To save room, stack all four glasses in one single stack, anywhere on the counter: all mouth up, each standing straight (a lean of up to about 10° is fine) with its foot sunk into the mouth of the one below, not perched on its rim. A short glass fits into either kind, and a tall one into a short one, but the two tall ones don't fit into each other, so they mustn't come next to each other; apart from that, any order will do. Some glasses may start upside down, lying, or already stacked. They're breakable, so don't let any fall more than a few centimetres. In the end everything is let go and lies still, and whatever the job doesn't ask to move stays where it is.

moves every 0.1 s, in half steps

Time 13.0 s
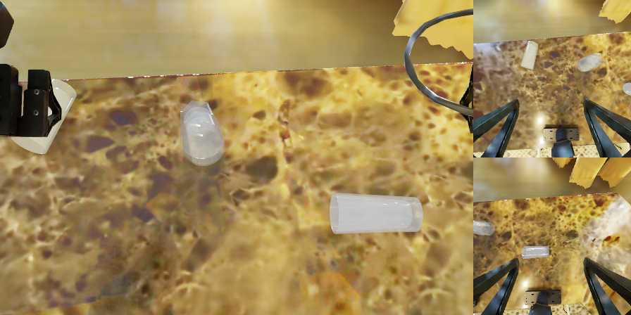C563 R572601315502588548600499496098 L433603317500590544600501497098

R484528500486486491500
R469554498473470484500
R446582497459450475500
R434594492452438467500
R426594485451430463500
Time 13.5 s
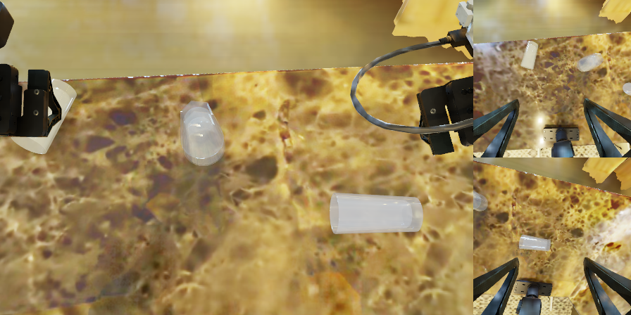C563 R562613315503595531597490523098 L433603317500590544600501497098

R425588481453426459500
R426584477454424458500
R427584474456422456500
R432584472457422455500
R436584473459420454500
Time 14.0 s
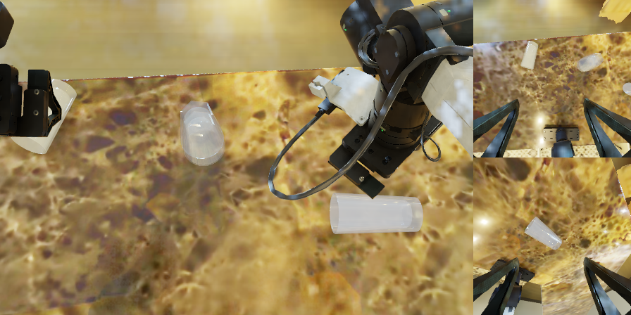C563 R544630313517598509567482573098 L433603317500590544600501497098

R446586475459420454500
R453588477462420454500
R466588479463424455500
R477584483464428457500
R488566489471440464500
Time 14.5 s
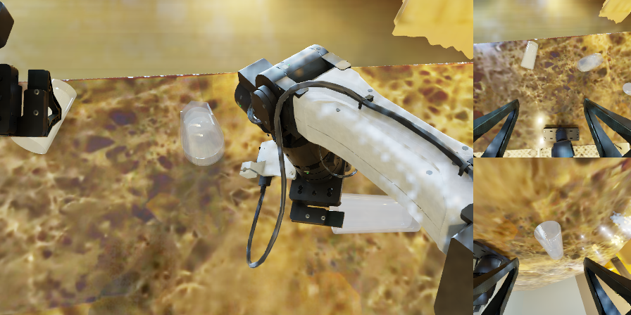C563 R533649309541591499519492598098 L433603317500590544600501497098

R498552491476452470500
R506526495484470479500
R509510495490482485500
R510502494494490490500
R510500491493494493500
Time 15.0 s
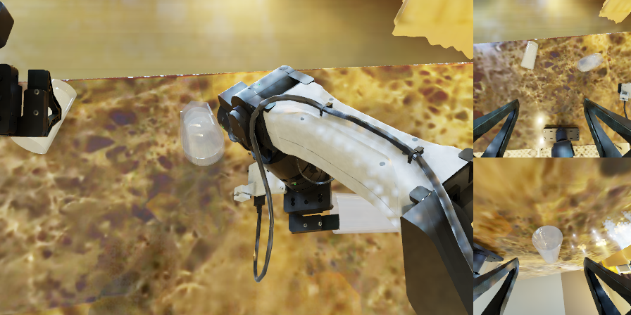C563 R532654309547588501504496600098 L433603317500590544600501497098

R511500488493494493500
R509500486492496491500
R511500485492496491500
R509498486493496493500
R509498486493496493500
R509498486492496491500
R509498486492496491500
R509498486493496493500
R509498486492496494500
R508498485492496494500
R508498485492496494500
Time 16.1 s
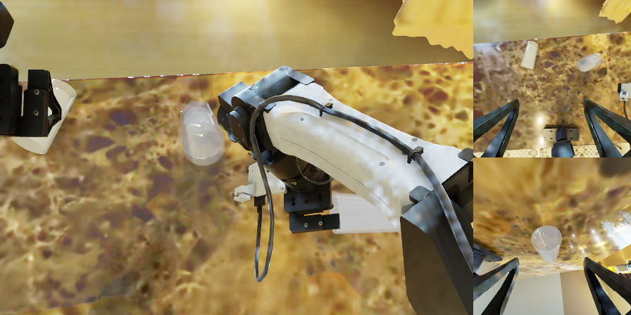C563 R532654310548588502503496600098 L433603317500590544600501497098

R508498485493498493500
R508498485493498493500
R508498485493498493500
R509498486493498493500
R509498486492498494500
R511498485492498494500
R509498486492498494500
R511500485493498493500
R511498485493498493500
R509498486492498494500
R509498486492498494500
R509498486492498494500
R522510483492498491500
R537520481492498491500
R551538479489496491500
R553544485493496493500
R551548495
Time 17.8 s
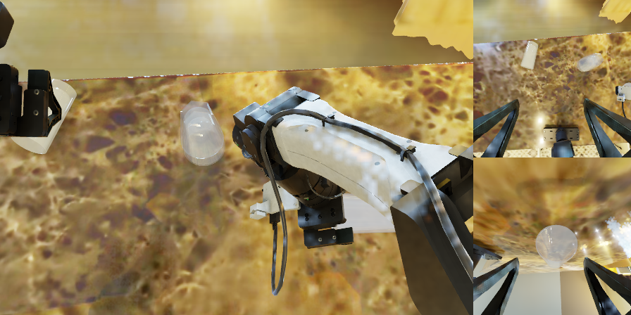C563 R539662305553585496502503600098 L433603317500590544600501497098

R545552500500496497500
R537548505
R531546508
R521534508
R514524507
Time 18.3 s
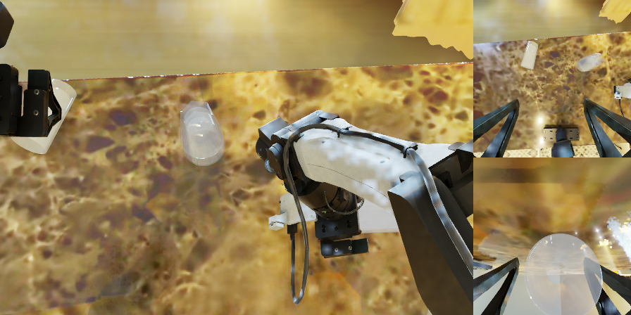C563 R545671305552585498502502600098 L433603317500590544600501497098

R510514505
R510508499
R512504495495498497494
R510502494493500495494
R510502491493500495488
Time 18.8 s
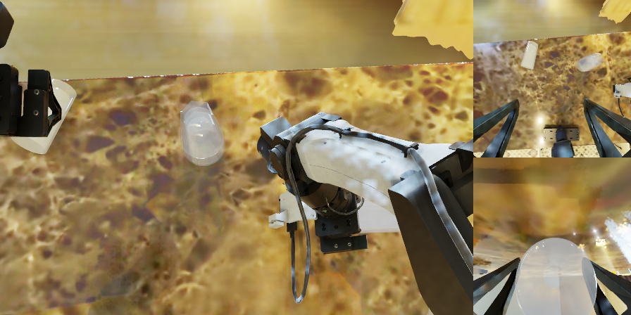C563 R545672307551586500501500600090 L433603317500590544600501497098

R510502491493500495488
R510500491493500495488
R510500491493500495488
R510500491493500495488
R509500492493500495488
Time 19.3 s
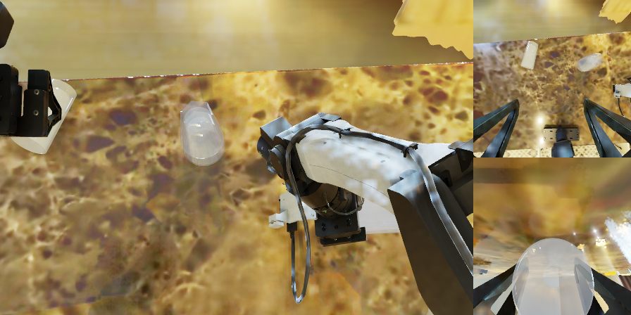C563 R545672307551586500501500600069 L433603317500590544600501497098

R510500491493500495488
R509500492493500495488
R509500492495500497494
R509500492495500497494
R512476495498498494494 L528516510500498503500
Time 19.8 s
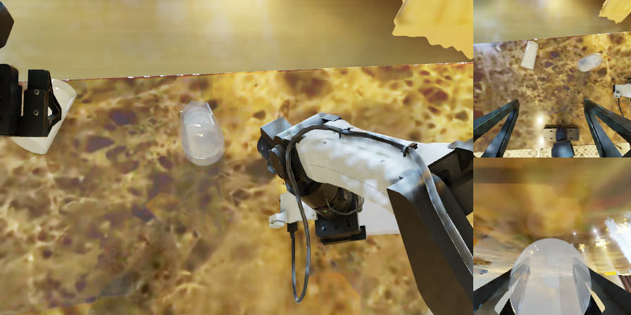C563 R545672307552586499501500600064 L433603317500590544600501497098

R517452498499498493504 L555532520501496504500
R518424505507504496500 L589552531508492506500
R519398513518512503500 L598558536517484507500
R517384528537526515500 L604558539530476503500
R515386535549538526500 L605556546537470499500
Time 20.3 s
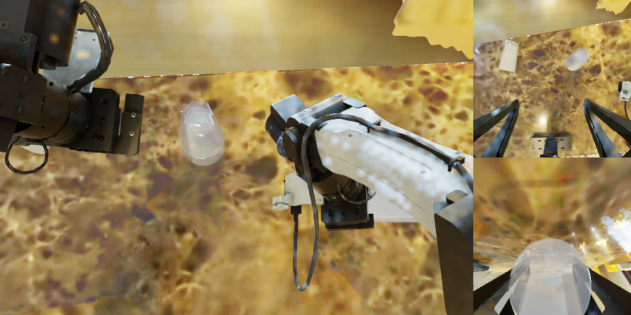C563 R546661310546588506508489599064 L456617319499590544600505492098

R513398548557548538500 L606560553543462494500
R508408557562554546500 L605560562549458492500
R501418574569558554500 L595560568552452489500
R493422589573558558500 L583562573552450489500
R490424600577556563500 L558544569547454490500
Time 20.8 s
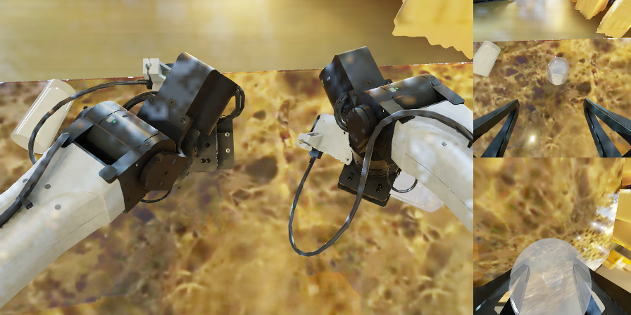C563 R550648320526593526548464580064 L478634325492580560600505507098

R486426608581556567500 L539526562540460491500
R486430611582554572500 L514502546533470492500
R485430612585552575500 L501492531523478496500
R482428612584548577500 L495492515514486498500
R479422612588546582500 L494496508508490501500
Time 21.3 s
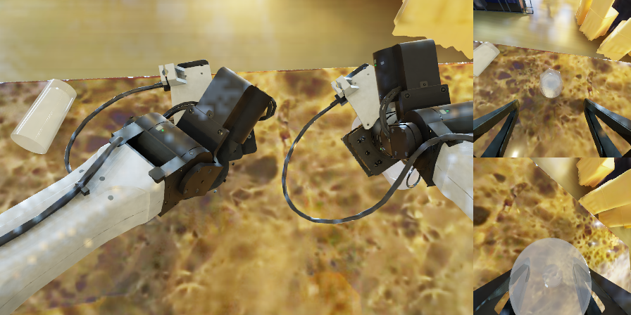C563 R550645333507584554584466543064 L482636331487572568598499521098

R478416602586542582500 L494500505507494502500
R479412594586538582500 L496502504505494503500
R478408581576530571500 L496502504504496504500
R482404570570524561500 L494504502503496503500
R482398561558514542500 L494504502503496503500
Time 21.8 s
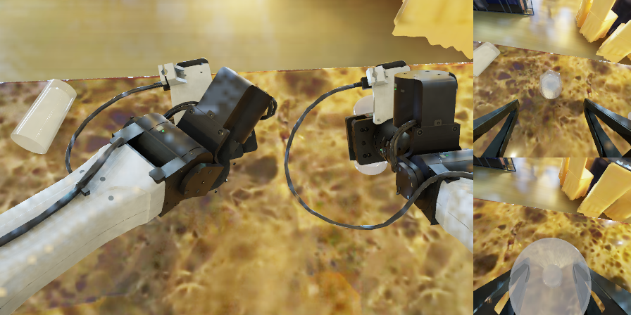C563 R549647340495568573599492514064 L483636332486571569598498521098

R485398553549508529500 L494504502503496503500
R490400546543504518500 L494504502503496503500
R492408539539502514500 L494504502503496503500
R492414536536500511500 L494504502503496503500
R494416535536500511500 L494506502
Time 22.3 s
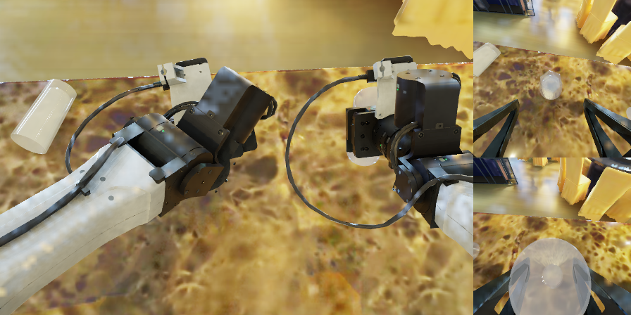C563 R548645342493564577599497511064 L482636332486570570597498522098

R492416534535500509500 L494506500
R494418532535500509500 L497504500
R494418532534500508500
R494418532534500508500
R494418532534500508500
R494418532534500508500
R494418532534500508500
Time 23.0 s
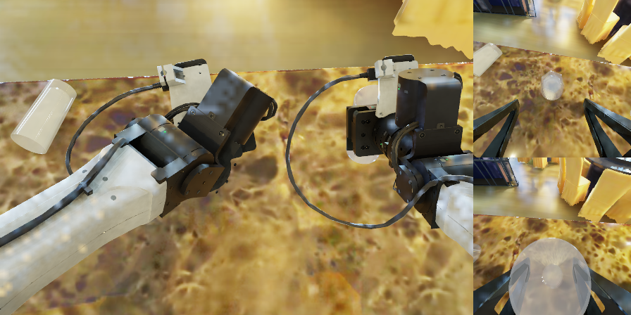C563 R548644343493562578599498510064 L482636332484570570597499523098

R495424531534500508500
R495436528527500506500
R497454524520500504500
R497468518514500504500
R497468518514500504500
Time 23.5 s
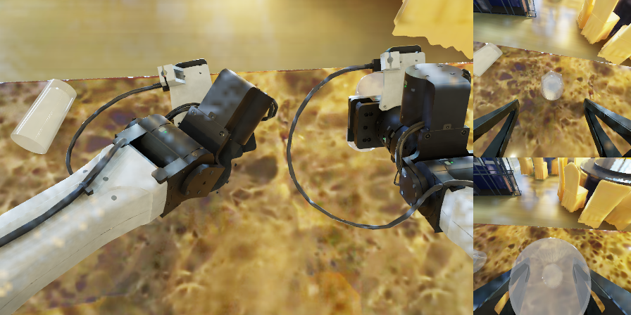C563 R548639344492556582599499510064 L482636332484570570597499523098

R497470518513500502500
R497468518514500501500
R497470518514500501500
R497468518514500501500
R499468517514500501500
R499470517514500501500
R499470517514500501500
R499484520513500502500 L496518511
R497498521511500501500 L491534524497500503500
R497514524511500501500 L488550537
R497534521510500502500 L487554549
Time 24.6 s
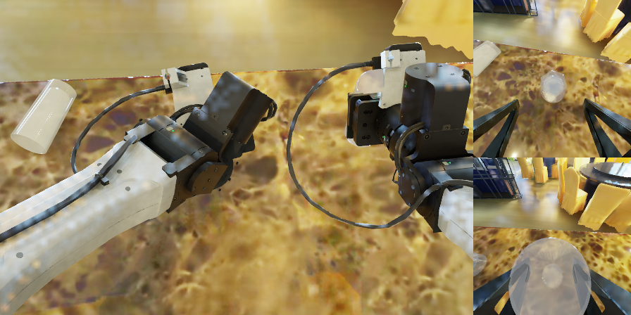C563 R547639346492554584599499510064 L480642335482570569597501525098

R497544518508500501500 L490550555
R499540517508500501500 L497546556502506496500
R499526520511500501500 L502538554503508495500
R497516521514500501500 L503532548503508495500
R497510518513500502500 L506522537503508495500
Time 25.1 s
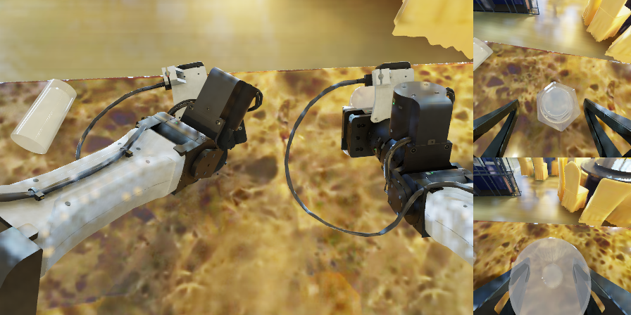C563 R547648346492555583599499510064 L478652344480571568597502525098

R498506515511500501500 L505512527503506495500
R500520503500500500500 L507506517502506496500
R501536492492500499500 L505502512500506497500
R502536490492500499534 L502502506499506496494
R501532492492500499534 L502502506497504497494
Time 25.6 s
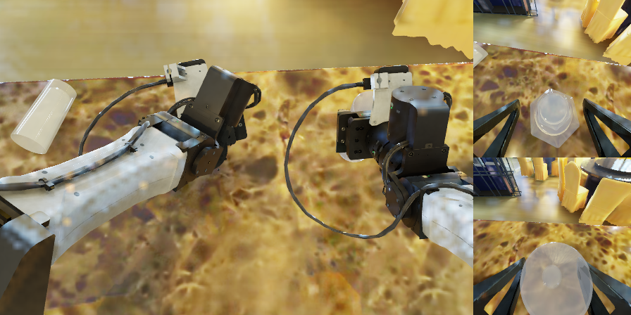C563 R547650346492554584599499510087 L478653346482570569597501524094

R500530494493500498520 L501502504497504497488
R501532492492500499500 L501502504499504499488
R501532492490500498500 L501502504499504499488
R502534490490500498500 L501502504499504499488
R502534490490500498500 L501502504499504499488
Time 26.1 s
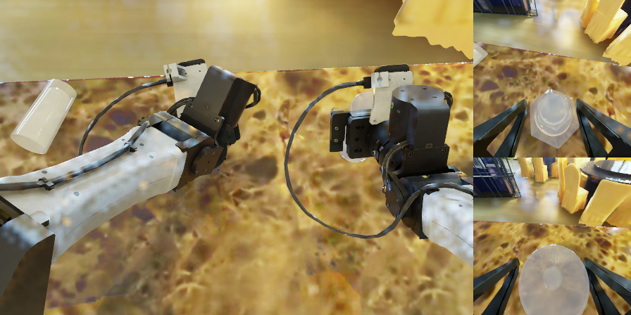C563 R547649347492553584599500510097 L478653346482570570597501524072

R502534490490500498500 L501502504499504499488
R501534489490500498500 L501502501497504497488
R501534489490500498500 L501502501499502499488
R502534490490500498500 L500502500499502499488
R502534490490500498500 L497502500500500500488
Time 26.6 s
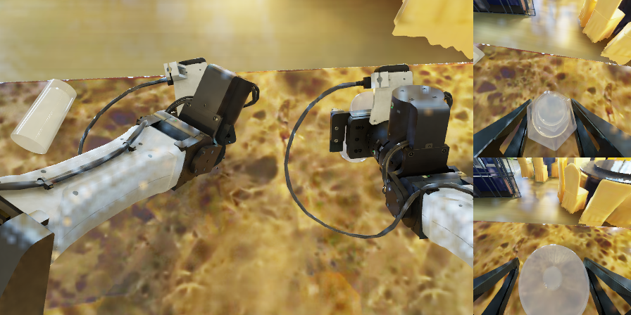C563 R547649347492554584599500510097 L479653347484570570597500523059

R502534490490500498500 L497502500499500501494
R502532490490500498500 L497502500499500501494
R501520477492500499500 L499470508506498498494
R504504465493500498500 L502436517512498495504
R505484445 L502404517516496494500
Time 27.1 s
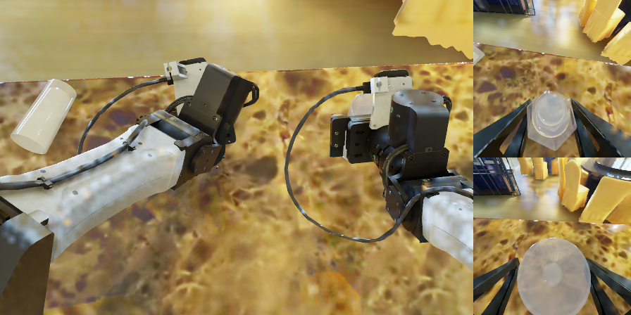C563 R548650344492555583599499510097 L479652347484570569597500523059

R507466432496500501500 L502372520519496494500
R506460420490502509500 L500350518522496491500
R504468411479506516500 L499340514520496490500
R491482414463510533500 L494354502521494481500
R482488422449514548500 L488372492520492471500
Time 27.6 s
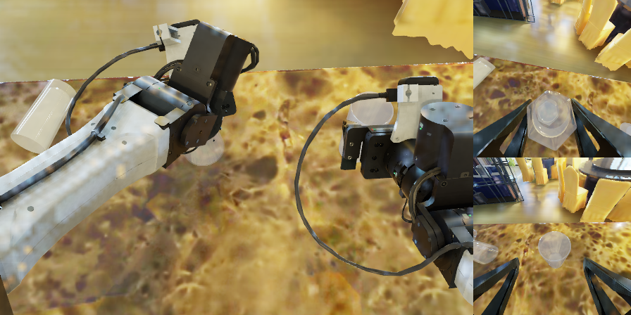C563 R548637332489554583599509507097 L480634349487567573597495523059

R464486444438518563500 L485394484523490450500
R452488455429520571500 L488400481528488430500
R437490471422520574500 L493412480535488410500
R426494480416520577500 L501422480540488398500
R417492488413520577500 L508424488545492391500
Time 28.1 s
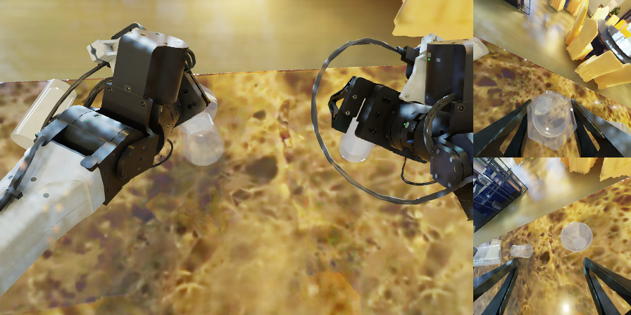C563 R538628332470571564586549486097 L473627342504562578585456530059

R411484493413520574500 L514414495551494388500
R404480500412520572500 L517400501555496390500
R398476502411518571500 L520388504558498393500
R395476499408516571500 L521380508555502408500
R394474498406512569500 L519378510551504425500
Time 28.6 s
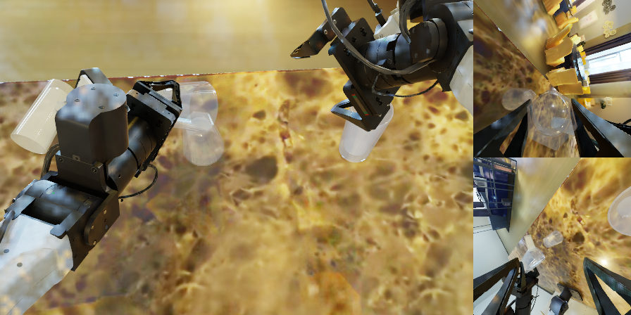C563 R521621341443574535556567450097 L471628338524542588548416527059

R391476495405510568500 L521382511546506446500
R389474492405506568500 L519392510539506463500
R393478482408502565500 L515402508534506475500
R399478480411498563500 L511412506531504481500
R420480472425496551500 L508418503528504483500
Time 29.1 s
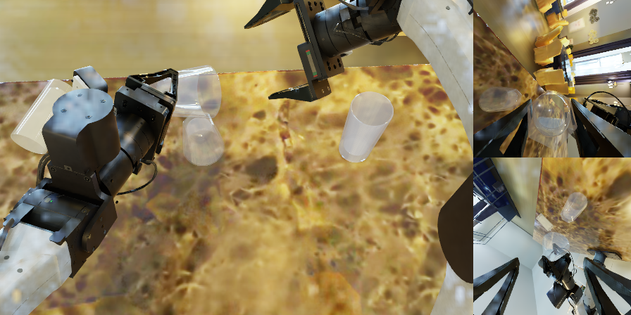C563 R504617345419558509531555422097 L473623339530532590536409520059

R436480473438496541500 L508422503526502485500
R461484473457496527500 L507424502525502486500
R476488479471496518500 L505424503526502487500
R485492484480496510500 L505424503526502487500
R490498485483496507500 L505424503526502487500
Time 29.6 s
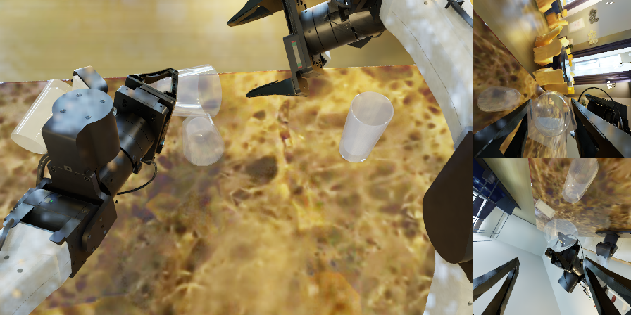C563 R497614344411545498524543413097 L473623339530532590535409520059

R491504484484496503500 L505424503526502487500
R491506484484496503500 L505424503526502487500
R492508485484496503500 L505424503526502487500
R492506485486496502500 L505430503525502489500
R492506485486496502500 L505444503519502491500
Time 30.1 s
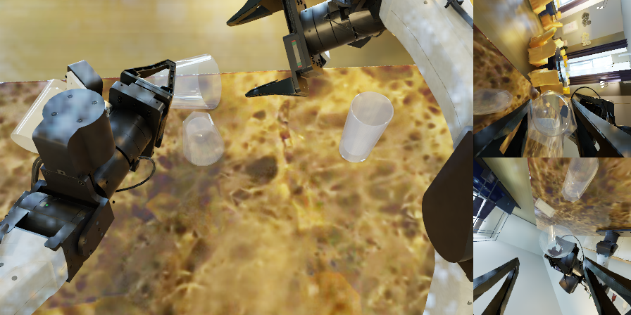C563 R497614344410544498523542413097 L473617339532524592532406514059

R492506485486496502500 L504464504512502495500
R492508485486496502500 L504476504507502496500
R492508485486496502500 L502478506507502496500
R491508487487496503500 L502478506509500498500
R491508487487496503500 L502478506507500499500
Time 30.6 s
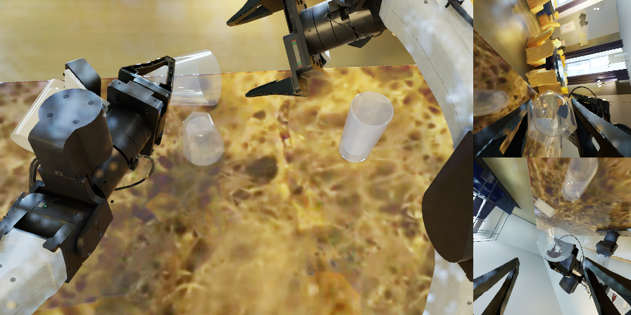C563 R497614344410545497523542412097 L473616339532522592531406512059

R491508487487496503500 L502478506507500499500
R492508488486496502500 L504480504506500498500
R492508488487496503500 L501480504506500498500
R492506488489498502500 L501480504507500499500
R494504487490498501500 L504480504507500499500
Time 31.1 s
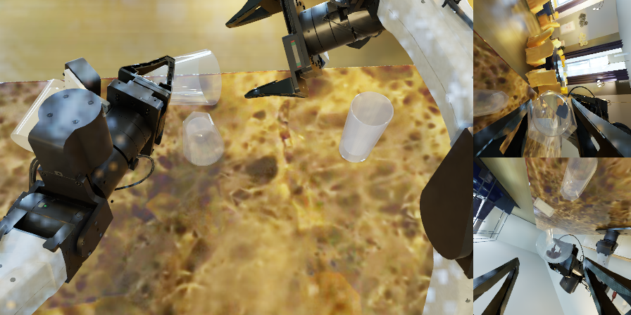C563 R497615344410544496524541412097 L473616339532522592531406512059

R495504488491498502500 L502480506507500499500
R495504488491498502500 L502480506507500499500
R495504488491498502500 L501480504507500499500
R495504488493498501500 L501480504507500499500
R495504488493498501500 L504480504507500499500
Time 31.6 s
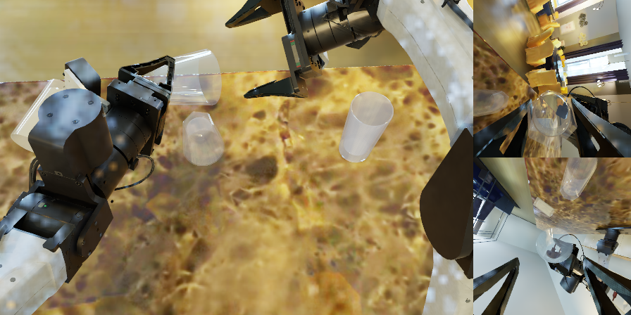C563 R497615344410544496523540411097 L473616339532522592531406512059

R495504488493498501500 L504480504507500499500
R481506482492496499500 L502480506507500499500
R465510475492496499500 L501480504507500499500
R445516471490496498500 L501480504507500499500
R435518469490498498500 L504480504507500499500
R435512478 L504480504507500499500
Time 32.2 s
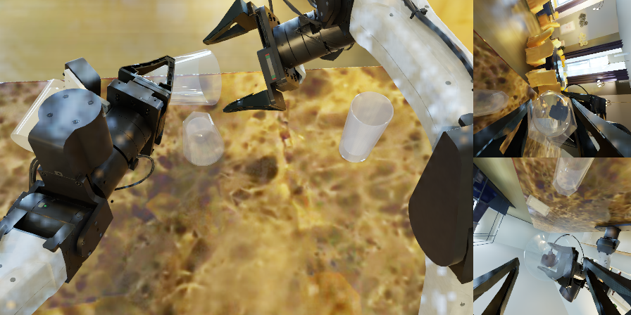C563 R488619340411544491526535410097 L473616339532522592531406512059

R437510486 L501480504507500499500
R447508494 L501480504507500499500
R455510500 L504480504507500499500
R469504501504504499500 L504480504507500499500
R479500503 L501480504507500499500
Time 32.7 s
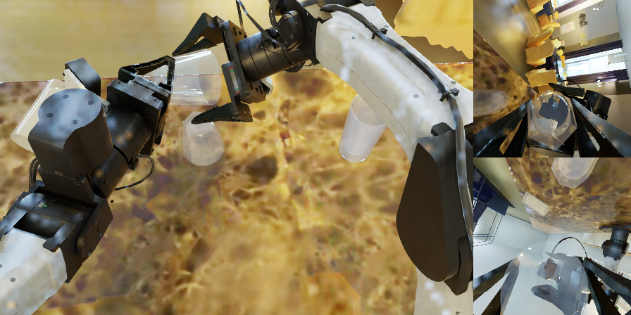C563 R477623339410544491526535410097 L473616339532522592531406512059

R490498501 L501480504507500499500
L504480504507500499500
R499502496499502499494 L502480506507500499500
R502504493497502497494 L502480506507500499500
R502504493497502497488 L504480504507500499500
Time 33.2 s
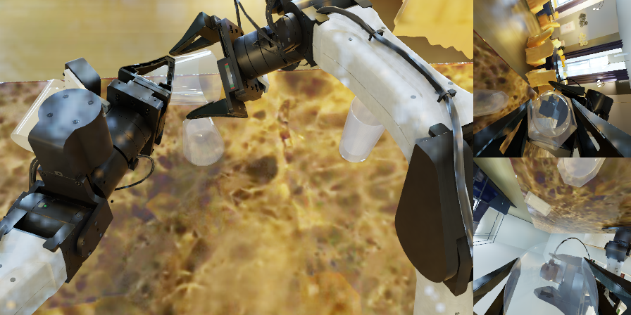C563 R476623340410543492525536410090 L473616339532522592531406512059

R501502492500500497488 L501480504507500499500
R501500492500500497488 L502480506507500499500
R502500493500500497488 L504480504507500499500
R501500492500500497488 L501480504507500499500
R502500493500500497488 L504480504507500499500
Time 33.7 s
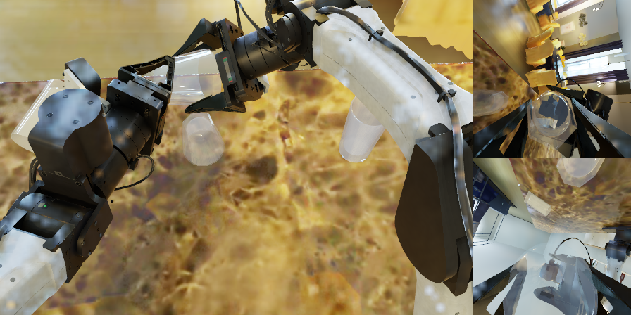C563 R476623340410543492525535410074 L473616339532522592531406512059

R502500493500500497494 L504480504507500499500
R502500493500500497494 L504480504507500499500
R496482490503498503494 L500514497493500504500
R494464487505494512504 L499548493480500507500
R494466487505494512500 L496546493481500509540
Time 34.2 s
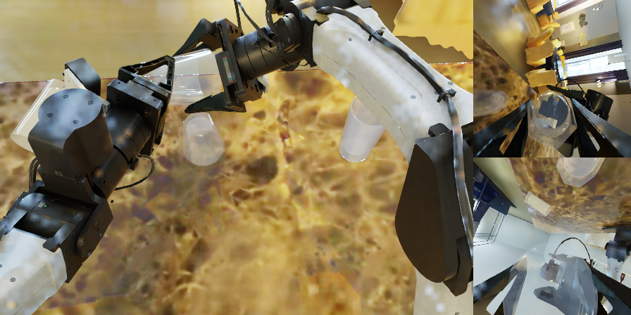C563 R476623340410543492525535410074 L473616339532522592531406512066

R494466487506494510500 L498544494483500507540
R494464487506494510500 L499544493483500507524
R494464487506494510500 L499542493483500507500
R494464487506494510500 L499542493483500507500
R494464487506494510500 L498542494483500507500
R499466499506494510500 L492544473481500509500
R502468511506494510500 L483546451478500509500
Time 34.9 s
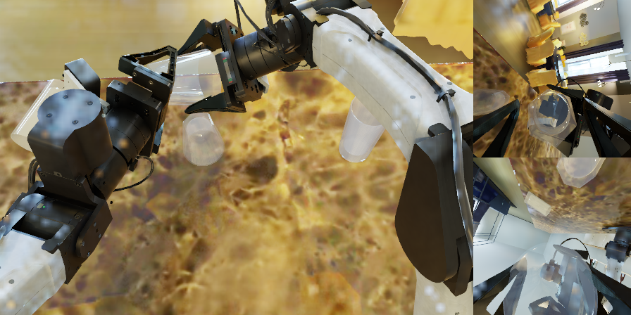C563 R476623340410543492525536410074 L473616339532523592531406513097

R511470525514496507500 L479542428479502516500
R519476537520496501500 L477550414476502524500
R539490541533498486500 L485568414469504543500
R556502542547498472500 L494584417464506562500
R579502535562498459500 L508614437454508581500
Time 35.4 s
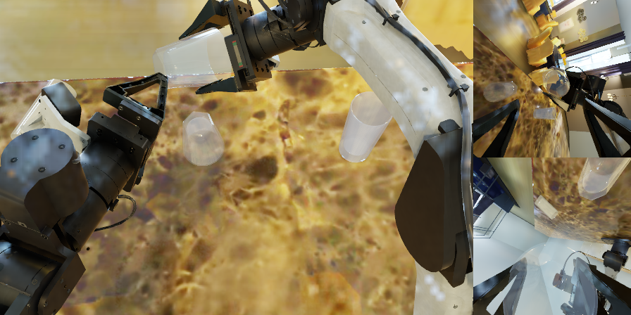C563 R481619346413549500528551419074 L472612323533526591543410510097

R597498529573494449500 L510620451453506592500
R617488517579492441500 L511634479454504599500
R628466509585488439500 L507644496457500605500
R637450501586484437500 L500638518461498607500
R641454496583482434500 L498620531467498604500
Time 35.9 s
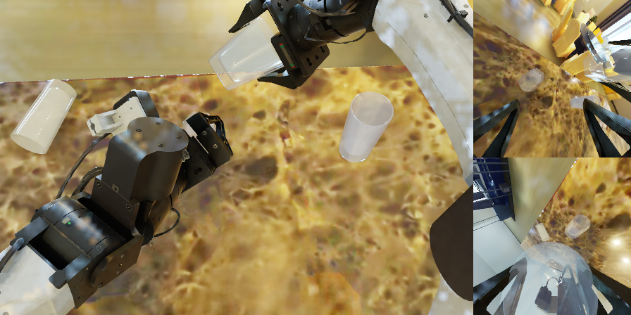C563 R502616349433570525552568449074 L482632324517558580582447522097

R642466497579482430500 L493596541471500597500
R643474499575482425500 L490574543474502592500
R640474502574480421500 L482556532478504578500
R638468509575480418500 L478548517479504567500
R630470514575478415500 L469538495481502551500
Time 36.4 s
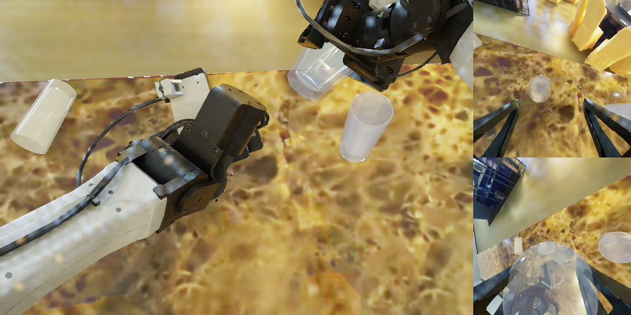C563 R526614346458578547580556479074 L486641334495566575595481523097

R622472517573478414500 L468532485483502539500
R605482522569478415500 L470530478485500532500
R590484527566480418500 L472532477484500527500
R567480534558484433500 L473532478484500525500
R552472537550488445500 L474532477484500525500
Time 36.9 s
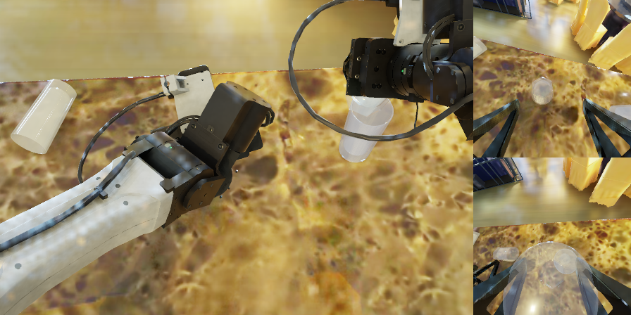C563 R543619343485573567599514508074 L485641335491566574596487523097

R536460538540494464500 L474532477484500525500
R528454534533500477500 L474532477484500525500
R520454528526502487500 L474532477484500525500
R517458522522504491500 L474532477484500525500
R516462518519504494500 L474532477484500525500
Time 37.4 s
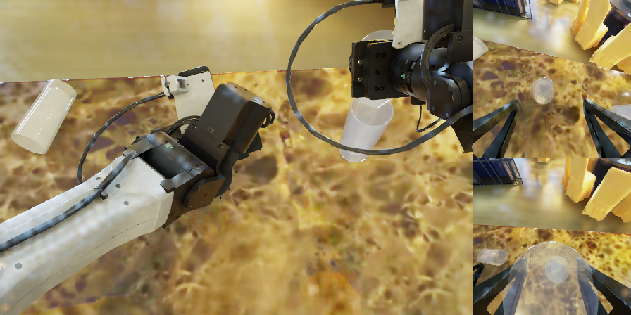C563 R545618346488568572599503513074 L485642335490567574597489523097

R516466515517506495500 L476530479484500522500
R516466515517506495500 L481524482488500516500
R516466515517506495500 L485514486491500511500
R516466515517506495500 L488510489494500508500
R516466515517506495500 L491510490494500508500
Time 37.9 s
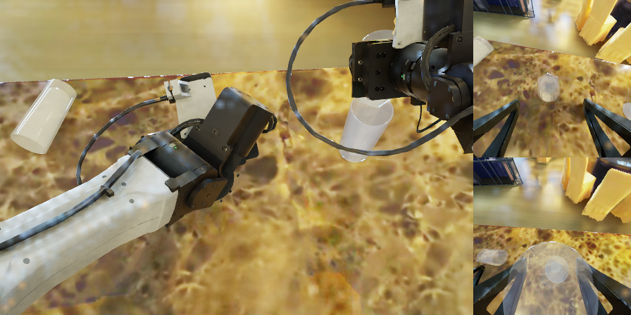C563 R545618346489568572599503513074 L483644334486568572597496523097

R516466515516506497500 L492508491494498505500
R515466516516506497500 L492510491494498505500
R515466516516506497500 L492508491494498505500
R515466516516506497500 L492508491494498505500
R515466516516506497500 L493506493496498504500
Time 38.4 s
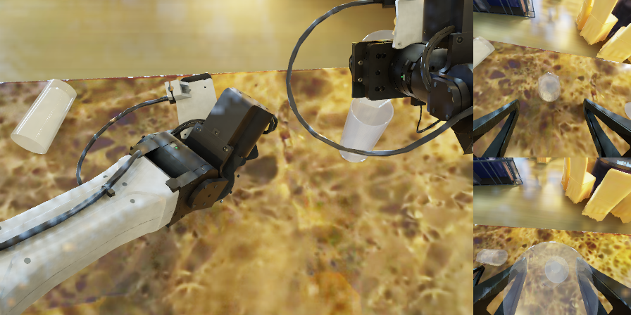C563 R545618346489568573599503513074 L483644333485569571597497523097

R515466516516504497500 L493506493496498504500
R515468514514504495500 L493508493496500504500
R509472510513504497500 L493508493496500504500
R507478507509502498500 L493508493496498504500
R504482507507502499500 L493508493496498504500
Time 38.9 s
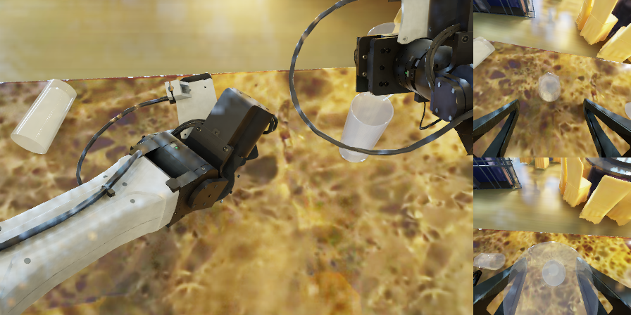C563 R547616347491565575599501511074 L483644333485568571597497523097

R505484506506502498500 L493508493
R502484506506502498500 L493508493
R504484507507502499500 L493508493494500502500
R504484507507502499500 L495506494
R505484506507502499500 L496504496
R502484506507500499500 L497504497
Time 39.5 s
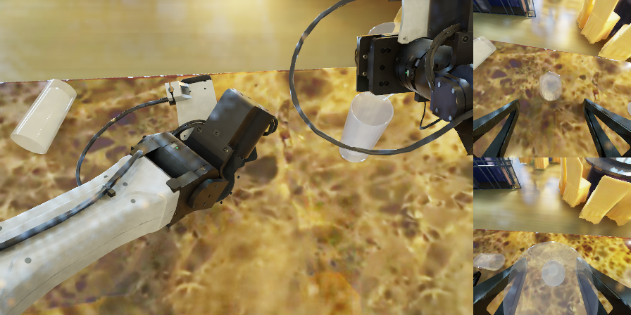C563 R547615347491565576599501511074 L482645333484569571597499523097

R502484506506500498500 L497504497
R502484506 L497504497
R504496504507500499500 L491518505
R505506503506502500500 L488532513494498500500
R505522503506502500500 L484548525494498500500
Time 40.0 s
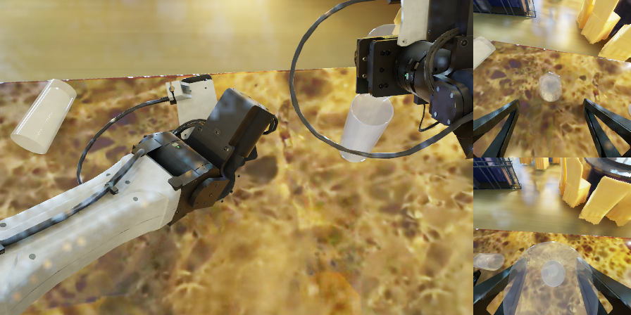C563 R547617347491565576599501511074 L482646334484569570597499524097

R508532503 L481562530493500501500
R508534506506502500500 L484564533494502500500
R508532509507502499500 L488560535495504497500
R503526513507502499500 L493552538498504494500
R502526514508502501500 L495548539499504496500
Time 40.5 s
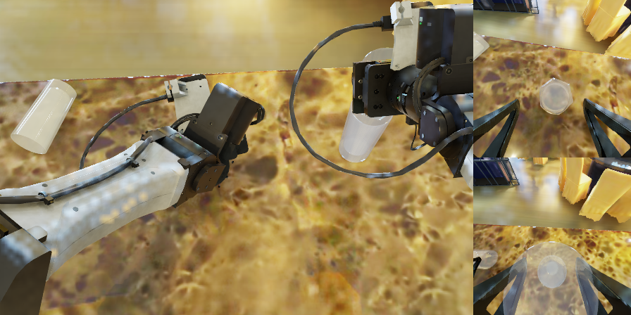C563 R548627346492566575599501510074 L478656341481570568597501526097

R502528514507502499500 L497542532499506496500
R502532514 L498536528499506496500
R501528513 L500526521500506494500
R502522514 L500520516500504494500
R504530504496502498500 L501516507499504496500
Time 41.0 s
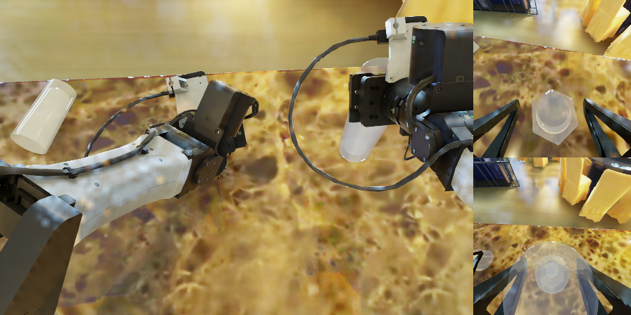C563 R548632346492565576599501510074 L478660347482570569597500525097

R506540495487502498500 L500514503
R505536493487502498524 L499512499497504497494
R503532495487500498524 L499514499497502497494
R503532495490500498515 L497514497497502497488
R503532492490500498500 L497514497495502497488
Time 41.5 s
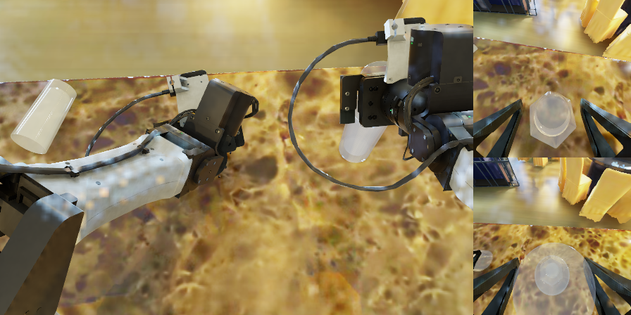C563 R548633347492565576599501510097 L478660347483569570597500524085

R503532492489500496500 L496516496495502497488
R503534492487502498500 L496516496495502497488
R505536490487502498500 L496514496496502498488
R504536489487500498500 L496514496496502498488
R504536489487500498500 L496514496496502498488
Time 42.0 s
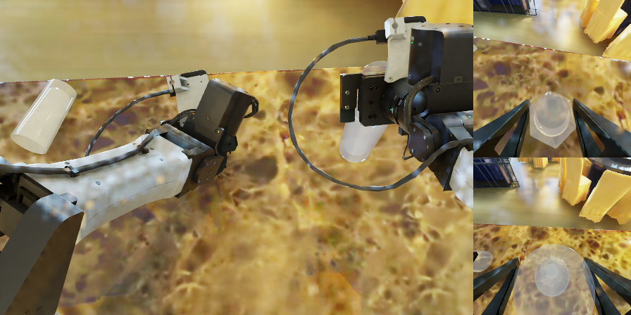C563 R548632347492564576599500510097 L478660347483569570597500524063

R504536489487500498500 L496514496496502498488
R504536489487502498500 L496516496496502498488
R504536489487502498500 L496514496496502498488
R504536489487502498500 L496514496496502498494
R504536489486502496500 L495514494496500498494
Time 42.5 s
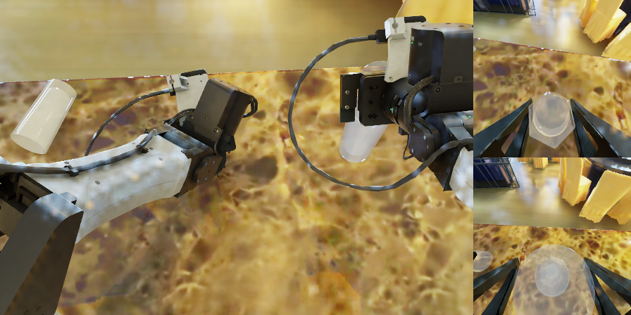C563 R548632347492564576599500510097 L478660348484569570597499523057

R506522476487500498500 L499486501502500496494
R506508465487500498500 L502456509507498493504
R509486447489500499500 L505426506515496484500
R507464432490500501500 L510394502520494474500
R503450422487502509500 L520364490531492454500
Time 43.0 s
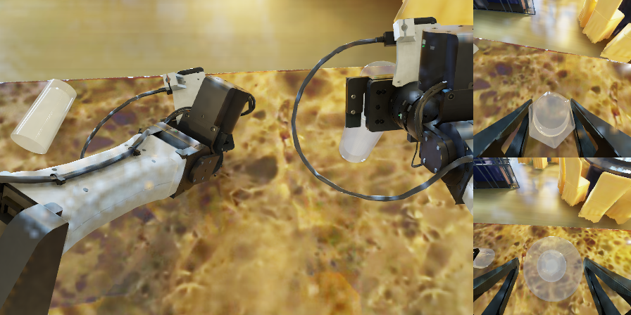C563 R549627341492564577600500510097 L478655346486569571597495524057

R501444416481504517500 L532348482538490437500
R486440421468510536500 L545348466542490420500
R475442423458512553500 L550362453539492412500
R459450427446516569500 L557370447541494405500
R451460426437518580500 L560364450542494399500
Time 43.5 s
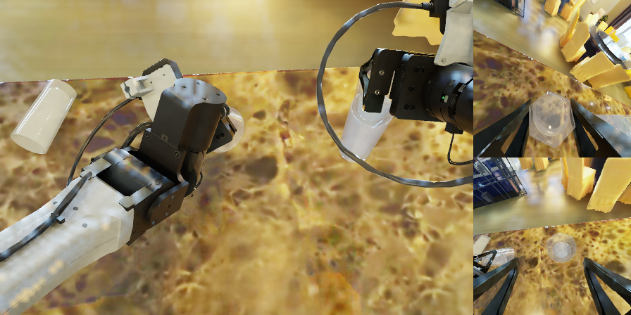C563 R546607331480566573597525503097 L484634337508555583584452524057

R436468431428520585500 L561356451545494394500
R428470433424520589500 L558348451545496391500
R422470436421518589500 L554344450544496387500
R420470437419516590500 L547338448543498385500
R420476443417514587500 L537338451540498388500
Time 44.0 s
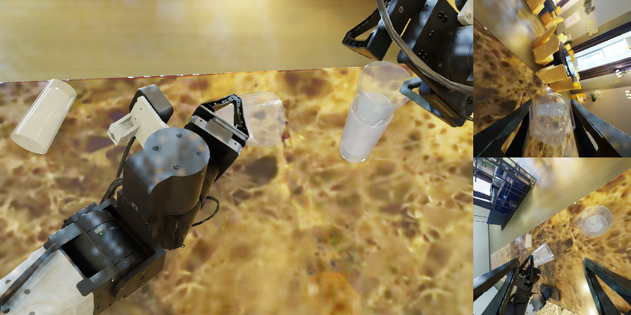C563 R535594325451569553571567478097 L494617325531529591546412512057

R420480445414512587500 L526338453537498390500
R425486451417510581500 L512356465531496406500
R433490458420508576500 L505372472525496419500
R447494464432504562500 L495398483519496440500
R456496472444502552500 L492418488517498456500
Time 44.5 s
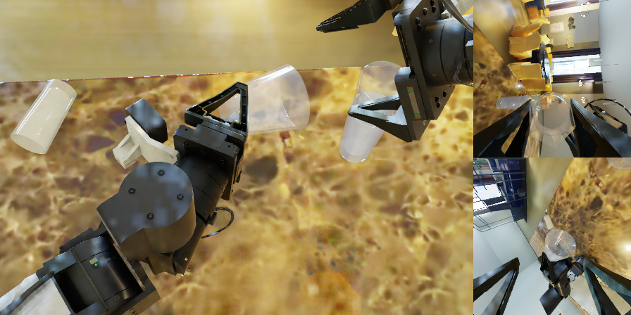C563 R523591321426558532537577448097 L499604320536507593510401504057

R472500477458500534500 L489430491516498467500
R483506481469498522500 L492436491515500471500
R491510487477498513500 L492440491514500474500
R494512490478498509500 L494440490514502474500
R495514488480498507500 L494440490516502475500
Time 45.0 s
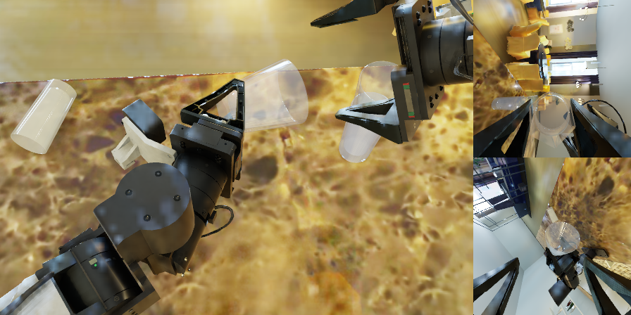C563 R521589319420553529530576442097 L498603320535506593507400504057

R495514488481498506500 L494442490514502477500
R495512488481498506500 L495442491514502477500
R495512488481498506500 L495440491514502477500
R495512488483498505500 L495440491514502477500
R496512490483498505500 L495440491514502477500
R496512490483498505500 L495440491514502477500
R496512490483498505500 L495442491514502477500
R496512490484498506500 L495446491513502478500
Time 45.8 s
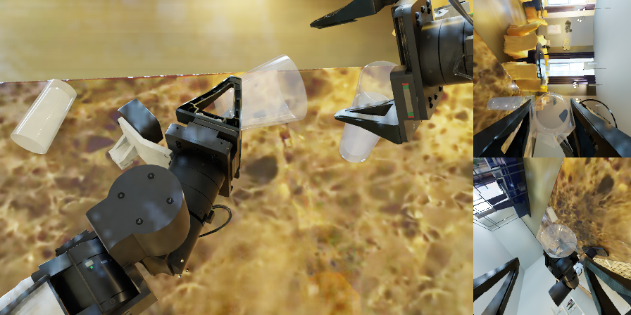C563 R521590319420553527530575441097 L497600319536502593503400501057

R496512490484498506500 L499456493511502482500
R496510490486500505500 L502468496508502488500
R496510490487500503500 L502472496506502489500
R498510491487500503500 L502474496508502491500
R498510491487498503500 L502474496508502491500
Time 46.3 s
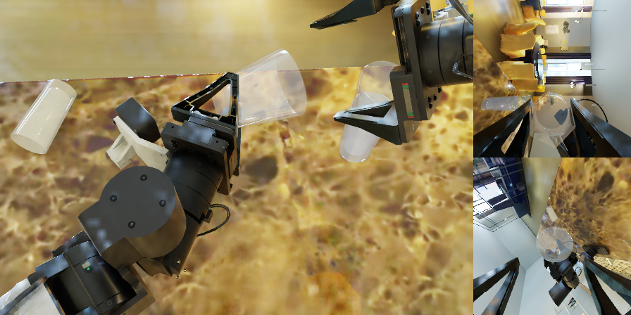C563 R521590319420553527529574440097 L497598319536500593501400500057

R498510491489498502500 L502474496508502491500
R498510491489498502500 L502476496506502492500
R498508491490498504500 L502478496506502492500
R498508491490498504500 L502480496505502493500
R498508491490498504500 L502482496505502493500
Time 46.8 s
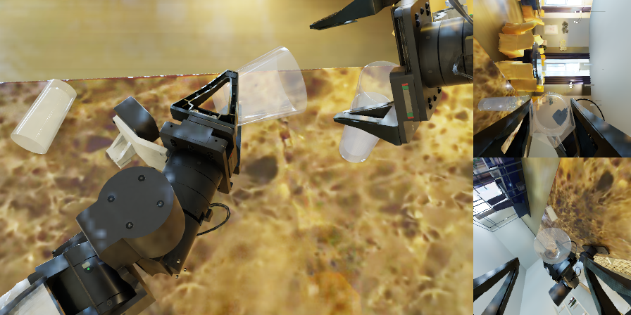C563 R521590319419553526529574439097 L497598319536499593499400499057

R498508491490498504500 L502482496505502493500
R498508491490498504500 L502482496505502493500
R498508494491498502500 L502482496505502493500
R498506494493500501500 L502484496505502493500
R499504496 L502484496503502495500
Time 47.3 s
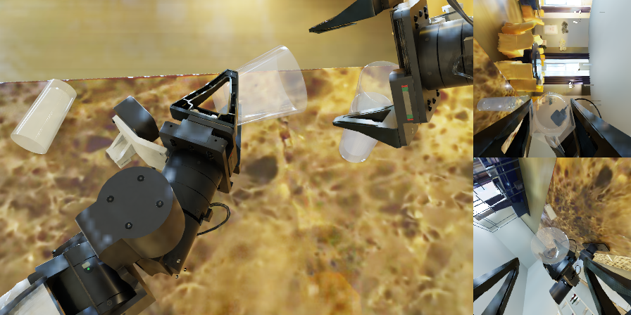C563 R520591318419553524528572437097 L497597319536499593499400499057

L502484496503502495500
L502484496503502495500
L502484496503502495500
R483504499500500497500 L502486496503502495500
R467506499502500496500 L502486496503502495500
R453512507505500493500 L500486497503502495500
R445514511510504494500 L501486499503500495500
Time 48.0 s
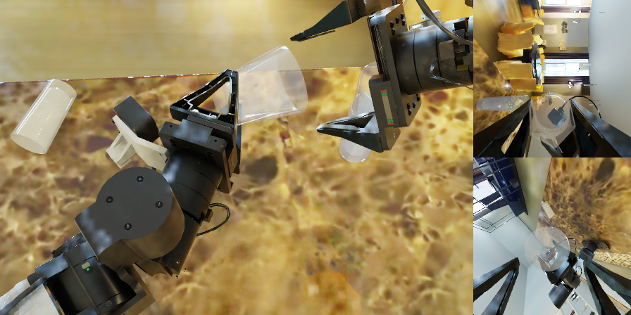C563 R515594318419554520530570435097 L497597319536498593499400499057

R448516522512506495500 L501486499
R450518528511508498500 L501486499
R458514534511510498500 L501486499
R464514535511510498500 L500488500
R475504530511510498500 L500488500
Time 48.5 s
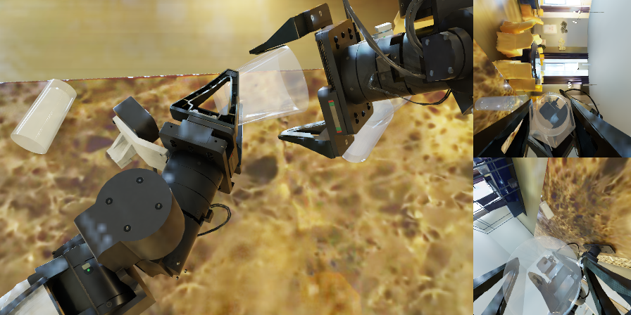C563 R505600320419555521531569434097 L497596319536498593498400498057

R483500526513508499500 L500490500
R492496521510506499500 L500492500
R496494517510504499500 L500492500
R498492513510504499494 L500492500
R498492510509504498494 L500492500
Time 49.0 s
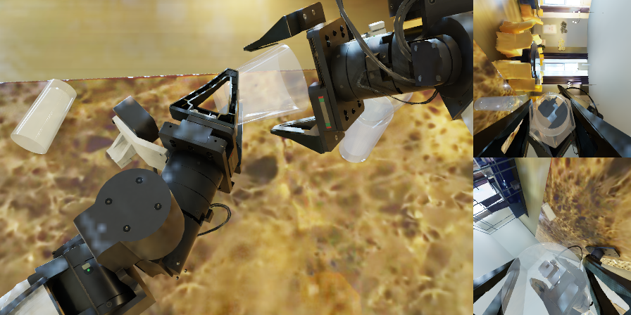C563 R504600321420555523529570435094 L497596319536497593497400498057

R498494510509504498488 L500492500
R499494508509502498488 L500492500
R498494507509502498488 L500494500
R498494507507502499488 L500494500
R498496504506502498488 L500494500
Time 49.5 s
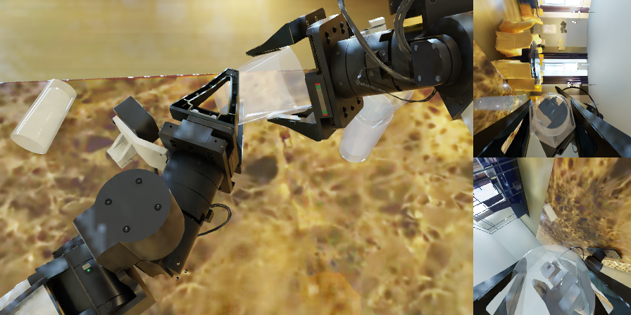C563 R504599322419554525528571436075 L498596318536497593497400498057

R500498503503502497488 L499494501
R500498503503502497494 L499494501
R500498503503502497494 L499494501
R493482501508500503494 L500524503494500511500
R487466501514496509504 L501554501486500520500
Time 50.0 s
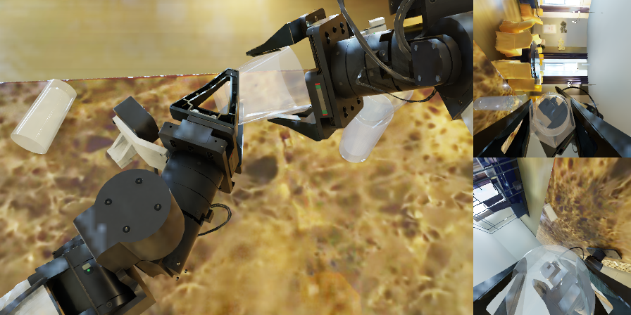C563 R504599322419554525528571436075 L498596318536497593497400498057

R489468502514496509500 L501552501486500520540
R489468502512496508500 L501552501486500520540
R489468502512496508500 L501552501486500520525
R489468502512496508500 L500550503487500519500
R489468502512496508500 L500548503487500519500
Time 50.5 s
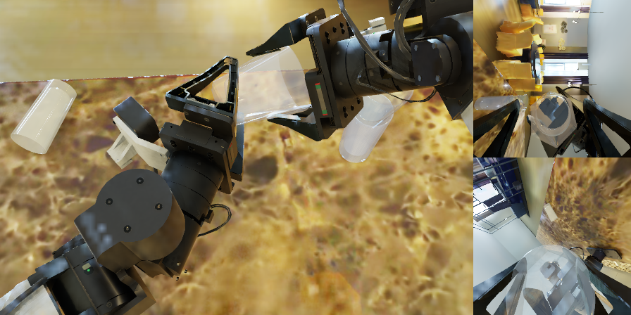C563 R504599322419554525528572436075 L498596319536498593498400498097

R489468502512496508500 L501548501487500519500
R490468501512496508500 L501550501487500519500
R493472501512496508500 L501548501487500519500
R499474511510498505500 L491552481487500522500
R504476520508498503500 L481554461487500522500
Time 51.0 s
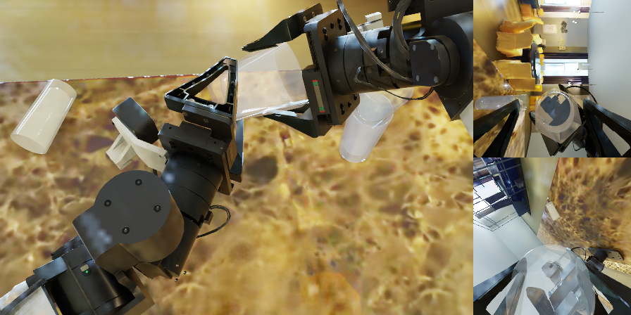C563 R503597323418551525528574439075 L497596317537497593497400498097

R518480535513500497500 L464558441488502532500
R527492546516502491500 L453570438487504543500
R550508557527504471500 L437586459485504567500
R566516562537506454500 L429600480480506587500
R588514566548506436500 L423616512469502607500
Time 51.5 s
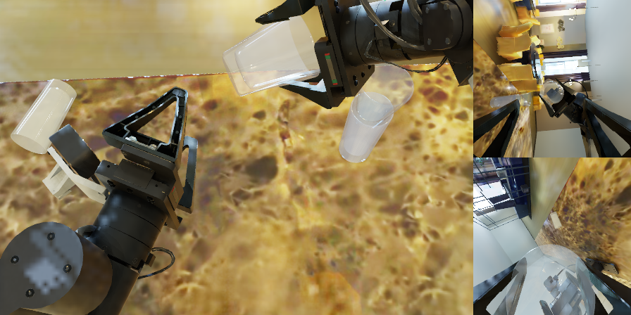C563 R508595332424555534535579450075 L483594308536499593510401495097

R604512566553506424500 L423622531460502618500
R618508561555504414500 L423618546447504616500
R627504556554500407500 L423624555439506612500
R632502549550498402500 L424630565427512605500
R632500544549496398500 L421630565422516596500
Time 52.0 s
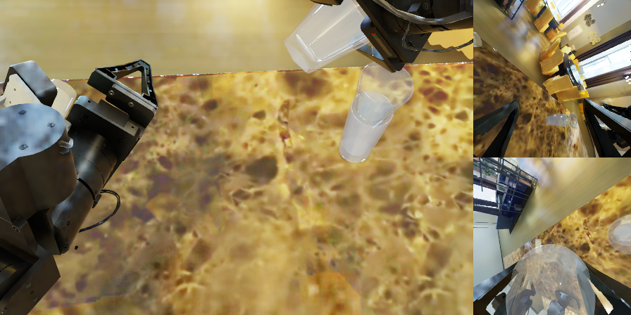C563 R527593342454569556571567476075 L464603324513536592562424521097

R622502536545494396500 L420620563420524584500
R616502531543492395500 L418612562419528574500
R601502523543492401500 L416610559418536564500
R591500518544492405500 L412606554418540559500
R573492516539494420500 L411608547419548550500
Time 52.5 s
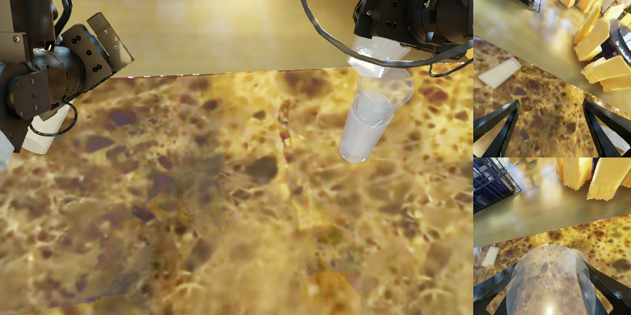C563 R543599345487572568597523494075 L445616347497571570588468537097

R554480519537496436500 L411612541416552544500
R537472521528500456500 L412618530415560540500
R530472519523504472500 L414620520414564536500
R526472514518506481500 L415624503415568530500
R522476510515506487500 L415626492415570527500
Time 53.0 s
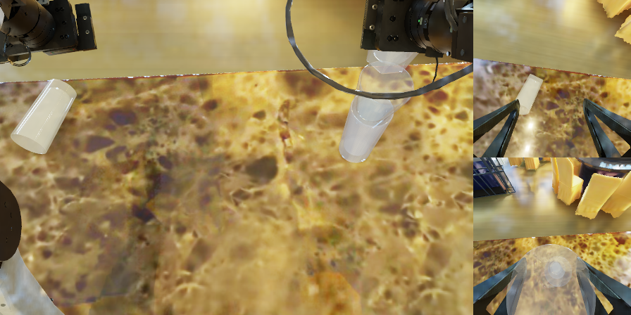C563 R546599347497567574600505500075 L424631366491590543599504514097

R519478507512506489500 L422624475418570522500
R520480504510506491500 L427622463420568518500
R520480504510508491500 L445606447426558512500
R520480504510508491500 L459588438434548507500
R520480504510508491500 L483564430446532502500
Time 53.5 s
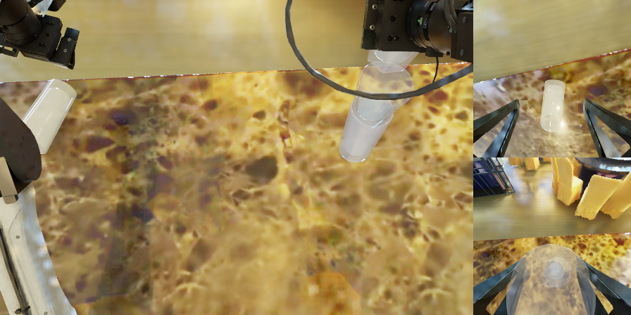C563 R546599347497566575600504500075 L410646373487597522596517480097

R520480504510508491500 L497546428455520497500
R517480504510508491500 L504536432462512496500
R517480504512506492500 L505534439466508495500
R517480504512506492500 L503536444468504494500
R517480504510506494500 L505536445468504494500
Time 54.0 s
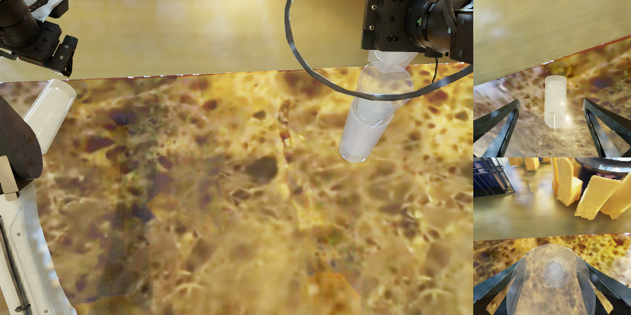C563 R546599347497566575600504500075 L410646371487597518595518474097

R518480503510508494500 L505536445469502492500
R518480503510508494500 L505538445469502492500
R520480504510508494500 L506542444468502494500
R520480504510506494500 L506542444468502494500
R518480503510506494500 L505542445468502494500
R518480503510508494500 L505542445468502494500
R517480504510506494500 L506540444469502492500
R518480503509506492500 L506540444469502492500
R518480503510508494500 L506542444469502492500
R518480503510508494500 L506540447469502492500
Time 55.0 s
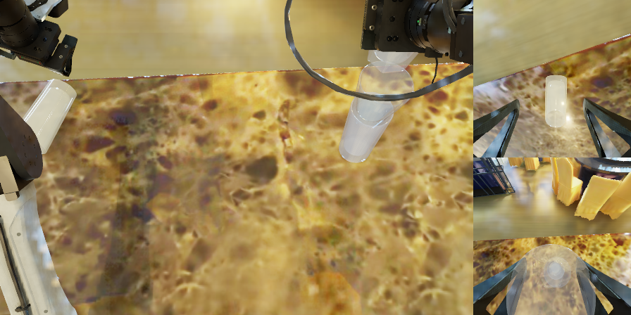C563 R546599347497566575600504500075 L410646371486597518595518473097

R520480504510508494500 L506540447469502492500
R520480504510506494500 L506538447469502492500
R518480503510506494500 L506538447469502492500
R517480504510508494500 L506538447469500492500
R520480504510508494500 L506538447469500492500
R520480504510508494500 L506538447469500492500
R518480503510508494500 L506538447469502492500
R520480504510508494500 L506540447469502492500
R520480504510508494500 L506534449472500493500
R520480504510508494500 L506530452473500494500
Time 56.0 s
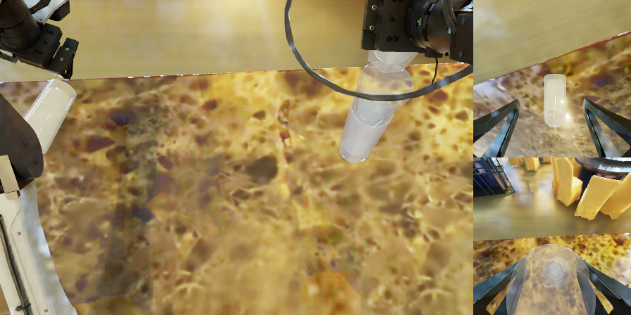C563 R546599347497566575600504500075 L410647370487598516595517472097

R517480504510506494500 L504528454475500493500
R520480504510508494500 L504528454475500493500
R517482504509506492500 L506528455476500494500
R515484502507506493500 L506528455476500494500
R515486502507506493500 L506528455476500494500
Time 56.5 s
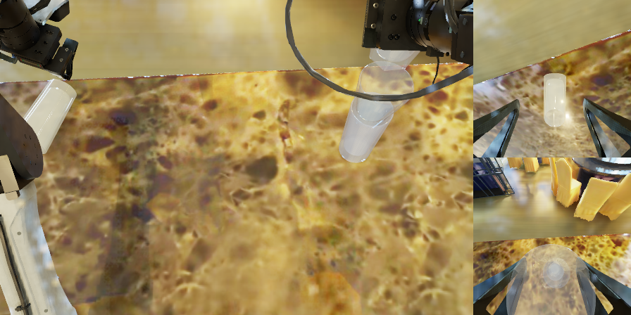C563 R547598347498565576600503499075 L410648370487598515595517472097

R515486502507506493500 L506528455476500494500
R515486502506506495500 L506528455476500494500
R514486504506506495500 L505526458476500494500
R513486502506504495500 L505522463480502496500
R513486502506506495500 L504516475486502496500
R513486502506504495500 L503506482490502498500
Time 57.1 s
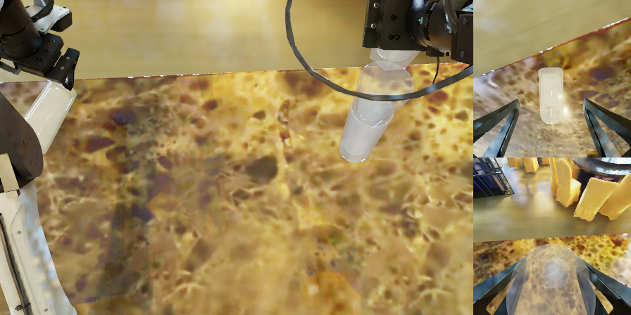C563 R547598347499565576600503499075 L410651366489599508595513471097

R513486502506504495500 L502502485493500498500
R513486502506506495500 L504502486493500498500
R513486502506506495500 L502502487493500498500
R513486502506506495500 L502502487493500498500
R513486502506504495500 L502502487493500498500
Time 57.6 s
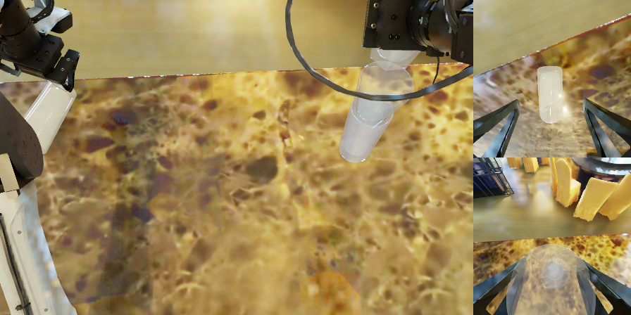C563 R547598347499565576600503499075 L410651365489599507595513471097

R513486502506504495500 L502500490
R511486504506504495500 L501498492
R510488502507504496500 L501498492
R510486502507504496500 L501498492
R510488502507504496500 L501500492
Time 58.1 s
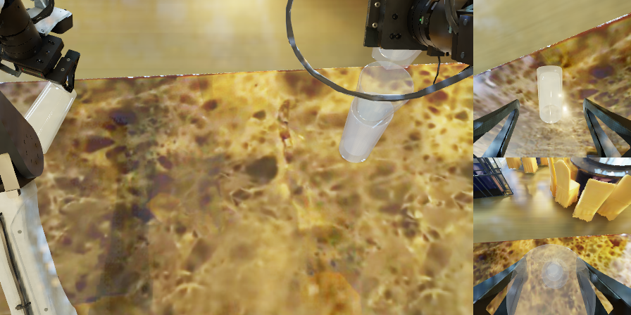C563 R547597347500565576600502498075 L410651365489599506595512471097

R510490502504504496500 L501498492
R510492502504502496500 L501498492
R508492501 L501498492
R507492502 L502498493
R511504501503504497500 L499510493
R514516501503504497500 L495520494493500498500
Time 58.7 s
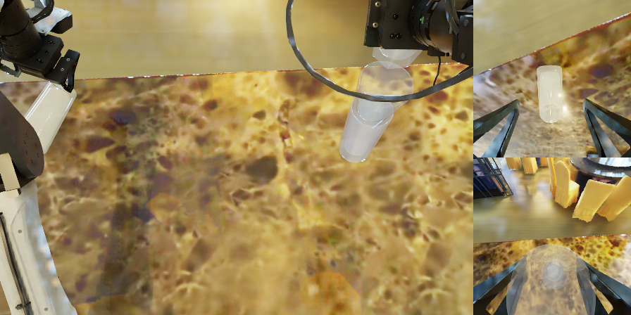C563 R548598347500564576600502498075 L410651365489599506595512471097

R517530501503506497500 L492532494490500498500
R520538501503506497500 L489542496490500498500
R517536504506506498500 L489544496490500498500
R517532507507506496500 L490540498493500498500
R516528510509506498500 L492536499
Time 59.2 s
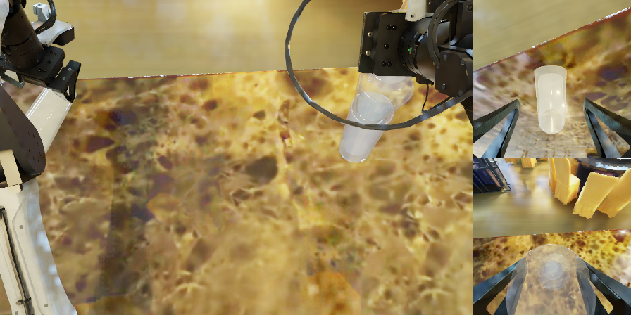C563 R548608346501567574600501498075 L408659365490600501595510472097

R515526511509506498500 L494538500
R515524511509504498500 L496544498
R514524509509504498500 L496542498
R514524509510504499500 L494538502
R512526508509504498500 L494534502
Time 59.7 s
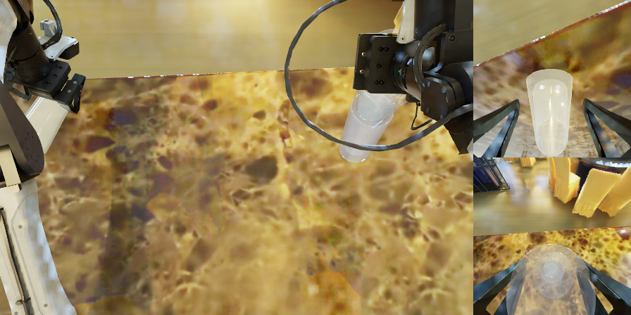C563 R549617346501567574600501497075 L407668364491600499595508471097

R511524509509504498500 L496526504
R511522509509504498500 L497522503
R509516508509504498500 L498514504
R510512505509504498500 L499508501
R512516495500504497500
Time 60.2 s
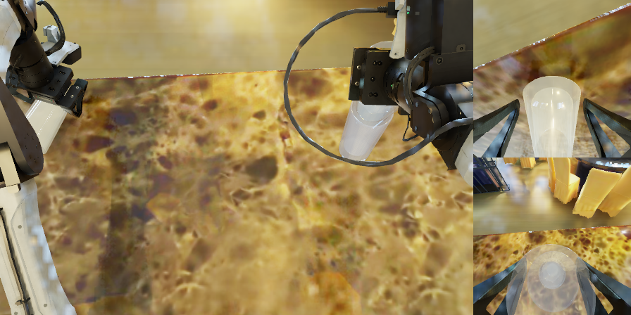C563 R549623347501565576600501497075 L406672365490600500595509471097

R514526485492504497500 L500504494
R514524485490502495524 L500500494499500499494
R512524487490502495524 L502500493499500499494
R512524487490502495515 L503498495499500499488
R512526487489502496500 L503498495497500500488
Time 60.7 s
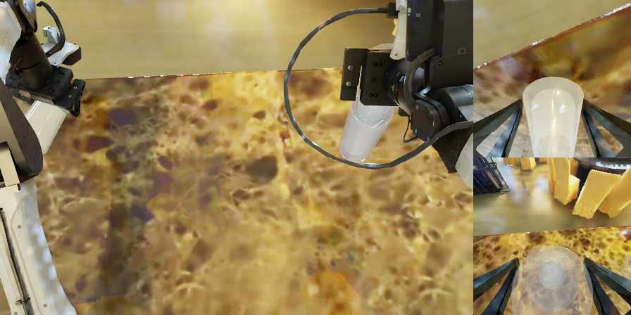C563 R549622347501565576600501497097 L406672365490600501595509472085

R512526487489502496500 L502498493497500500488
R511526488489502496500 L503498495497500500488
R511526488489502496500 L503498495499500499488
R511526488489502496500 L503498495499500499488
R511526488489502496500 L503498495499500499488
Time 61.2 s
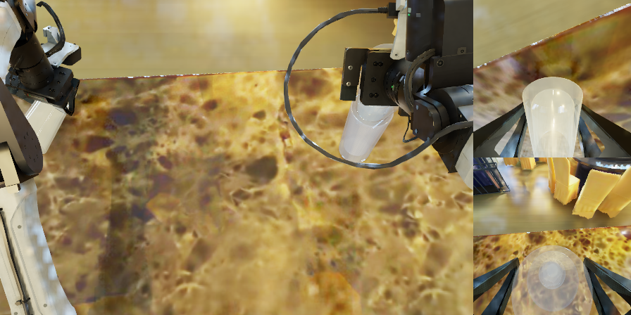C563 R549622347501565576600501497097 L406672365490600501595509472063

R511526488489502496500 L503498495497500500488
R509526486489502496500 L503498495497500500488
R508524488492502497500 L503498495497500500488
R505522490492502497500 L502498496499500499494
R506518492493502498500 L502498496500500500494
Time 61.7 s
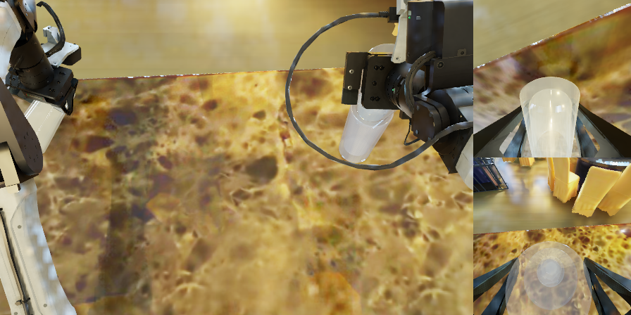C563 R549624346502566575600501497097 L406672365490600501595509472059

R503502482 L501476499501500501494
R502490472 L503454497501500501504
R497468452 L516428494504492496500
R498448438501502499500 L532404493506486492500
R485436423508508503500 L567392489510468478500
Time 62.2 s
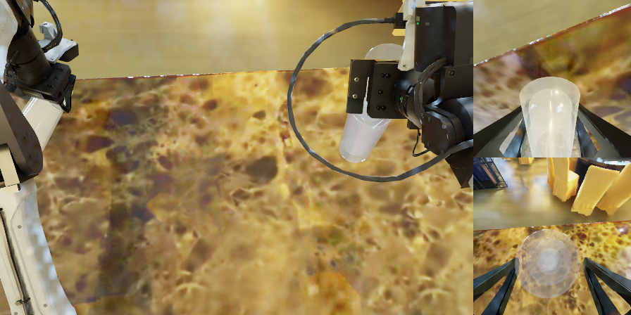C563 R550621341503567574600500497097 L406669365491600499596508474059

R474434416515514508500 L598380481511454467500
R450446413527522519500 L632374477513442457500
R436466412534530529500 L655370476513434451500
R417486421536532543500 L669382474510430445500
R409482439542536556500 L670396472506428441500
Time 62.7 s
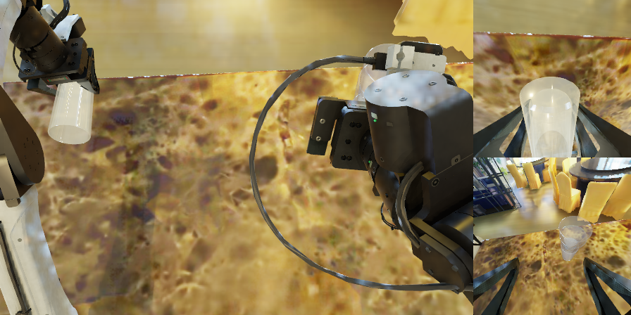C563 R532609320496551586599516496097 L429653360515599504598485509059

R405480461544542568500 L670410475502428439500
R401478475545548578500 L668414482500430439500
R412480497542556581500 L672414487498434438500
R426484512540562582500 L674412488497436433500
R455490524534560569500 L677410483492442430500
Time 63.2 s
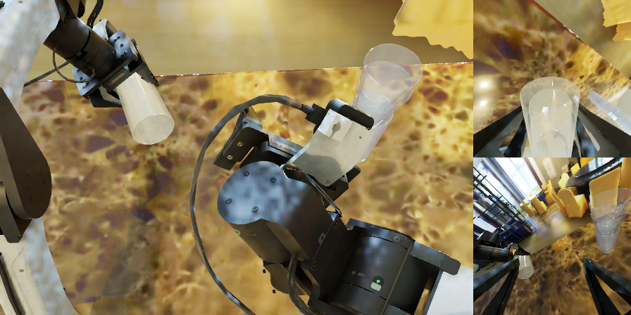C563 R509610316498530595583553485097 L459646353542590508579460547059

R474490525529552557500 L674406480489446427500
R499474517524538543500 L671398479485454425500
R504468507518524529500 L669394474481460424500
R504472502513514518500 L659386472479468425500
R500480500508508509500 L649384467478476426500
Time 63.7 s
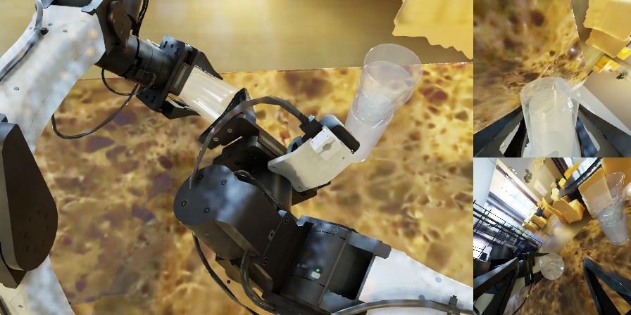C563 R507609318510521597568570478097 L489638346568573510546448572059

R500486500507506505500 L619388472483484435500
R499488499505506503500 L595394478488490444500
R499490499504504502500 L562410488495496459500
R499492499 L539424492502500469500
R499494499 L524432494507502478500
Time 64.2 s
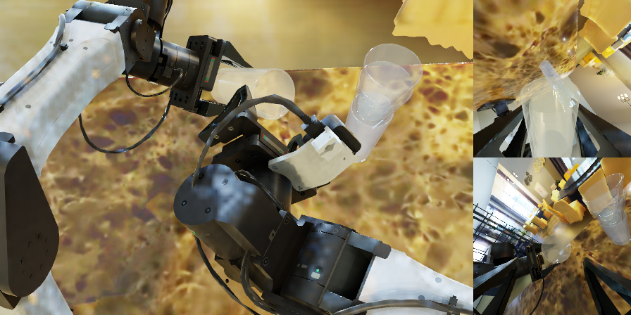C563 R507609319510520597567571478097 L501632344579560509530449581059

R499494499 L520436493508504479500
R499494499 L519438491510506481500
R499494499 L519438491513506481500
R499494499 L519438491513506481500
R499494499 L519440491513506481500
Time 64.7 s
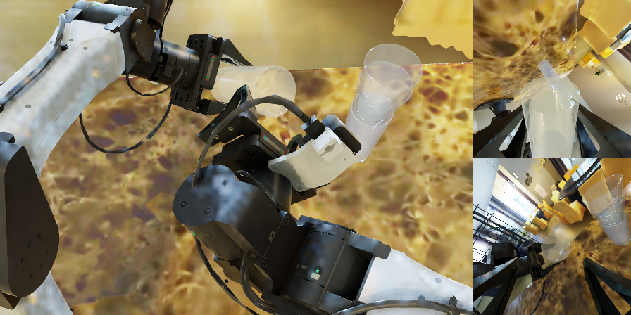C563 R507608318511519597566572478097 L501631344580560509528449582059

R499496499 L518440490511508482500
L518440487511508482500
L518440487511508482500
L518440487511508482500
L516440488511508482500
L516440488511508482500
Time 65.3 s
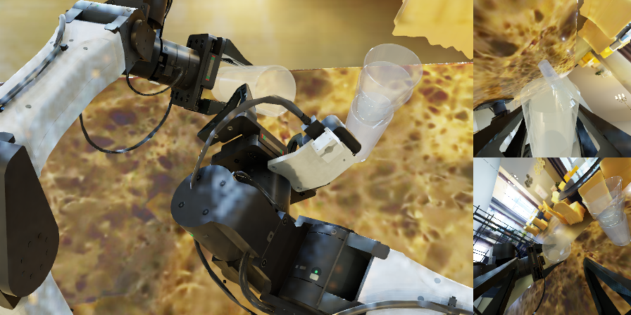C563 R507608318512519598566572478097 L501631344580559509528449582059

L518440487511508482500
L519440488511508482500
L518440487511508482500
L516440488511508482500
L516440488511508482500
L518440487512508484500
L519442488512508484500
L519442488512508484500
L516442488512506484500
L516442488512506484500
L516442488512506484500
L518440490512508484500
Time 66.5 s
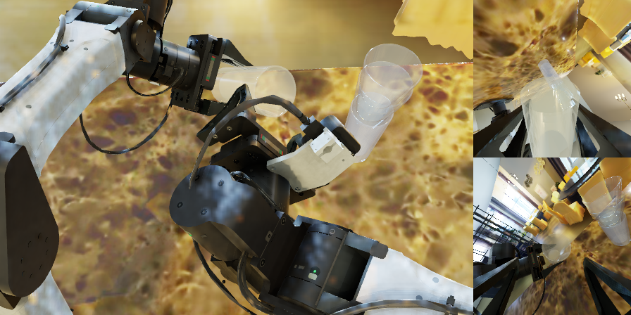C563 R507608318512519597566571478097 L501632344580559509528450582059

L518440490512508484500
L518440490512506484500
R493518517497498500500 L518440490512506484500
R487534530496498501500 L518440490512506484500
R487540552496496501500 L518440490512508484500
R490540567496494501500 L518440490512508484500
R494528575500494503500 L518440490512508484500
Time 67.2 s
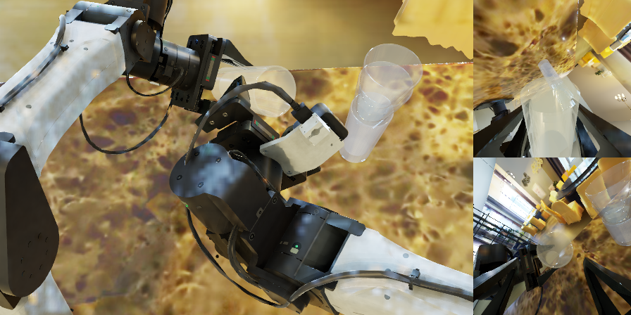C563 R506613326513521597566571475097 L501632344580559509528450582059

R494520575501492504500 L518440490512506484500
R492514566503490503500 L518438490512506484500
R492504560504490504500 L516442491512506484500
R490498543504490504500 L515450492511506485500
R489492533504490504500 L515456492509506486500
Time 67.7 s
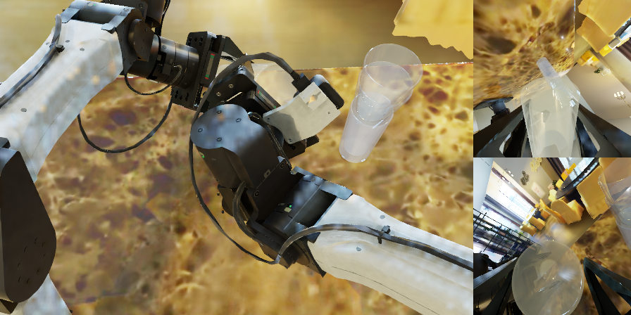C563 R507617337513522597567570475097 L501629344581558510528448581059

R489488521504492504500 L515456492508506488500
R491488514504492504500 L513456494508506488500
R492490509503494503494 L515458492508506488500
R495494507504496502494 L515456492508506488500
R497494508504496502488 L515456492508506488500
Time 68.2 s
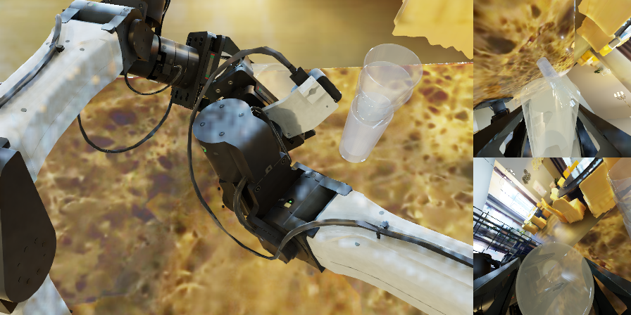C563 R506616338511522597566571477092 L501629344581558510528448581059

R498494507503496503488 L515456492508506488500
R498496507501496501488 L515458492508506488500
R498498507501496501488 L515456492508506488500
R498498507501498501488 L513460494508506488500
R498498507501498501488 L512462495509504489500
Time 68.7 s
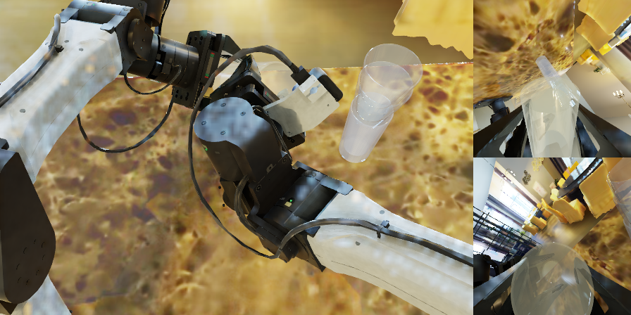C563 R507616339511521597566571477067 L502628344582556509527447581059

R497496505503496503488 L512464495508504491500
R495494507503496503488 L512466495508504491500
R494494505503496503488 L510468494508504491500
R494494505503496503494 L510468494508504491500
R494494505503496503494 L510468494508506491500
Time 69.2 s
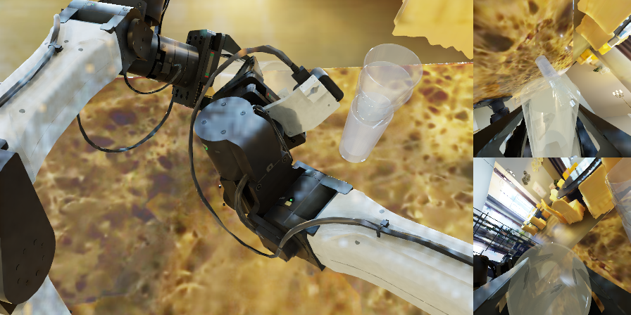C563 R507616339512521597567571476064 L502628344582556509527447580059

R494468508512498513494 L503484495504502499500
R495442510523500525504 L498502494500500506500
R495442510521500524500 L498500494500500506540
R495444510521500524500 L498500494500500506540
R497450508518500524500 L499502493500500506523
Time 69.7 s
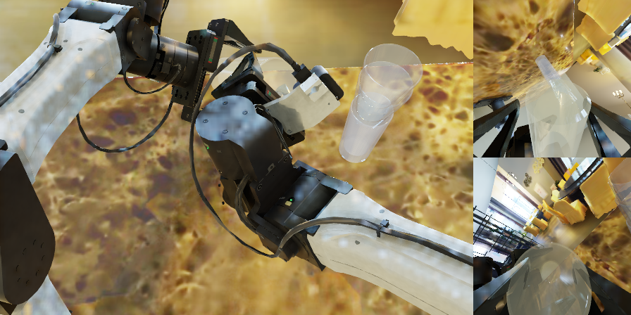C563 R506614339511519598565573478064 L502628343582556509527448581097

R498456507516500521500 L499502496
R498458507513500518500
R498460507515500516500
R510466505515500516500 L480486496504498504500
R520472504513500515500 L462472496504498504500
R532474506511498509500 L436464497504496504500
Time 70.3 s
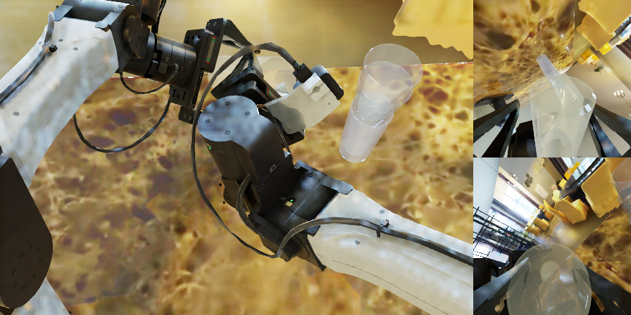C563 R507615340510519598564574479064 L500626343582557510528447580097

R546472507507496502500 L416464499501494504500
R559438512503490492500 L404486497496488504500
R564408515500482482500 L404504491491484502500
R563376517496478469500 L423516488491486502500
R556348518495474461500 L440520486491488502500
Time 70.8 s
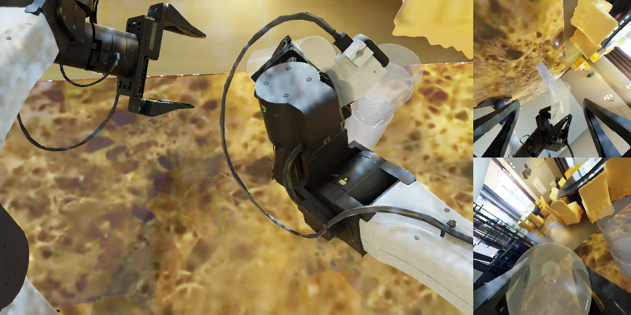C563 R520608344510525596575562477064 L482622345579558519519447582097

R549336516494470454500 L468520488493494501500
R549342510492468448500 L487518488493498501500
R555362505487466442500 L494514490
R557380501480464438500 L495514488
R558412499470458436500 L496514490
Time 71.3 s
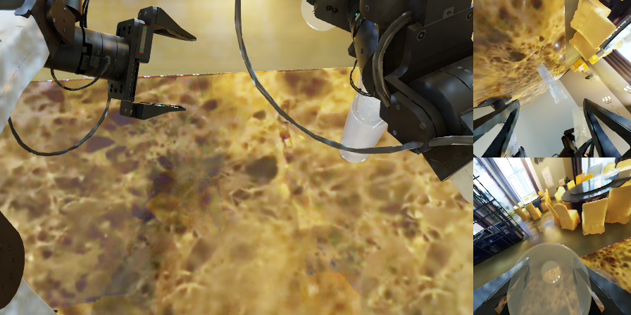C563 R533578348505531595593533485064 L479622345579559520518447583097

R557442501462454435500 L496514490
R556486494454452445500 L496512490
R553516488448450453500 L495512491
R535532482454456469500 L496514490
R520534480463460482500 L496512490
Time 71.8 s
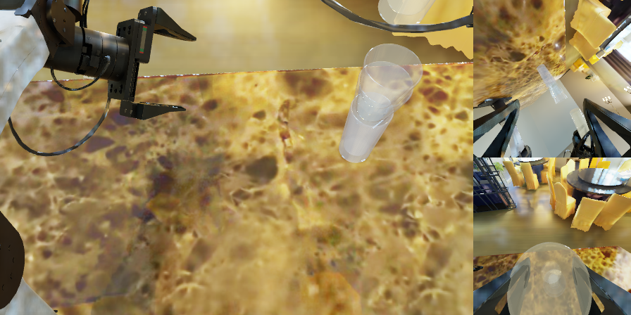C563 R548574350501555584600503497064 L479622345579559520518448583097

R500522479479470492500 L495512491
R488500484493478498500 L495512491
R485480492504486502500 L495514491
R490468501511490504500 L495512491
R491466505514494504500 L495512491
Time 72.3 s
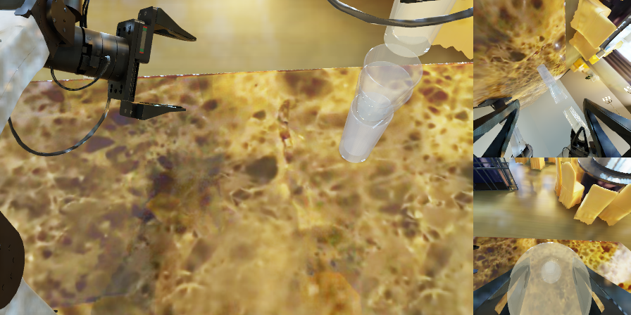C563 R549580346495567574600499508064 L479622345579559520518448583097

R494470508514494504500 L495512491
R495470507514496504500 L495512491
R495470507514496504500 L495512491
R495470507514496504500 L496512493
R495470507514496504500 L498508494
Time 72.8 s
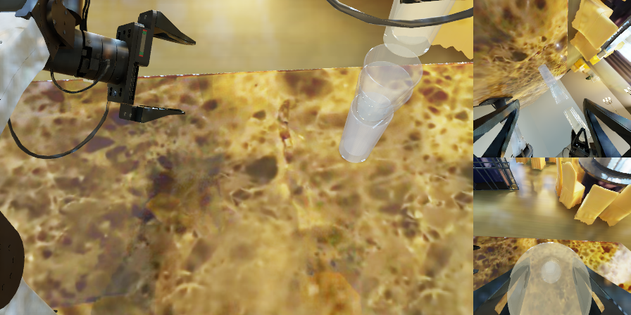C563 R549580346495567574600498508064 L479624344578559519518449584097

R497470508514496504500 L497504497
R495470507514496504500
R497470508514496504500
R495470507514496504500
R497470508514496504500
R495470507514498504500
R497470508514498504500
R497470508514498504500
R497470508514498504500
R497470508514498504500
R497470508514498504500
R497470508514498504500
R498472507514498504500
R498474504511498504500
R497480500507498502500
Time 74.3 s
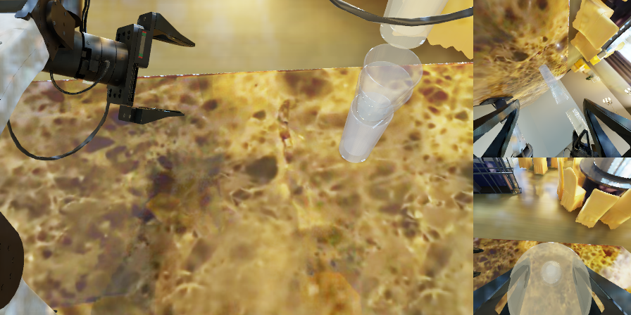C563 R548579348493564576599499510064 L479624343578559518518450584097

R499484496
R500486497
R500488497
R500490497
R500490497
R500490497
R500490497
R502502493
R503514492
R505528488
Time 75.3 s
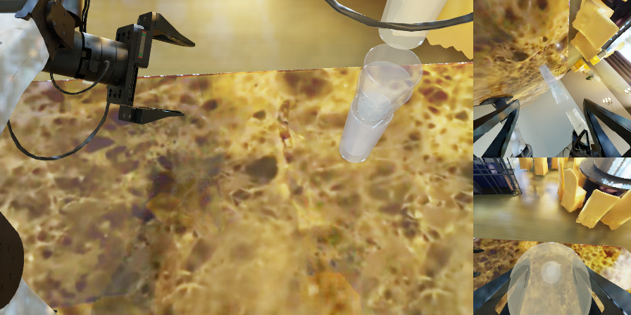C563 R548580347492564576599500510064 L479624343578559518518450584097

R507534486
R506530489506502500500
R506528492508502501500
R503526497508502501500
R503526500508502501500
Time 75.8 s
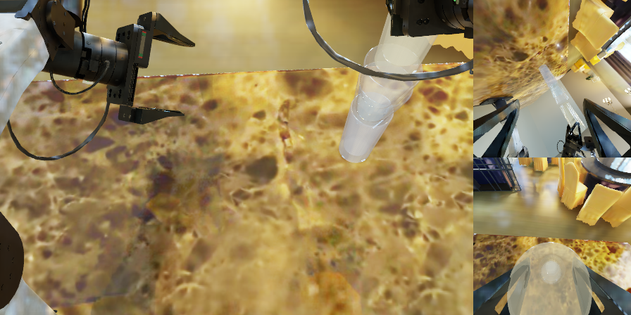C563 R548590345492565575599500510064 L479624343578559518518450584097

R503524503508502501500
R503524503508502501500
R504524502508502501500
R504522502508502501500
R504520502507502499500
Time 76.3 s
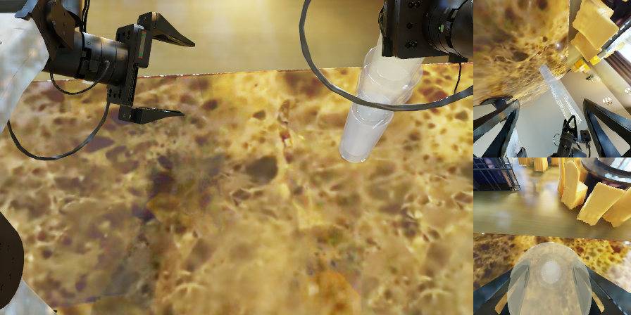C563 R548597345492565576599500510064 L479624343578559518518450584097

R503520503507502499500
R503514500506502500500
R504510499
R505520488497502500500
R504534478487500498500
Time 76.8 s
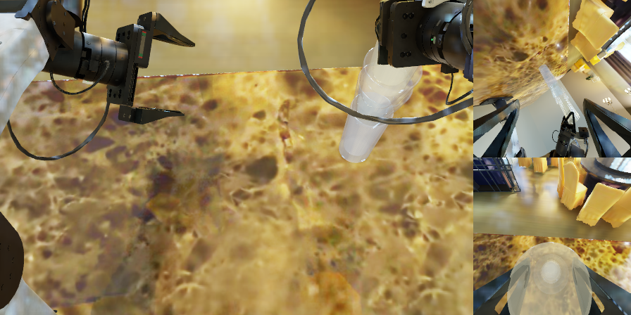C563 R548600346493564577599499510064 L479624343578559518518450584097

R503530479487500498535
R504530480487500498535
R504530480486500499521
R504532480486500499500
R504532480486500499500
R504532480486500499500
R505520469486502499500
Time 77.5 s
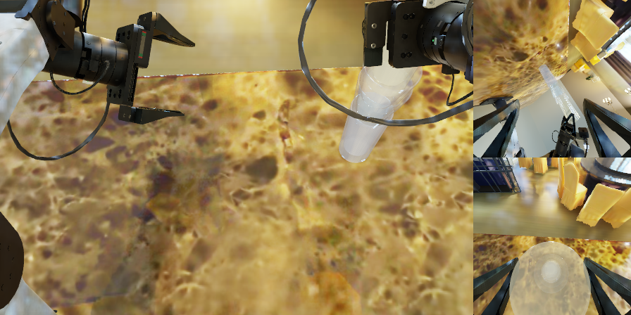C563 R548600345492563577599500510097 L479624343578559518518450584097

R505508458487500498500
R508488440489500499500
R507472427489500499500
R509460417489500499500
R508460413487500498500
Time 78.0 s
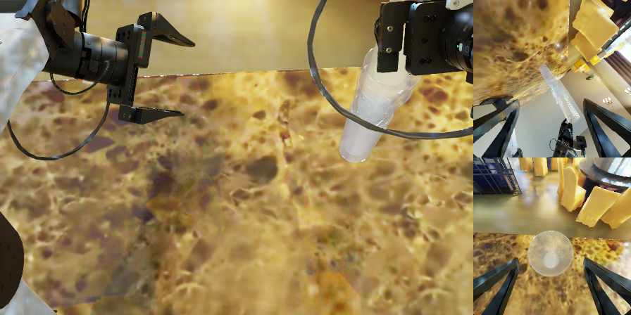C563 R549591336492561579599500510097 L479624343578559518518450584097

R508482421485500498500
R507500432482500497500
R506522455479500497500
R505530472479500497500
R504532480482500497500
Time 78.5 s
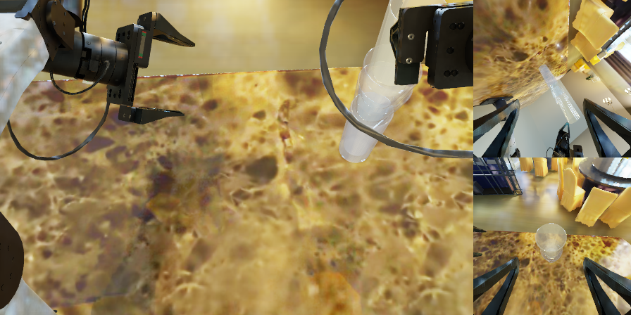C563 R550585328492562578599500510097 L479624343578559518518450584097

R502530485485500498500
R502528487486500499500
R502526487486500499500
R501526489487500498500
R501526489487500498500
R502526490487500498500
R504526489487502498500
R504526489487502498500
R504526489487502498500
R504526489487502498500
R504526489487502498500
R502524490489500499500
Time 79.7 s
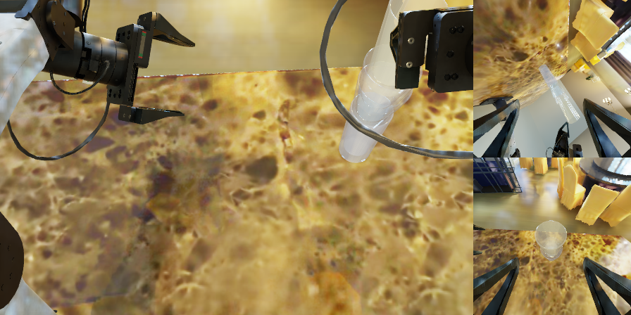C563 R550586328492563577599500510097 L479624343578559518518450584097

R503522492489500499500
R502522493489500499500
R502522493490500498500
R502520493490500498500
R502520493490500498500
R502520493490500498500
R502520493490500498500
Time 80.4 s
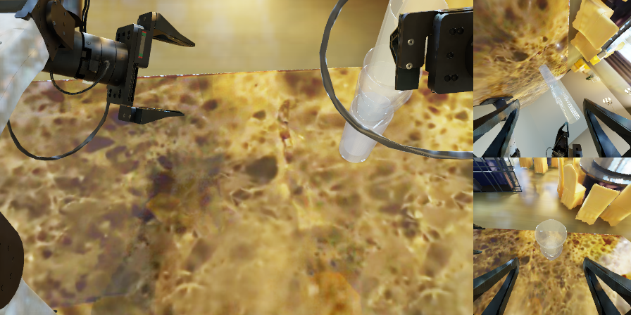C563 R550587327492564577599500510097 L479624343578559518518450584097

R502520493490500498500
R502518496492500499500
R500514497494502500500
R500510500
R501508501
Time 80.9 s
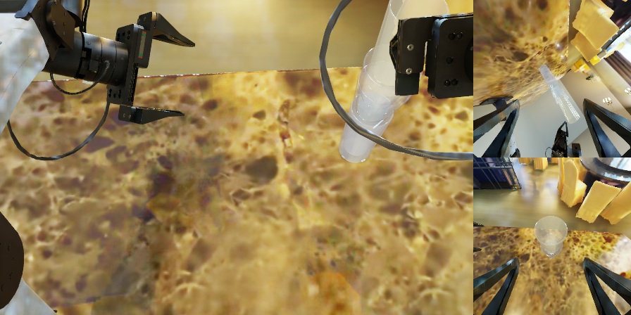C563 R550588326493566575599500510097 L479624343578559518518450584097

R501508501
R501508501
R500508503
R501508501
R500508503
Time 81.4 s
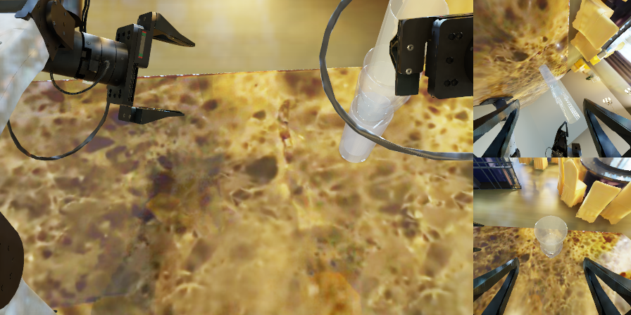C563 R550588326493566575599500510097 L479624343578559518518450584097

R500508503
R500508503
R501508501
R500508503
R500508503
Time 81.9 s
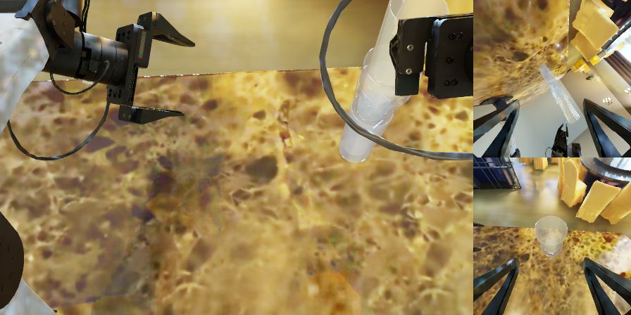C563 R550588326493566575599500510097 L479624343578559518518450584097

R499508501
done
